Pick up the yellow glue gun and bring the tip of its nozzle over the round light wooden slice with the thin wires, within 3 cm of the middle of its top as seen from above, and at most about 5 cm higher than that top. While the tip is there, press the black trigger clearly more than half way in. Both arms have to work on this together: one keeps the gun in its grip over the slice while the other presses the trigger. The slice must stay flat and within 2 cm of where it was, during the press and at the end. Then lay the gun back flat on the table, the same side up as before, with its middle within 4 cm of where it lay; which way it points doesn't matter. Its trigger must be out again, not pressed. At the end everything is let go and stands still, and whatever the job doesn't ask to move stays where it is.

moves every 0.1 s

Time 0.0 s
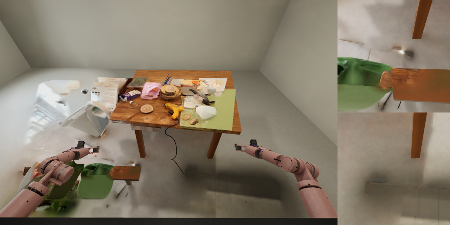C542 R611683383499567574600503499082e613627256 L385685381498569573600501502082e383626254 E500541

R495500497500498500500 L503499496500503500460 B500500497
R489501494499496500500 L510498492501506498460
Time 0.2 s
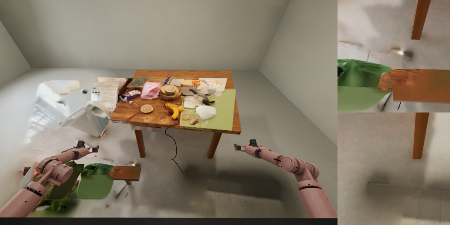C542 R609682383497567574600504500082e613627255 L385685380500568573600501499062e380626254 E500541

R485501492499494499500 L513498487501510497460
R482500491499493499500 L515498483501513497460
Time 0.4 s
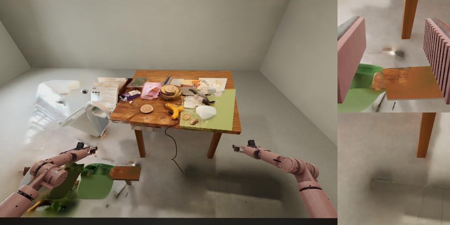C542 R605682381494568574600503505082e614627254 L388684377508567574599499490030e374625251 E500541

R476501487498491499500 L517497480501515498464
R471501486498489498500 L519497478501517497479
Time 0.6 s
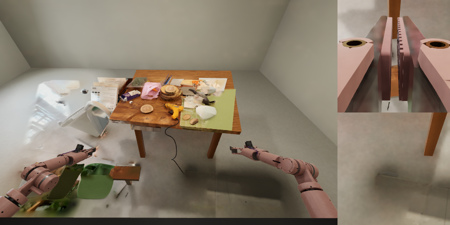C542 R601682379491568572599502511082e615627253 L390683375515566573598499481004e367623249 E500541

R469501484498488498500 L519497477501517497500
R469500484499488499500 L518497476501517497500
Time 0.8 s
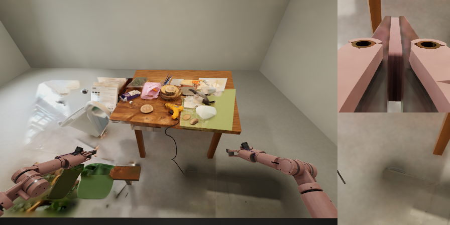C542 R592682375484570570598501522082e617627252 L395682369529564571594496465000e354616248 E500541

R469501484498488498500 L519498476501517497500
R469501483498488498500 L518498476501517498500
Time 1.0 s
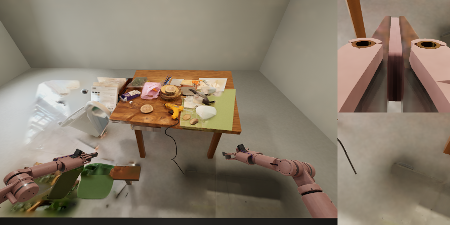C542 R585682371478571567595500531082e618626252 L399681365539563567588496453000e344610249 E500541

R468500484499488499500 L519497476501517497500
R468501484498488499500 L519498475501517497500
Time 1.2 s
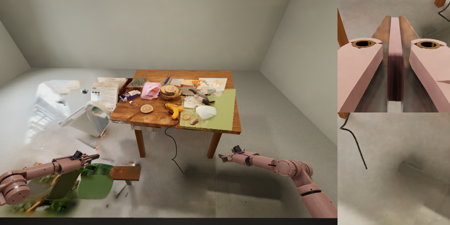C542 R578682368473572564592499540082e619626252 L403679360550560563581495441000e336602254 E500541

R468501484498488498500 L519498476501518497500
R469500484498488498500 L518498476501517497500
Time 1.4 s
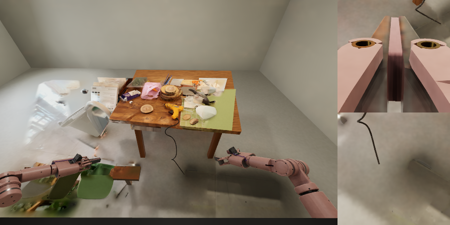C542 R571681364468573560588499548082e620626253 L407679355559558556572494431000e329593262 E500541

R469500484498488499500 L517499475501517498500
R469500484498488499500 L519498475500518498500
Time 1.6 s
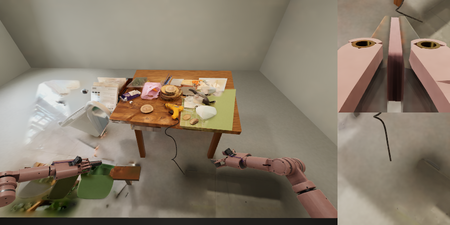C542 R564681361463575556583499556082e620625255 L411678350567557548562494422000e326586271 E500541

R468500484498488498500 L518497476500518498500
R468500484498488498500 L519496476501517497500
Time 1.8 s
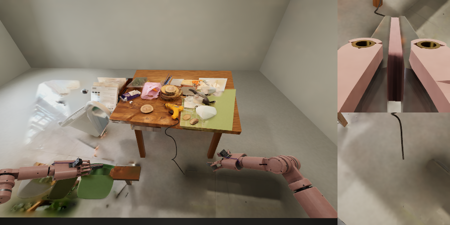C542 R557681358459576551577499564082e619625257 L414677345574555539550494414000e326580280 E500541

R468500484498488499500 L519497476501517497500
R468500484498488499500 L519497476501517497500
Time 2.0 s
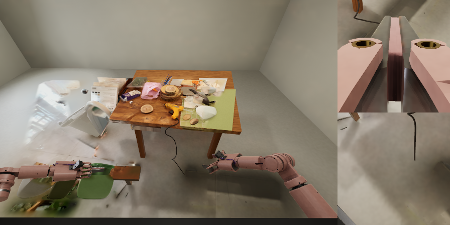C542 R550680354456577546571498571082e618625260 L418677340579553530539494408000e328578285 E500541

R469500484498489498500 L519496477501517497500
R469500484498489498500 L520496477501518497500
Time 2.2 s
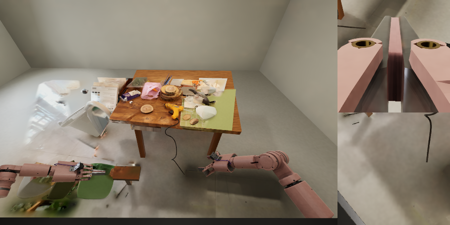C542 R543680351453578541564499577082e616625263 L421676335583552519526494403000e330578289 E500541

R469500484498488499500 L520496477502517497500e508510507
R470501485499489499500 L520495477502517497500e508513503
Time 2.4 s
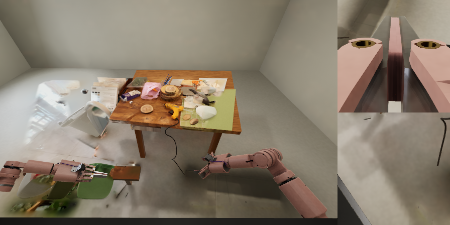C542 R536680347450579536557499582082e614625265 L425675330586550508512496401000e331579292 E500541

R476501488499491499500 L517496480501515497500
R481501489498493499500 L516497482500513498500
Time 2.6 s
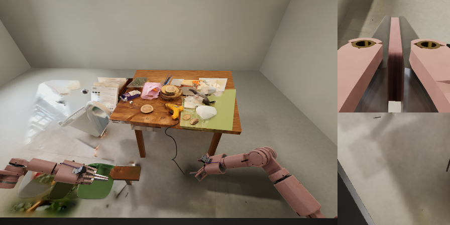C542 R531680345448580531551499586082e612625268 L428674326587549500501497400000e333581293 E500541

R486501492499495499500 L514498486500510498500
R489501494499495499500 L511498489500507498500e505512497
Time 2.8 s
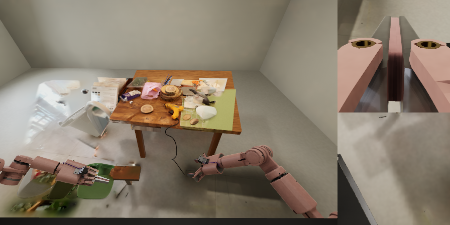C542 R528680344448580529548500588082e611625269 L430674324587548494494498400000e335582295 E500541

R495502496 L507498493500504499500e501510494
R499501499 L505499498
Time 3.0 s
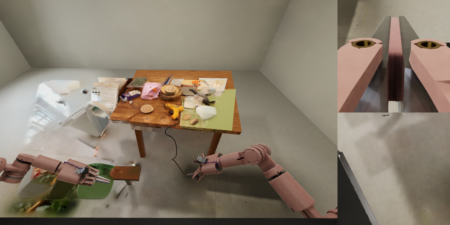C542 R527679343448581528547500588082e610624270 L430673324587548492492498400000e335583294 E500541

R500502498 L504500496
R501502498 L503499497
R501502499 L503500497
R501503499 L504500497
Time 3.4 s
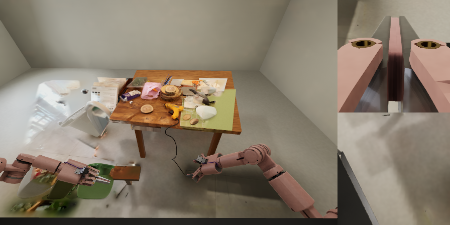C542 R527680343448581528546500589082e610624270 L431673324587548492492498400000e335583294 E500541

R500502499 L502500498
hold
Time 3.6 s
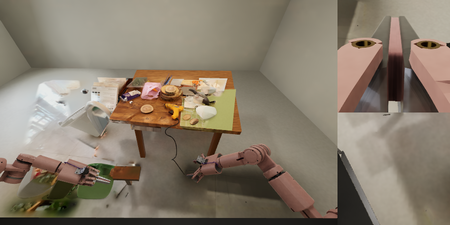C542 R527680343448581527546500589082e610624270 L431673323588548492492498400000e335583294 E500541

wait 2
B505500500
B510501500
B515501499
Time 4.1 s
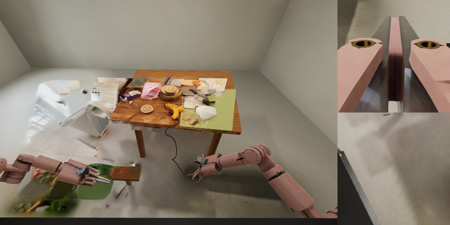C542 R527680343448581527546500589082e610624270 L431673323588548492492498400000e335584294 E500541

B518501499
B519501500
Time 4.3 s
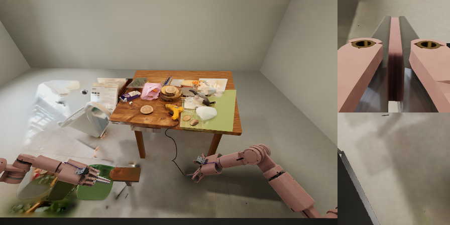C542 R527680343448581527546500589082e610624270 L431673323588548492492498400000e335584294 E500541

B519501500
B519501500
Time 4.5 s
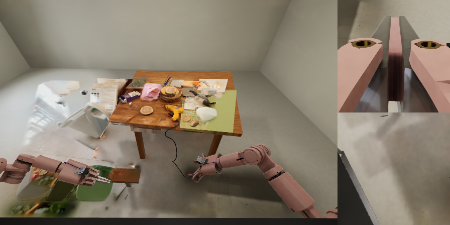C542 R527680343448581527546500589082e610624270 L431673323588548492492498400000e335584294 E500541

B519502500
B519502500
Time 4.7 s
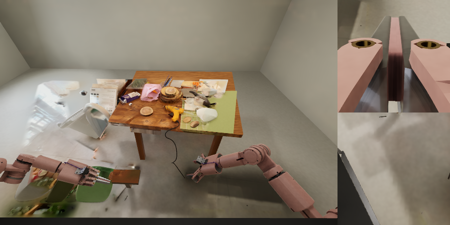C542 R527680343448581527546500589082e610624270 L431673323588548492492498400000e335584294 E500541

B518502500
B518502500
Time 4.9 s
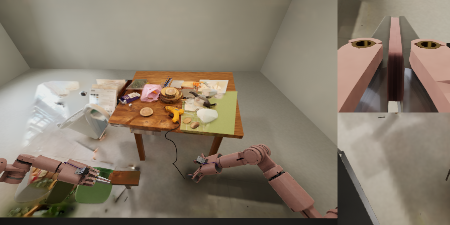C542 R527680343448581527546500589082e610624270 L431673323588548492492498400000e335584294 E500541

B518501500
B519501500
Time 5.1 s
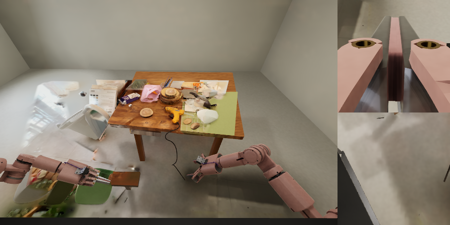C542 R527680343448581527546500589082e610624270 L431673323588548492492498400000e335584294 E500541

B519501500
B519502500
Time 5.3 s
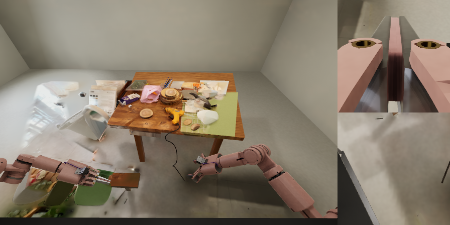C542 R527680343448581527546500589082e610624270 L431673323588548492492498400000e335584294 E500541

B519502500
B519502500
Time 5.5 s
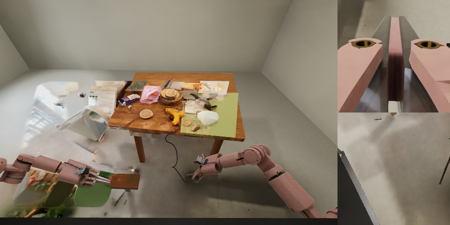C542 R527680343448581527546500589082e610624270 L431673323588548492492498400000e335584294 E500541

B519502500
B519502500
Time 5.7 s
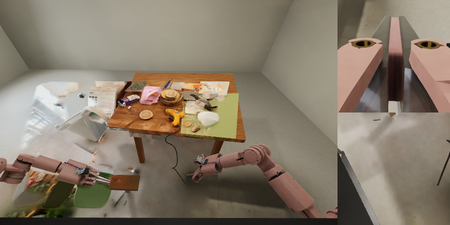C542 R527680343448581527546500589082e610624270 L431673323588548492492498400000e335584294 E500541

B518502500
B518501500
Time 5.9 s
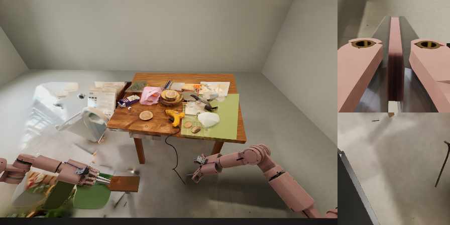C542 R527680343448581527546500589082e610624270 L431673323588548492492498400000e335584294 E500541

B518501500
B519501500
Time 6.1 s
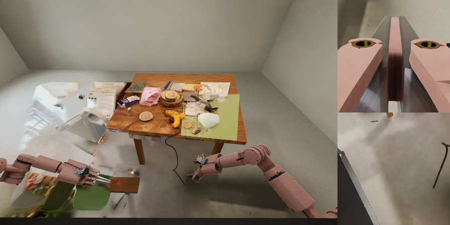C542 R527680343448581527546500589082e610624270 L431673323588548492492498400000e335584294 E500541

B519501500
B519502500
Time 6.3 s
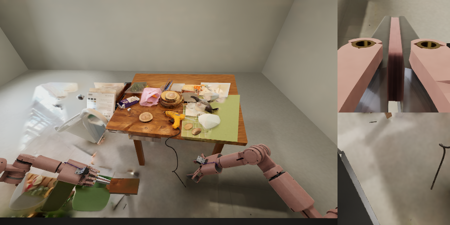C542 R527680343448581527546500589082e610624270 L431673323588548492492498400000e335584294 E500541

B519502500
B519502500
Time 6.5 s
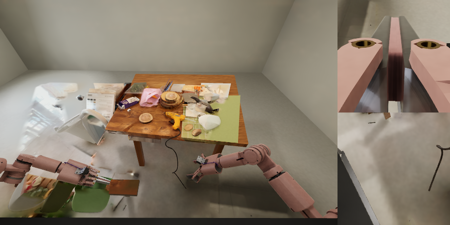C542 R527680343448581527546500589082e610624270 L431673323588548492492498400000e335584294 E500541

B519502500
B519502500
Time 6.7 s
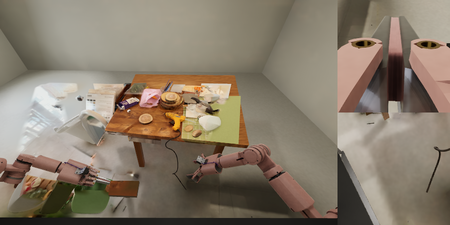C542 R527680343448581527546500589082e610624270 L431673323588548492492498400000e335584294 E500541

B518502500
B518501500
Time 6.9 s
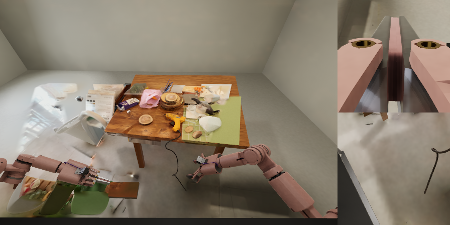C542 R527680343448581527546500589082e610624270 L431673323588548492492498400000e335584294 E500541

B518501500
B519501500
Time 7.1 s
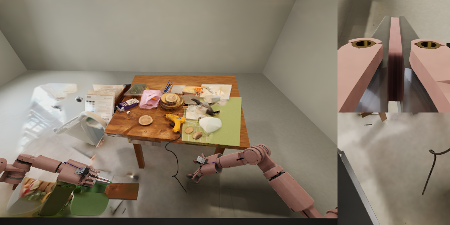C542 R527680343448581527546500589082e610624270 L431673323588548492492498400000e335584294 E500541

B519501500
B519502500
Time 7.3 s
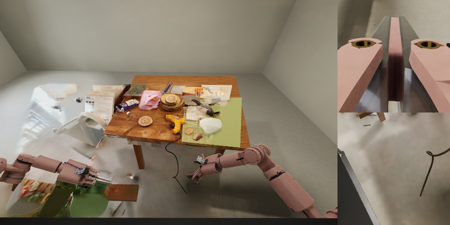C542 R527680343448581527546500589082e610624270 L431673323588548492492498400000e335584294 E500541

B519502500
B519502500
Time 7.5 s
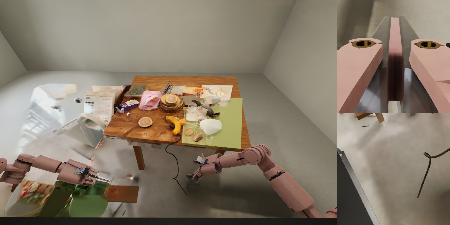C542 R527680343448581527546500589082e610624270 L431673323588548492492498400000e335584294 E500541

B519502500
B519502500
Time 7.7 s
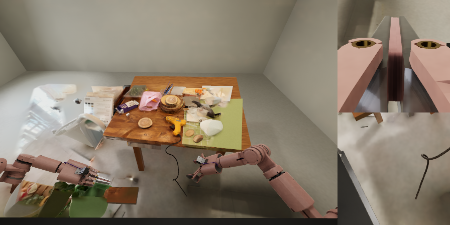C542 R527680343448581527546500589082e610624270 L431673323588548492492498400000e335584294 E500541

B519502500
B518501500
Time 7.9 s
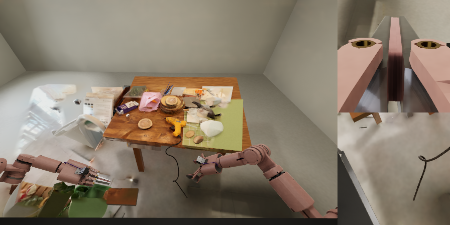C542 R527680343448581527546500589082e610624270 L431673323588548492492498400000e335584294 E500541

B518501500
B518501500
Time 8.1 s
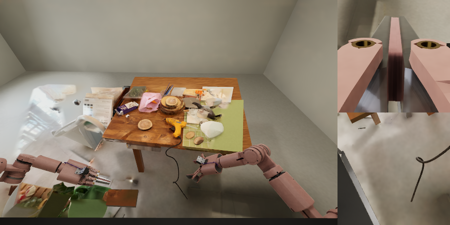C542 R527680343448581527546500589082e610624270 L431673323588548492492498400000e335584294 E500541

B519501500
B519502500
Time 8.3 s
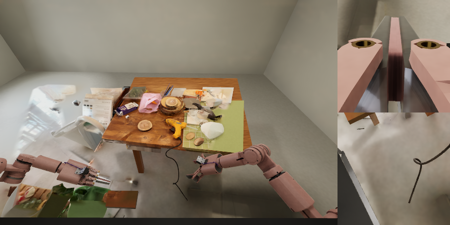C542 R527680343448581527546500589082e610624270 L431673323588548492492498400000e335584294 E500541

B519502500
B519502500
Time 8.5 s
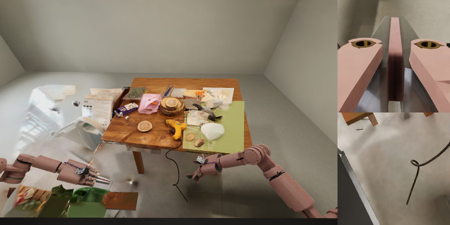C542 R527680343448581527546500589082e610624270 L431673323588548492492498400000e335584294 E500541

B519502500
B519502500
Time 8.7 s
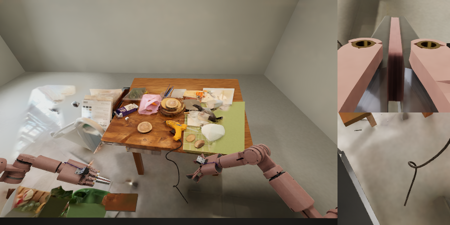C542 R527680343448581527546500589082e610624270 L431673323588548492492498400000e335584294 E500541

B519502500
B518501500
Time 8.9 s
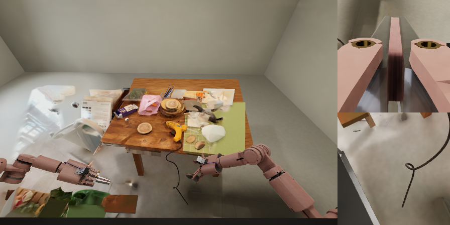C542 R527680343448581527546500589082e610624270 L431673323588548492492498400000e335584294 E500541

B518501500
B518501500
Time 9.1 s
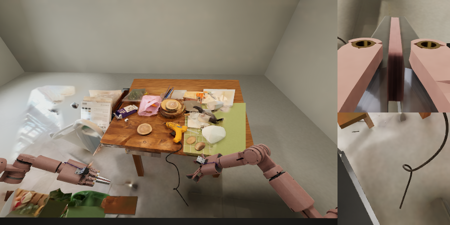C542 R527680343448581527546500589082e610624270 L431673323588548492492498400000e335584294 E500541

B519502500
B519502500
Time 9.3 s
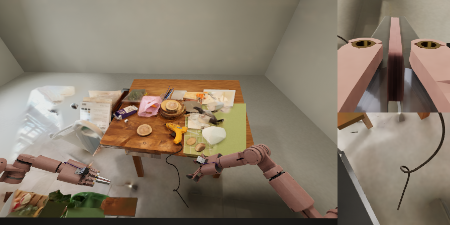C542 R527680343448581527546500589082e610624270 L431673323588548492492498400000e335584294 E500541

B519502500
B519502500
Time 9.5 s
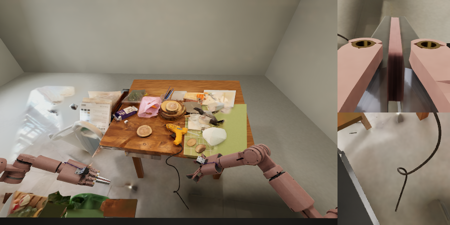C542 R527680343448581527546500589082e610624270 L431673323588548492492498400000e335584294 E500541

B519501500
B519501500
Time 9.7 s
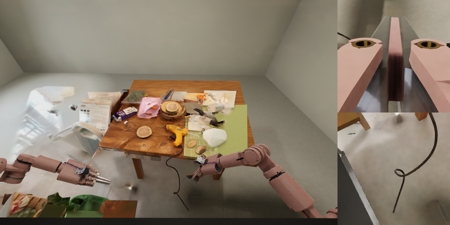C542 R527680343448581527546500589082e610624270 L431673323588548492492498400000e335584294 E500541

B519501500
B518502500
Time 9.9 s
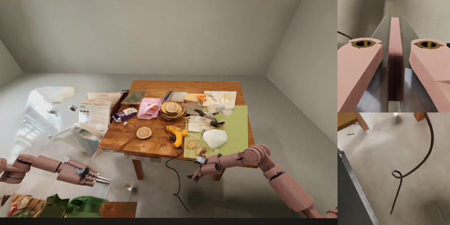C542 R527680343448581527546500589082e610624270 L431673323588548492492498400000e335584294 E500541

B518502500
B518502500
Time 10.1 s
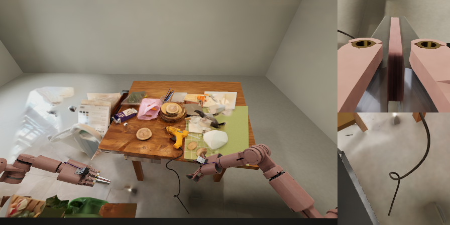C542 R527680343448581527546500589082e610624270 L431673323588548492492498400000e335584294 E500541

B519502500
B519501500
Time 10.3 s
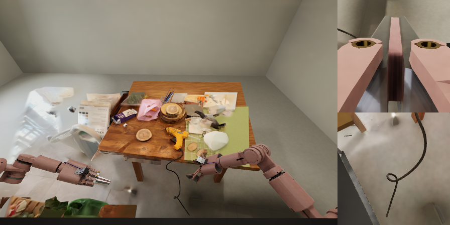C542 R527680343448581527546500589082e610624270 L431673323588548492492498400000e335584294 E500541

B519501500
B519501500
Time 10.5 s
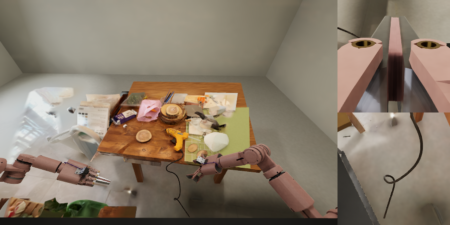C542 R527680343448581527546500589082e610624270 L431673323588548492492498400000e335584294 E500541

B519502500
B519502500
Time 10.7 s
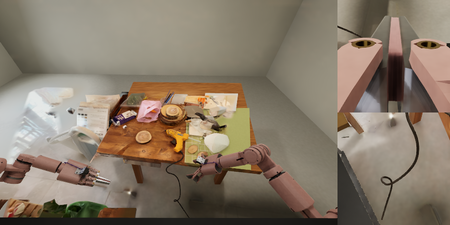C542 R527680343448581527546500589082e610624270 L431673323588548492492498400000e335584294 E500541

B519502500
B518502500
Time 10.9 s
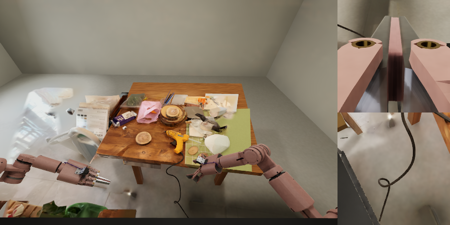C542 R527680343448581527546500589082e610624270 L431673323588548492492498400000e335584294 E500541

B518502500
B518502500
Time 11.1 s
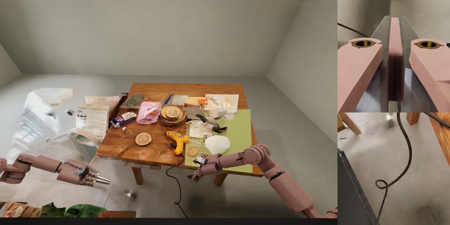C542 R527680343448581527546500589082e610624270 L431673323588548492492498400000e335584294 E500541

B519501500
B519501500
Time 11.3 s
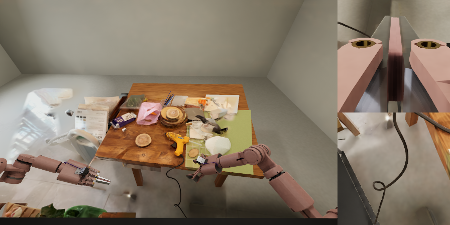C542 R527680343448581527546500589082e610624270 L431673323588548492492498400000e335584294 E500541

B519501500
B519502500
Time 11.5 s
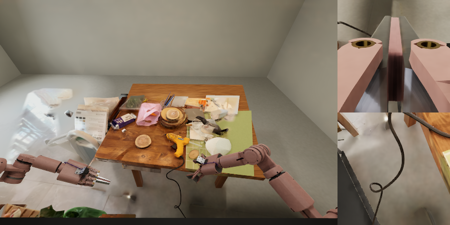C542 R527680343448581527546500589082e610624270 L431673323588548492492498400000e335584294 E500541

B519502500
B519502500
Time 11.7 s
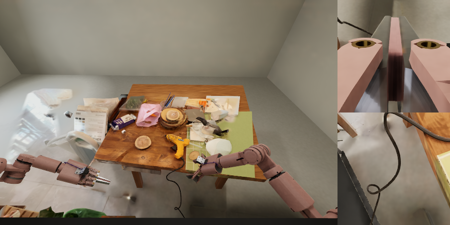C542 R527680343448581527546500589082e610624270 L431673323588548492492498400000e335584294 E500541

B519502500
B518501500
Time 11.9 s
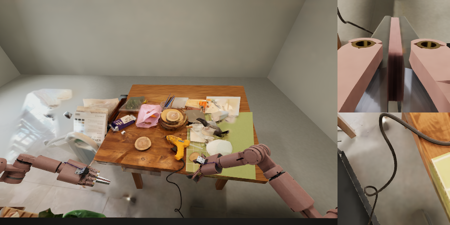C542 R527680343448581527546500589082e610624270 L431673323588548492492498400000e335584294 E500541

B518501500
B518501500
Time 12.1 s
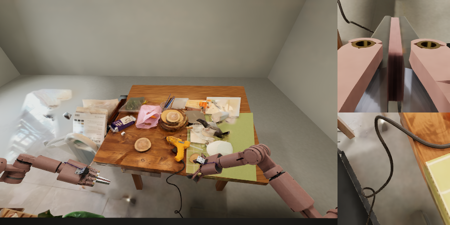C542 R527680343448581527546500589082e610624270 L431673323588548492492498400000e335584294 E500541

B519502500
B519502500
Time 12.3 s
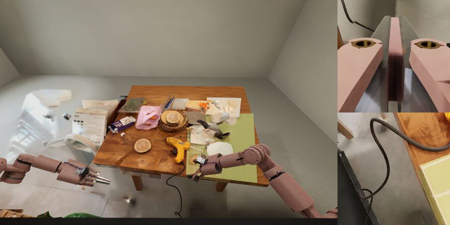C542 R527680343448581527546500589082e610624270 L431673323588548492492498400000e335584294 E500541

B519502500
B519502500
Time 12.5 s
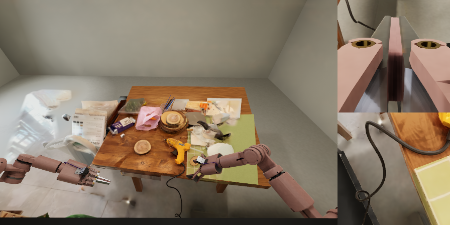C542 R527680343448581527546500589082e610624270 L431673323588548492492498400000e335584294 E500541

B519502500
B519501500
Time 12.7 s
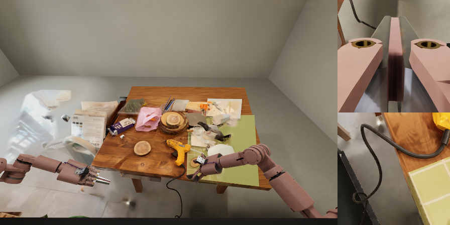C542 R527680343448581527546500589082e610624270 L431673323588548492492498400000e335584294 E500541

B519501500
B518501500
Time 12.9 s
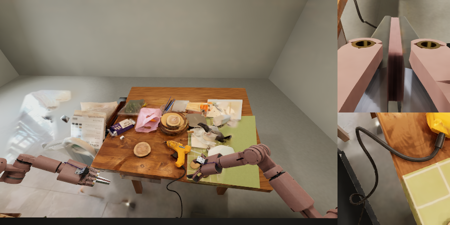C542 R527680343448581527546500589082e610624270 L431673323588548492492498400000e335584294 E500541

B518502500
B518502500
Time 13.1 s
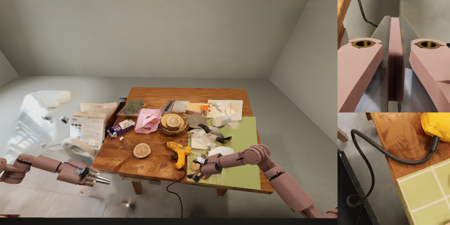C542 R527680343448581527546500589082e610624270 L431673323588548492492498400000e335584294 E500541

B519502500
B519502500
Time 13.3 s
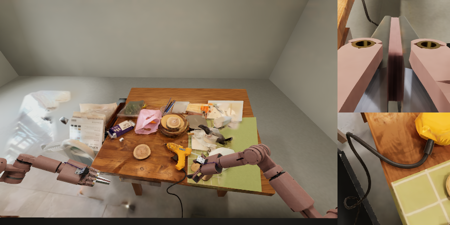C542 R527680343448581527546500589082e610624270 L431673323588548492492498400000e335584294 E500541

B519501500
B519501500
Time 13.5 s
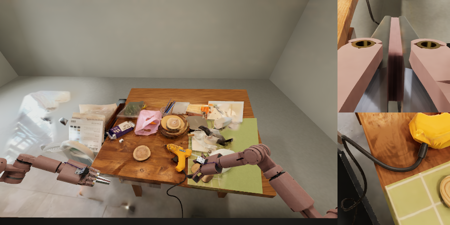C542 R527680343448581527546500589082e610624270 L431673323588548492492498400000e335584294 E500541

B519501500
B519502500
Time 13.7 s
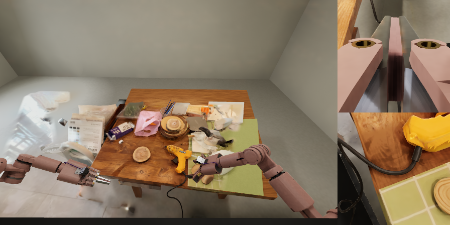C542 R527680343448581527546500589082e610624270 L431673323588548492492498400000e335584294 E500541

B519502500
B518502500
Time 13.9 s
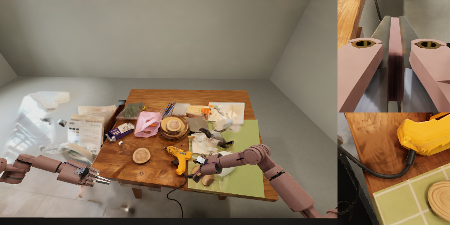C542 R527680343448581527546500589082e610624270 L431673323588548492492498400000e335584294 E500541

B518502500
B518502500
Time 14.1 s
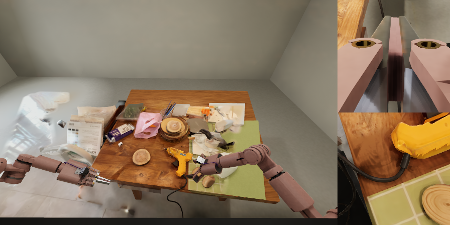C542 R527680343448581527546500589082e610624270 L431673323588548492492498400000e335584294 E500541

B519502500
B519501500
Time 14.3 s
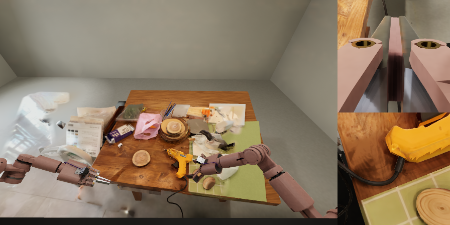C542 R527680343448581527546500589082e610624270 L431673323588548492492498400000e335584294 E500541

B519501500
B519501500
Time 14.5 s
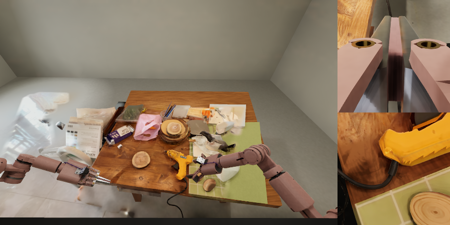C542 R527680343448581527546500589082e610624270 L431673323588548492492498400000e335584294 E500541

B519502500
B519502500
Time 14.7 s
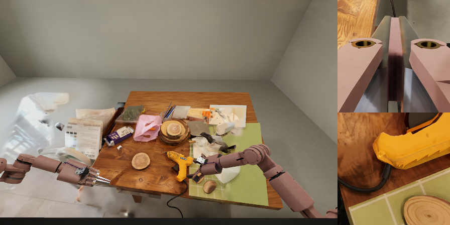C542 R527680343448581527546500589082e610624270 L431673323588548492492498400000e335584294 E500541

B519502500
B519502500
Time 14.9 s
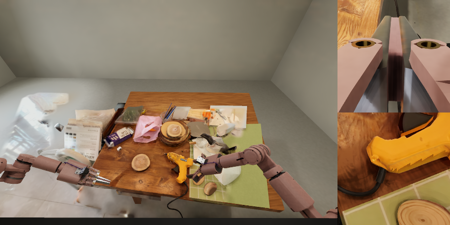C542 R527680343448581527546500589082e610624270 L431673323588548492492498400000e335584294 E500541

B518501500
B518501500
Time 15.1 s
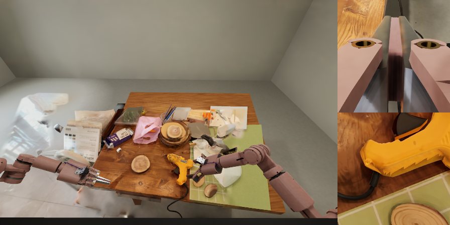C542 R527680343448581527546500589082e610624270 L431673323588548492492498400000e335584294 E500541

B518501500
B519502500
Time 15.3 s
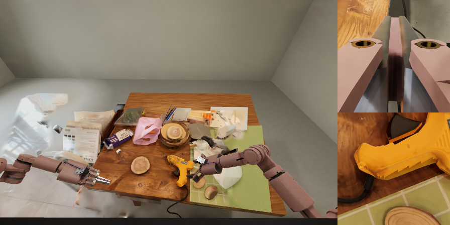C542 R527680343448581527546500589082e610624270 L431673323588548492492498400000e335584294 E500541

B519502500
B519502500
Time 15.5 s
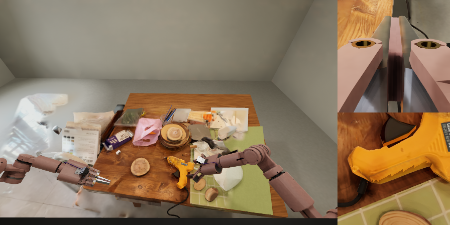C542 R527680343448581527546500589082e610624270 L431673323588548492492498400000e335584294 E500541

B519502500
B519502500
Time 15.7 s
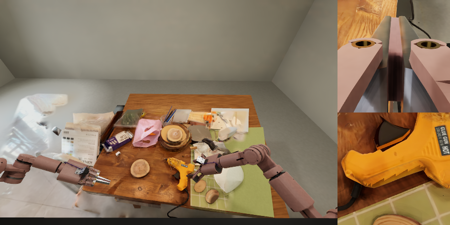C542 R527680343448581527546500589082e610624270 L431673323588548492492498400000e335584294 E500541

B519501500
B519501500
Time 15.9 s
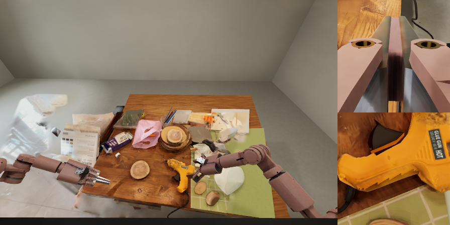C542 R527680343448581527546500589082e610624270 L431673323588548492492498400000e335584294 E500541

B519501500
B518502500
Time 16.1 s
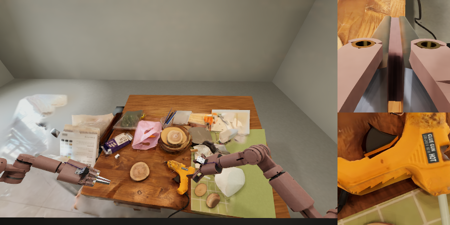C542 R527680343448581527546500589082e610624270 L431673323588548492492498400000e335584294 E500541

B518502500
B518502500
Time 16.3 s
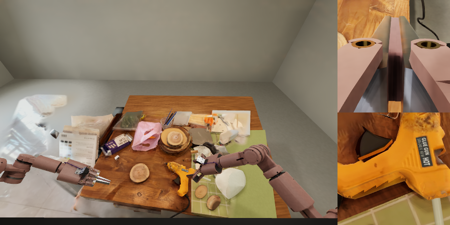C542 R527680343448581527546500589082e610624270 L431673323588548492492498400000e335584294 E500541

B519502500
B519501500
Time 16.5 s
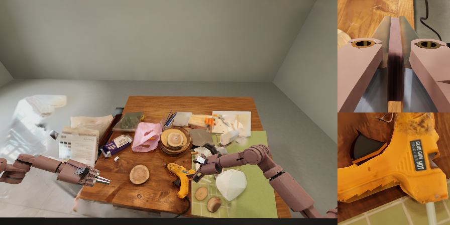C542 R527680343448581527546500589082e610624270 L431673323588548492492498400000e335584294 E500541

B519501500
B514501500
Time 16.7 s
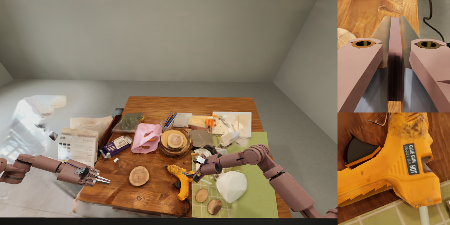C542 R527680343448581527546500589082e610624270 L431673323588548492492498400000e335584294 E500541

B509501500
hold
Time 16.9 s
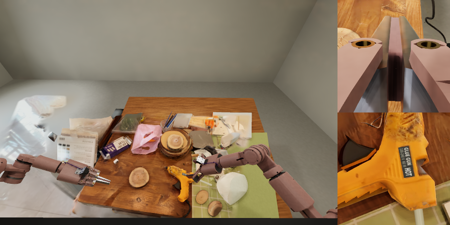C542 R527680343448581527546500589082e610624270 L431673323588548492492498400000e335584294 E500541

hold
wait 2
R498506502
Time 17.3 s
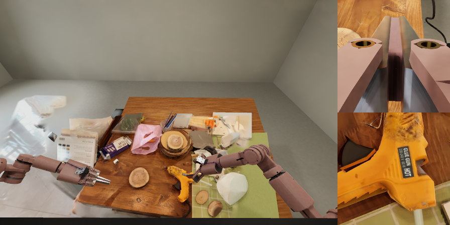C542 R527681343448581527546500589082e610624270 L431673323588548492492498400000e335584294 E500541

R496512505
R492522508
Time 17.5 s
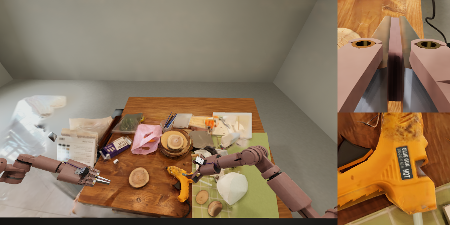C542 R526684344448581527546500589082e609624271 L431673323588548492492498400000e335584294 E500541

R490530510
R489531510500500501500
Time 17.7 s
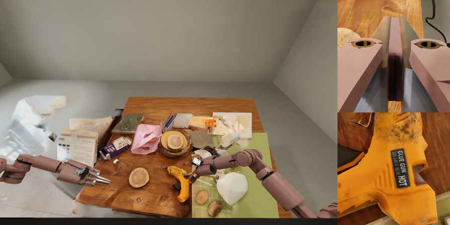C542 R523691347448581528546500589082e606624272 L431673323588548492492498400000e335584294 E500541

R489530511
R492522507
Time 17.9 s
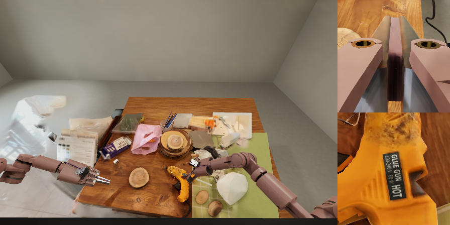C542 R521697349447580528546500589082e603624273 L431673323588548492492498400000e335584294 E500541

R494514504
R497507503
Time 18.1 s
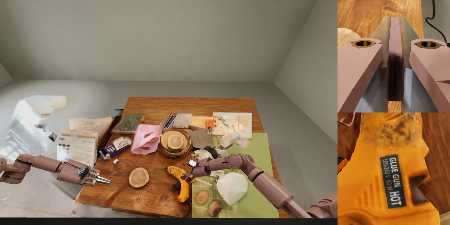C542 R520700350447580528546500589082e601624274 L431673323588548492492498400000e335584294 E500541

hold
hold
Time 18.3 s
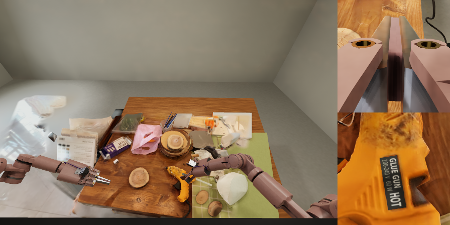C542 R520700350447580528546500589082e601623274 L431673323588548492492498400000e335584294 E500541

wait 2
R496505502
R492510504
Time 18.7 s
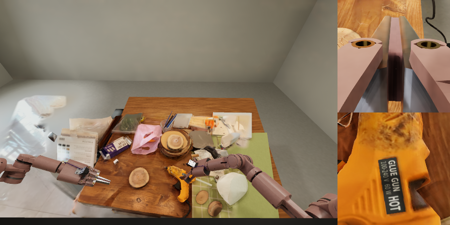C542 R519701351447580528546500589082e600623275 L431673323588548492492498400000e335584294 E500541

R489513505
R487516505
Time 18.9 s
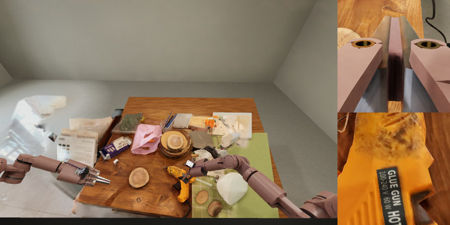C542 R518704352447580528546500589082e598623276 L431673323588548492492498400000e335584294 E500541

R488516505
R489514504
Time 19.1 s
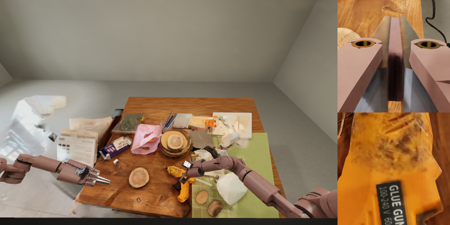C542 R514708353447580527546500589082e593621278 L431673323588548492492498400000e335584294 E500541

R492511504
R493509503
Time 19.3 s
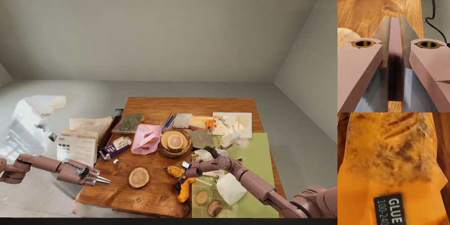C542 R513710354447580527546500589082e591621280 L431673323588548492492498400000e335584294 E500541

R496505502
hold
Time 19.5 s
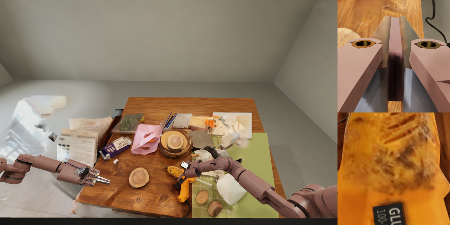C542 R512711354447580527546500589082e590620281 L431673323588548492492498400000e335584294 E500541

hold
hold
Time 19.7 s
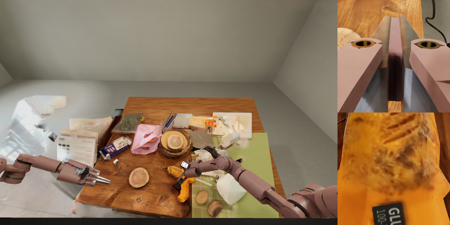C542 R512711354447580527546500589082e590620281 L431673323588548492492498400000e335584294 E500541

R500500500500500500460
R500500500500500500460
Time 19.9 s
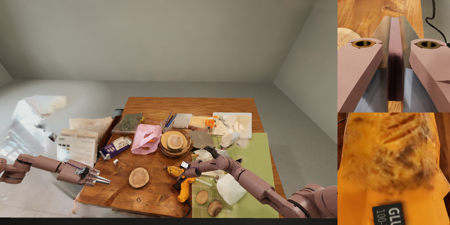C542 R512711354447580527546500589069e590620281 L431673323588548492492498400000e335584294 E500541

R500500500500500500460
R500500500500501500460
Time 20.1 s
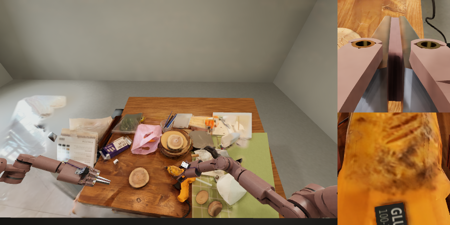C542 R512711354447580527546500589066e590620281 L431673323588548492492498400000e335584294 E500541

R500500500500500500460
R500500499500500500460
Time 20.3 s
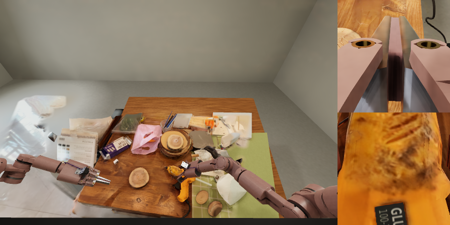C542 R512711354447580528546500589066e590620280 L431673323588548492492498400000e335584294 E500541

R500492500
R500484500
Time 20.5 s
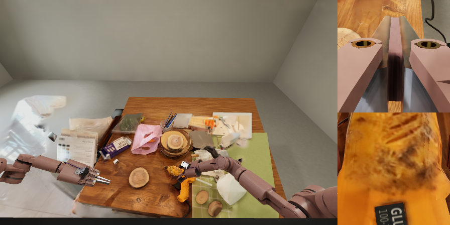C542 R512709354447580527546500589066e591620280 L431673323588548492492498400000e335584294 E500541

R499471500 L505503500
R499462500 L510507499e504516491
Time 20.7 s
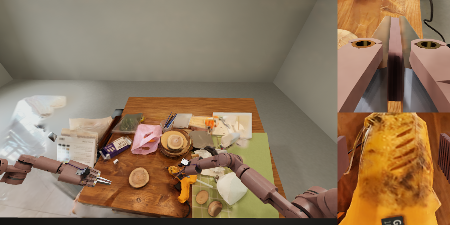C542 R511701354447580528547501588047e592621279 L433674323588547491492498400000e336586293 E500541

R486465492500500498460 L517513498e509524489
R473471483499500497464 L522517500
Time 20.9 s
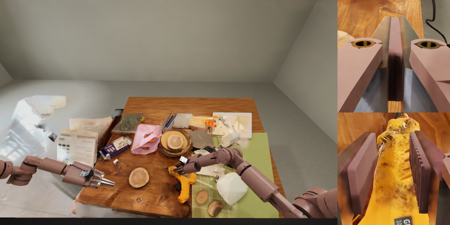C542 R508695351449582527547500588014e591621278 L437678322588547491492498400000e338591292 E500541

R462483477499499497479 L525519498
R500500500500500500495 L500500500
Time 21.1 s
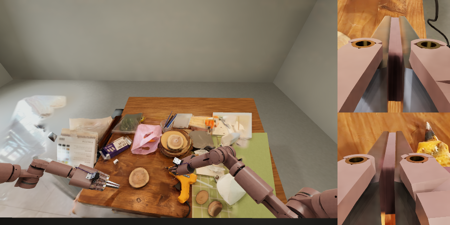C542 R502692348450582526546500589000e587620277 L440681321588547491492497400000e341594292 E500541

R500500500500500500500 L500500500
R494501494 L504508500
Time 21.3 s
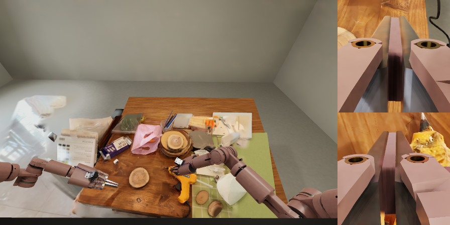C542 R503693347451583526547500588000e587621277 L440681322588548492492497400000e341594292 E500541

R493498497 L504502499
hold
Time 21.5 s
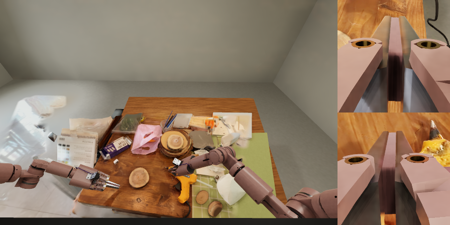C542 R501692347450583526546500589000e586620277 L440682322588547491492497400000e341594292 E500541

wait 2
R508501501501501501540
R515502502501502502540
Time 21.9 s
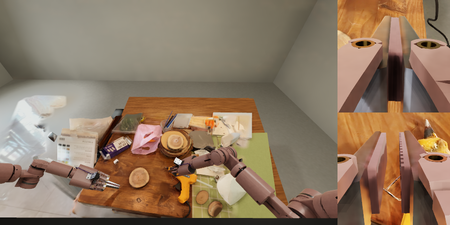C542 R503692348450582527547500588018e588621276 L440682322588547491492497400000e341594292 E500541

R523506502501502502540
R528508503501502502540
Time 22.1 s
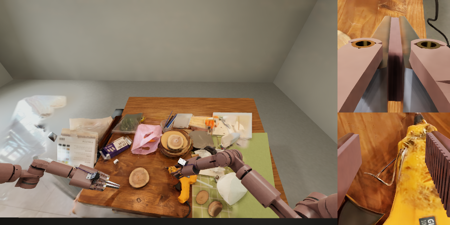C542 R509694348449581528549500587048e593623274 L440682322588547491492497400000e341594292 E500541

R529513503501501501540
R527516503500500500527
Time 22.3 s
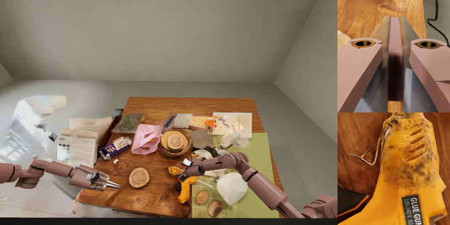C542 R514696349448580529549500587075e597624273 L440682322588547491492497400000e341594292 E500541

R521513501500500500511
R515510501
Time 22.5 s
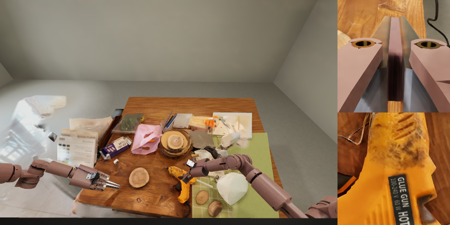C542 R518699349448580529549500587081e600624272 L440682322588547491492497400000e341594292 E500541

R508506500
R502501500
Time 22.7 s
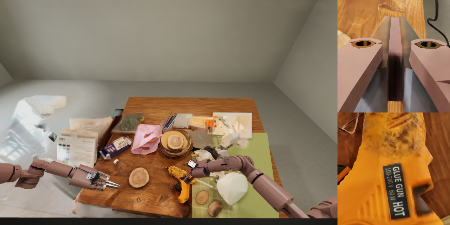C542 R520700349448580529549500587081e601624272 L440682322588547491492497400000e341594292 E500541

hold
hold
R497506502
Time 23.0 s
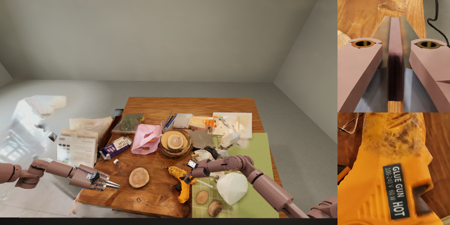C542 R520700349448580529549500587081e601624272 L440682322588547491492497400000e341594292 E500541

R495511504
R492514505
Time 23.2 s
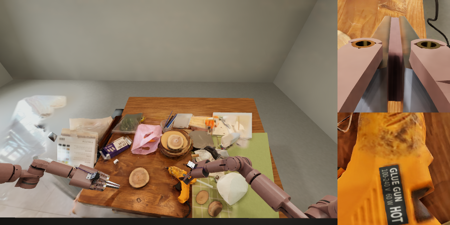C542 R519703350448580529549500587081e599623274 L440682322588547491492497400000e341594292 E500541

R491517506
R491515505
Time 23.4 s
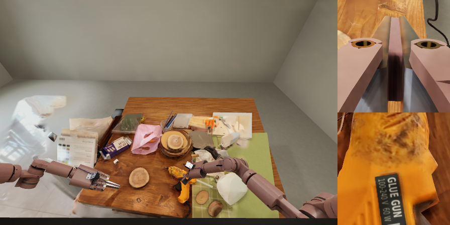C542 R517707352448580529549500587081e596623275 L440682322588547491492497400000e341594292 E500541

R491512504
R492510504
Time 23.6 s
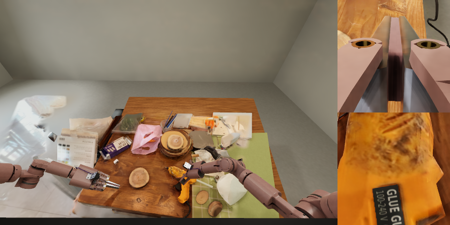C542 R515710353448580529549500587081e594622277 L440682322588547491492497400000e341594292 E500541

R493509503
R496505502
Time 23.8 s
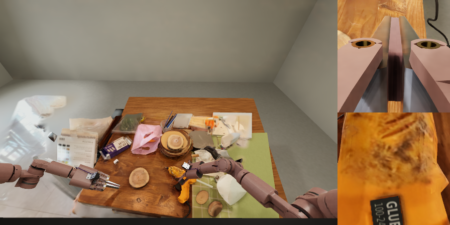C542 R514711353448580529549500587081e592621278 L440682322588547491492497400000e341594292 E500541

hold
hold
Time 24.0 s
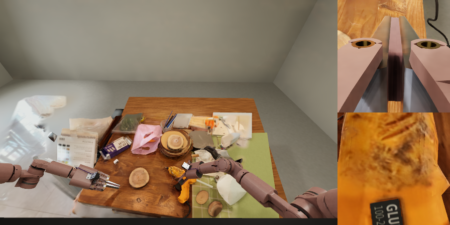C542 R514711353448580529549500587081e592621278 L440682322588547491492497400000e341594292 E500541

hold
R500500500499500500460
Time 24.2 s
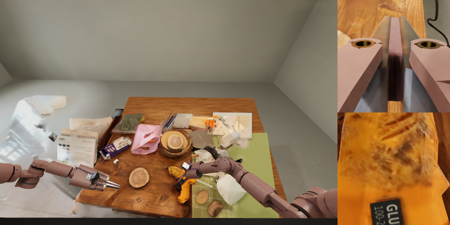C542 R514711353448580529549500587076e592621279 L440682322588547491492497400000e341594292 E500541

R500500500499500500460
R500500500500500500460
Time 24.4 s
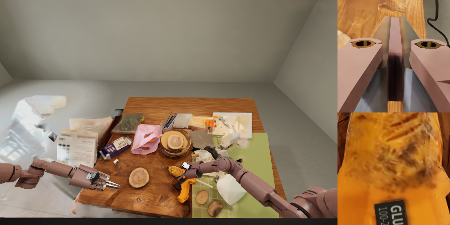C542 R513711353448581529549501587066e592621279 L440682322588547491492497400000e341594292 E500541

R500500500500500500460
R500500500500500500460
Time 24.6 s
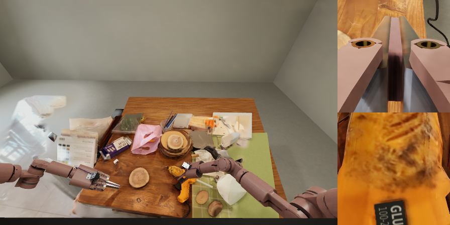C542 R513711353448581529549500587066e592621279 L440682322588547491492497400000e341594292 E500541

R500500500500500500460
hold
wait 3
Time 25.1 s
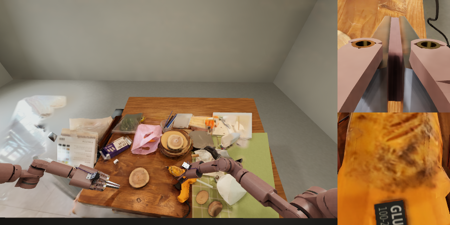C542 R513711353448581529549500587066e592621279 L440682322588547491492497400000e341594292 E500541

R500492500
R500484500
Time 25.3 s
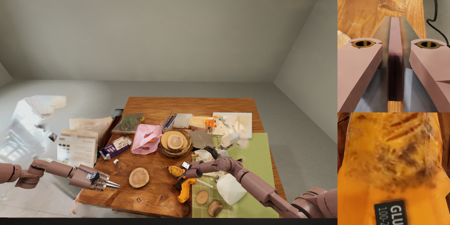C542 R513710353448581528549500587066e592621278 L440682322588547491492497400000e341594292 E500541

R500474501 L502502500
R500467500 L505504500
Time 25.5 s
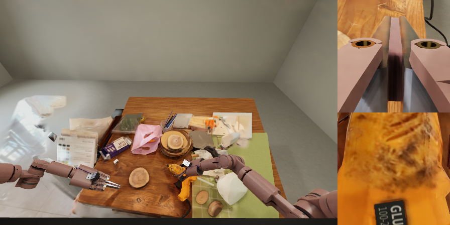C542 R513703353448581529549500587066e594622277 L441682322588547491492497400000e342595291 E500541

R493467495500500499490 L509506499e506512493
R485468492500500498490 L511509499e508515492
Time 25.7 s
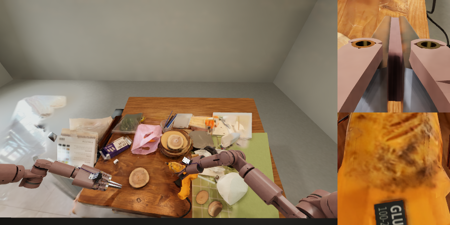C542 R512696352450582528549500587066e593622277 L443683322588548492492498400000e344598291 E500541

R473480486499499498490 L514511500
R464491480499498497490 L517512498
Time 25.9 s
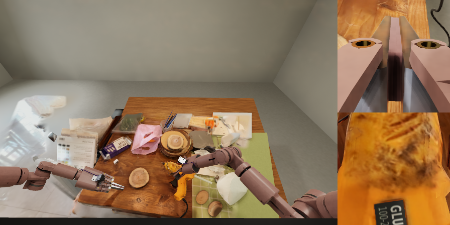C542 R506693348451583527548499588066e589621276 L446686321588547492492497400000e346601290 E500541

R460496477498498497490 L518512498
R460497478498498497490 L518513498
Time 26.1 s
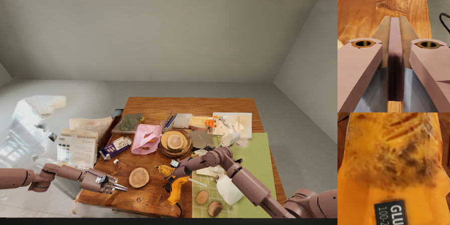C542 R497692343453585525546499589066e582620276 L450689321588547492492497400000e349603290 E500541

R460498477498498497490 L518513499
R459498477498499497490 L519513499e517516494
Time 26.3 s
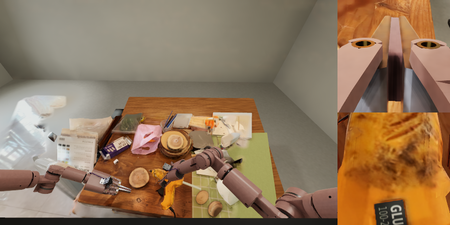C542 R489692338455586523545499589066e575617275 L454692321588548491492497400000e353606290 E500541

R466506484499499498490 L518513498500499500500e517516493
R471513491499499499490 L517512499
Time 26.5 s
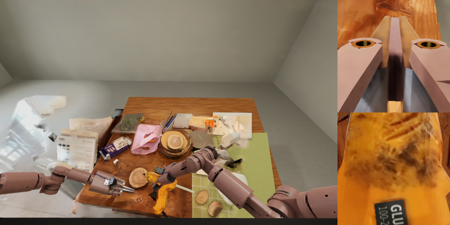C542 R482694335456587522544499590066e569614276 L457695321588548492492497400000e357609289 E500541

R482515496 L514510498
R490513500 L512508499
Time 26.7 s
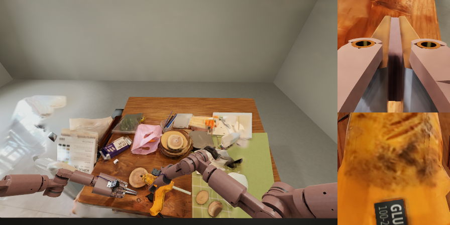C542 R479697335456587522544500590066e566612277 L460697320588548492493497400000e360611289 E500541

R495507502 L509506500
R498501500 L506504499
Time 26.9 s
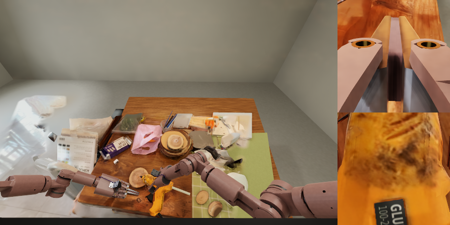C542 R478699335457587522544500590066e565611278 L462699320588548492493497400000e361612289 E500541

L503502500
hold
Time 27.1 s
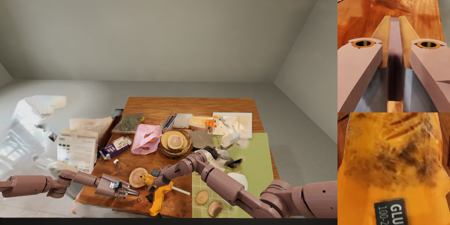C542 R478699335457588522544500590066e564611278 L462699320588548492493497400000e362612289 E500541

hold
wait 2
L508500499
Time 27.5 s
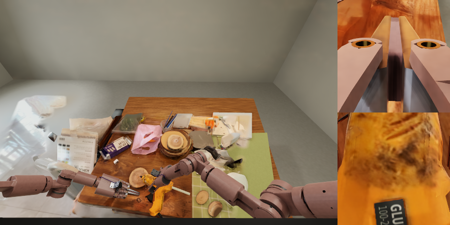C542 R478699335457587522544500590066e564611278 L463699320587548492493497400000e363612289 E500541

L515501498501500498500
L518500497
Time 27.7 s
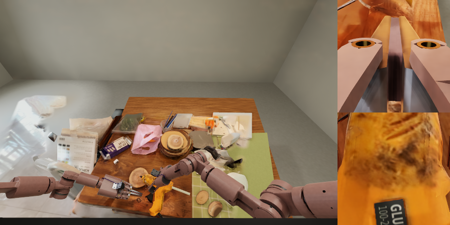C542 R478699335457587522544500590066e564611278 L466700319588547492492498400000e365613289 E500541

L518499496
L515498494
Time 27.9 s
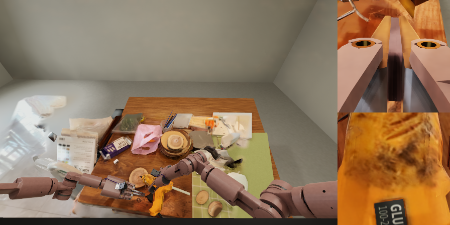C542 R478699335457587522544500590066e564611278 L470699319588547493493498400000e366614289 E500541

L513498493
L511499494
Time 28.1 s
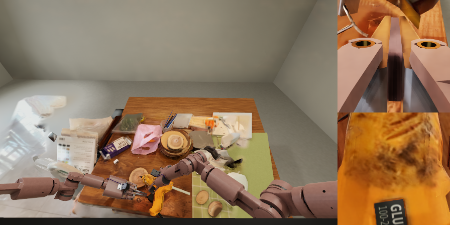C542 R478699335457588522544499590066e564611278 L472699318588547493493499400000e366615288 E500541

L511498494e505506492
L506499496e503505493
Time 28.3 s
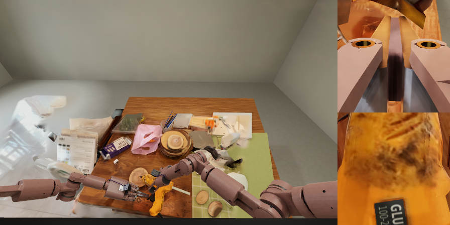C542 R478699335457588522544499590066e565611278 L474699317588547493493499400000e367615287 E500541

hold
hold
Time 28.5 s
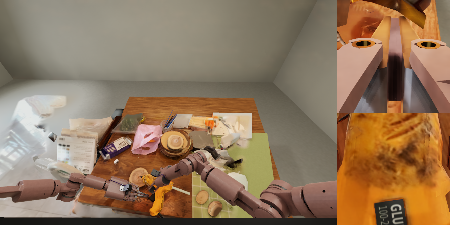C542 R478699335457588522544500590066e564611278 L474699317588547493493498400000e367616287 E500541

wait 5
L493500502
L485501505
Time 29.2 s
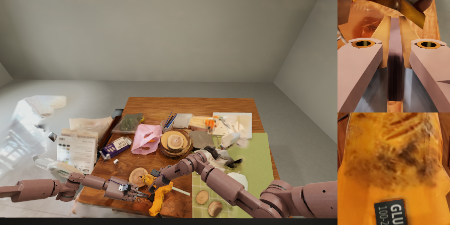C542 R478699335457588521545500589066e564611278 L472699317588546493493498400000e367616287 E500541

L479502507500500499500
L475502508
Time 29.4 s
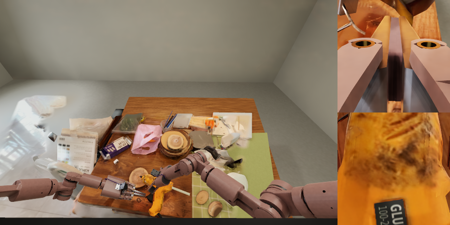C542 R478699335457587522545500590066e565611278 L469698318589545492492498400000e365615287 E500541

R504494499 L470494509
R507486497 L467486508
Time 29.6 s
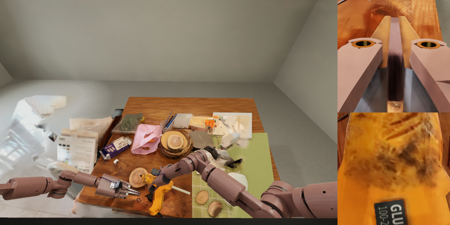C542 R478696335456587522544500590066e566612277 L462697320589545492492499400000e361613287 E500541

R519486503501500501490 L466480506
R530488510501500503490e534517501 L465476505
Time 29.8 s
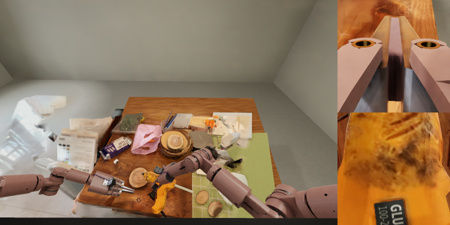C542 R483693336455586522544500590066e571615276 L454691321589545492492499400000e354609287 E500541

R539497519501500504490e541516507 L464475505500500502500
R545504527501500505490 L464476505
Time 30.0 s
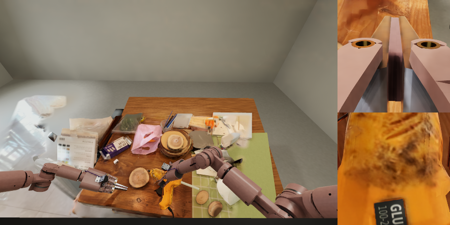C542 R489692339452585523544501590066e578617277 L449687321589546492492498400000e349605286 E500541

R547506529501500505490 L466477504
R548507528501500505490 L467479504499499501500
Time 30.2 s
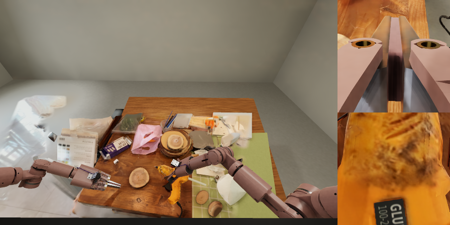C542 R501693347447582523543503590066e588620279 L440681323588546492492498400000e342599286 E500541

R540516524501500504490 L477484503
R532524519501501504490 L484490503
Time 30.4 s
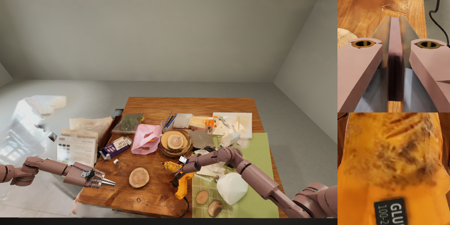C542 R509697352445580524543503590066e594621280 L435677323588547492493497400000e339596285 E500541

R518529509 L492495502
R507534501 L497500501
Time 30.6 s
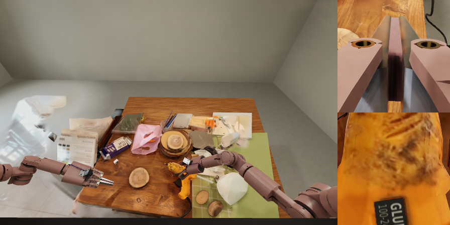C542 R512704354444579525544503590067e595621281 L434677323588547492493497400000e338595285 E500541

R501526498
R500518498
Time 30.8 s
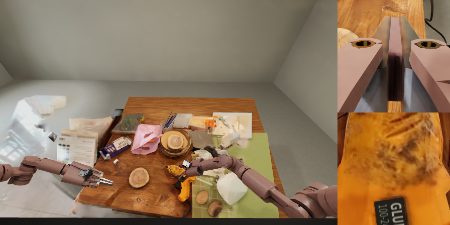C542 R512709353444579525544503590067e593620281 L434677323588547492493497400000e338595285 E500541

R499513500
R499510500
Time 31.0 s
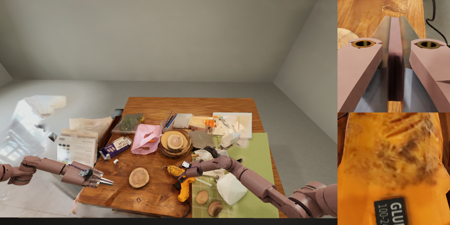C542 R512711354444579525544503590067e592620282 L434677323588547492493497400000e338595285 E500541

R500505499
hold
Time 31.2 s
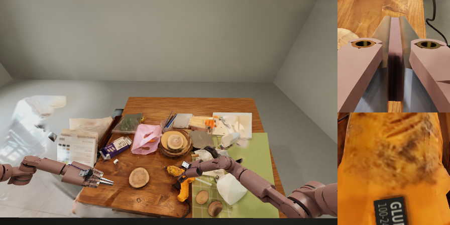C542 R512711354444579525544503590067e591619282 L434677323588547492493497400000e338595285 E500541

hold
hold
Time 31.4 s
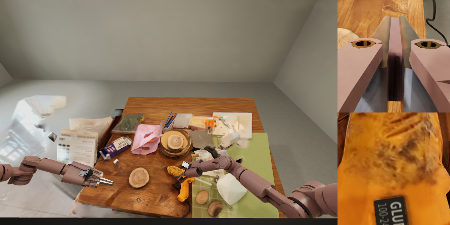C542 R512711354444579525544503590067e591619282 L434677323588547492493497400000e338595285 E500541

R500501500499499500516
R500501500500499500516
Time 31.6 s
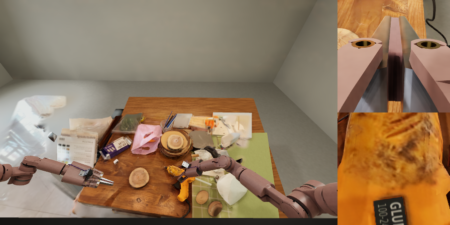C542 R512711354443579524544504590072e591619283 L434677323588547492493497400000e338595285 E500541

R500500500500500499513
hold
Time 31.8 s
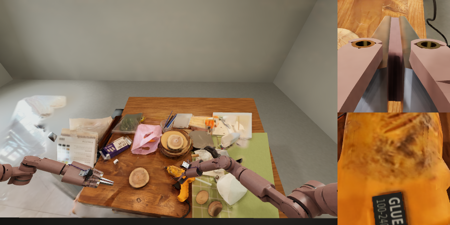C542 R512712354444579524545504589080e591619283 L434677323588547492493497400000e338595285 E500541

hold
hold
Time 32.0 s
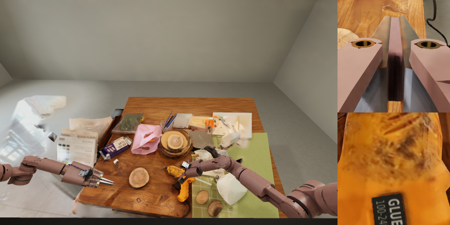C542 R512712354444579524544504590080e591619283 L434677323588547492493497400000e338595285 E500541

hold
R504495498
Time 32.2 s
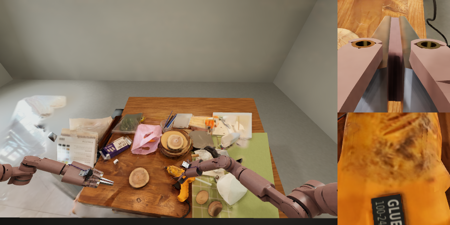C542 R512712354444579524544504590080e591619283 L434677323588547492493497400000e338595285 E500541

R508490497
R512484496
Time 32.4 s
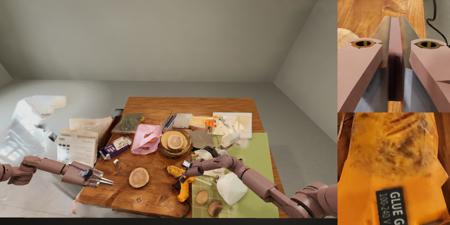C542 R514708353444579524544504590080e594620281 L434677323588547492493497400000e338595285 E500541

R515480494
R516477494
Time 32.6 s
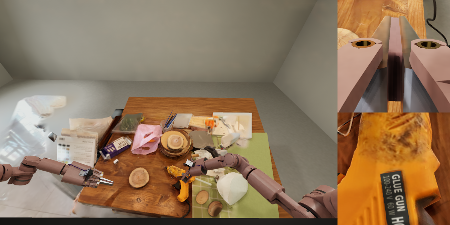C542 R517703351444579524544504590080e599622279 L434677323588547492493497400000e338595285 E500541

R515474495
R513471495
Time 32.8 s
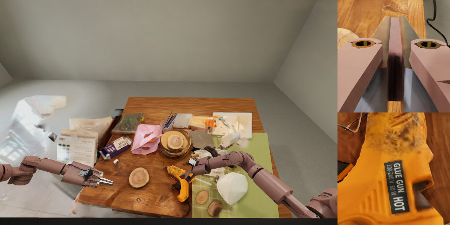C542 R520697350444579524544504590080e604622277 L434677323588547492493497400000e338595285 E500541

R512467496
R510468497
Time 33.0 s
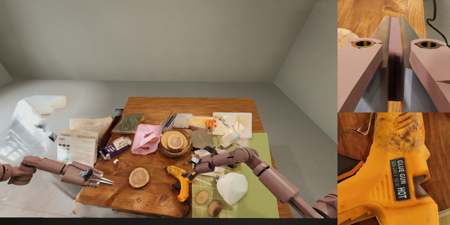C542 R522690349444579524544504590080e607623276 L434677323588547492493497400000e338595285 E500541

R507470498
R506478499
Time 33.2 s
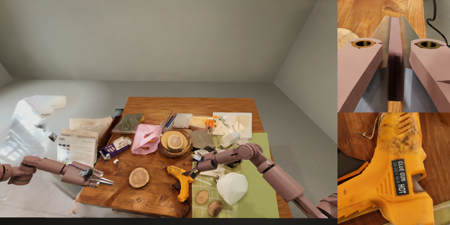C542 R523684348444579524544504590080e610622277 L434677323588547492493497400000e338595285 E500541

R504486500
R502493500
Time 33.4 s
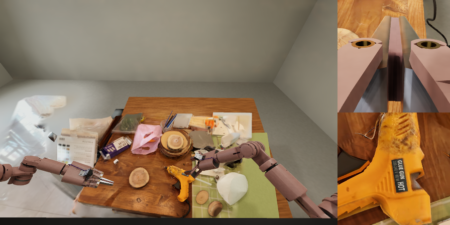C542 R524682348444579524544504590080e611622277 L434677323588547492493497400000e338595285 E500541

hold
hold
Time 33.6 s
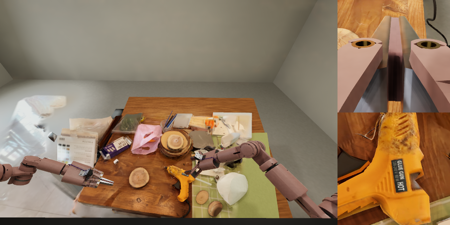C542 R524681348444579524544504590080e611622277 L434677323588547492493497400000e338595285 E500541

hold
hold
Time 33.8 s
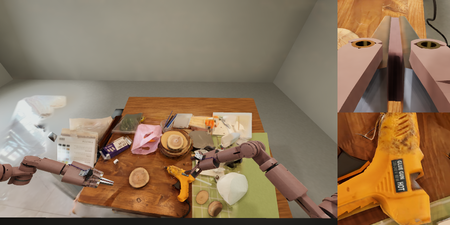C542 R524681348444579524544504590080e611622277 L434677323588547492493497400000e338595285 E500541

hold
hold
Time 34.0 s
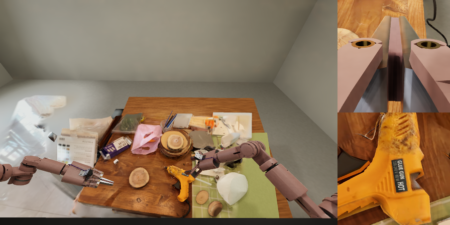C542 R524681348444579524544504590080e611622277 L434677323588547492493497400000e338595285 E500541

hold
hold
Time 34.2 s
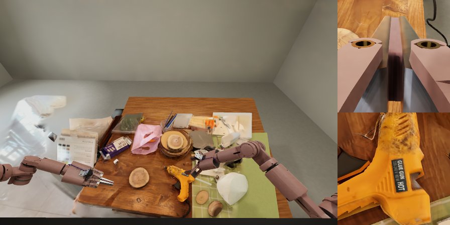C542 R524681348444579524544504590080e611622277 L434677323588547492493497400000e338595285 E500541

hold
hold
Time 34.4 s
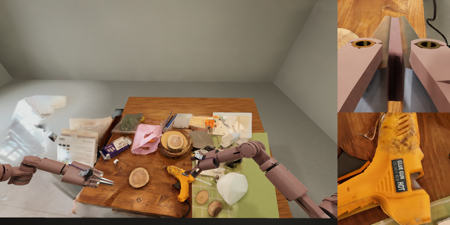C542 R524681348444579524544504590080e611622277 L434677323588547492493497400000e338595285 E500541

hold
hold
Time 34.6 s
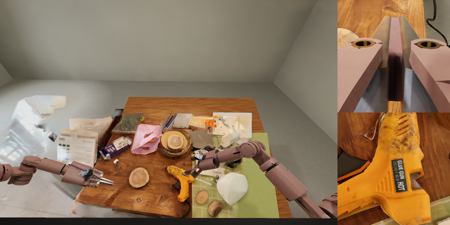C542 R524681348444579524544504590080e611622277 L434677323588547492493497400000e338595285 E500541

done
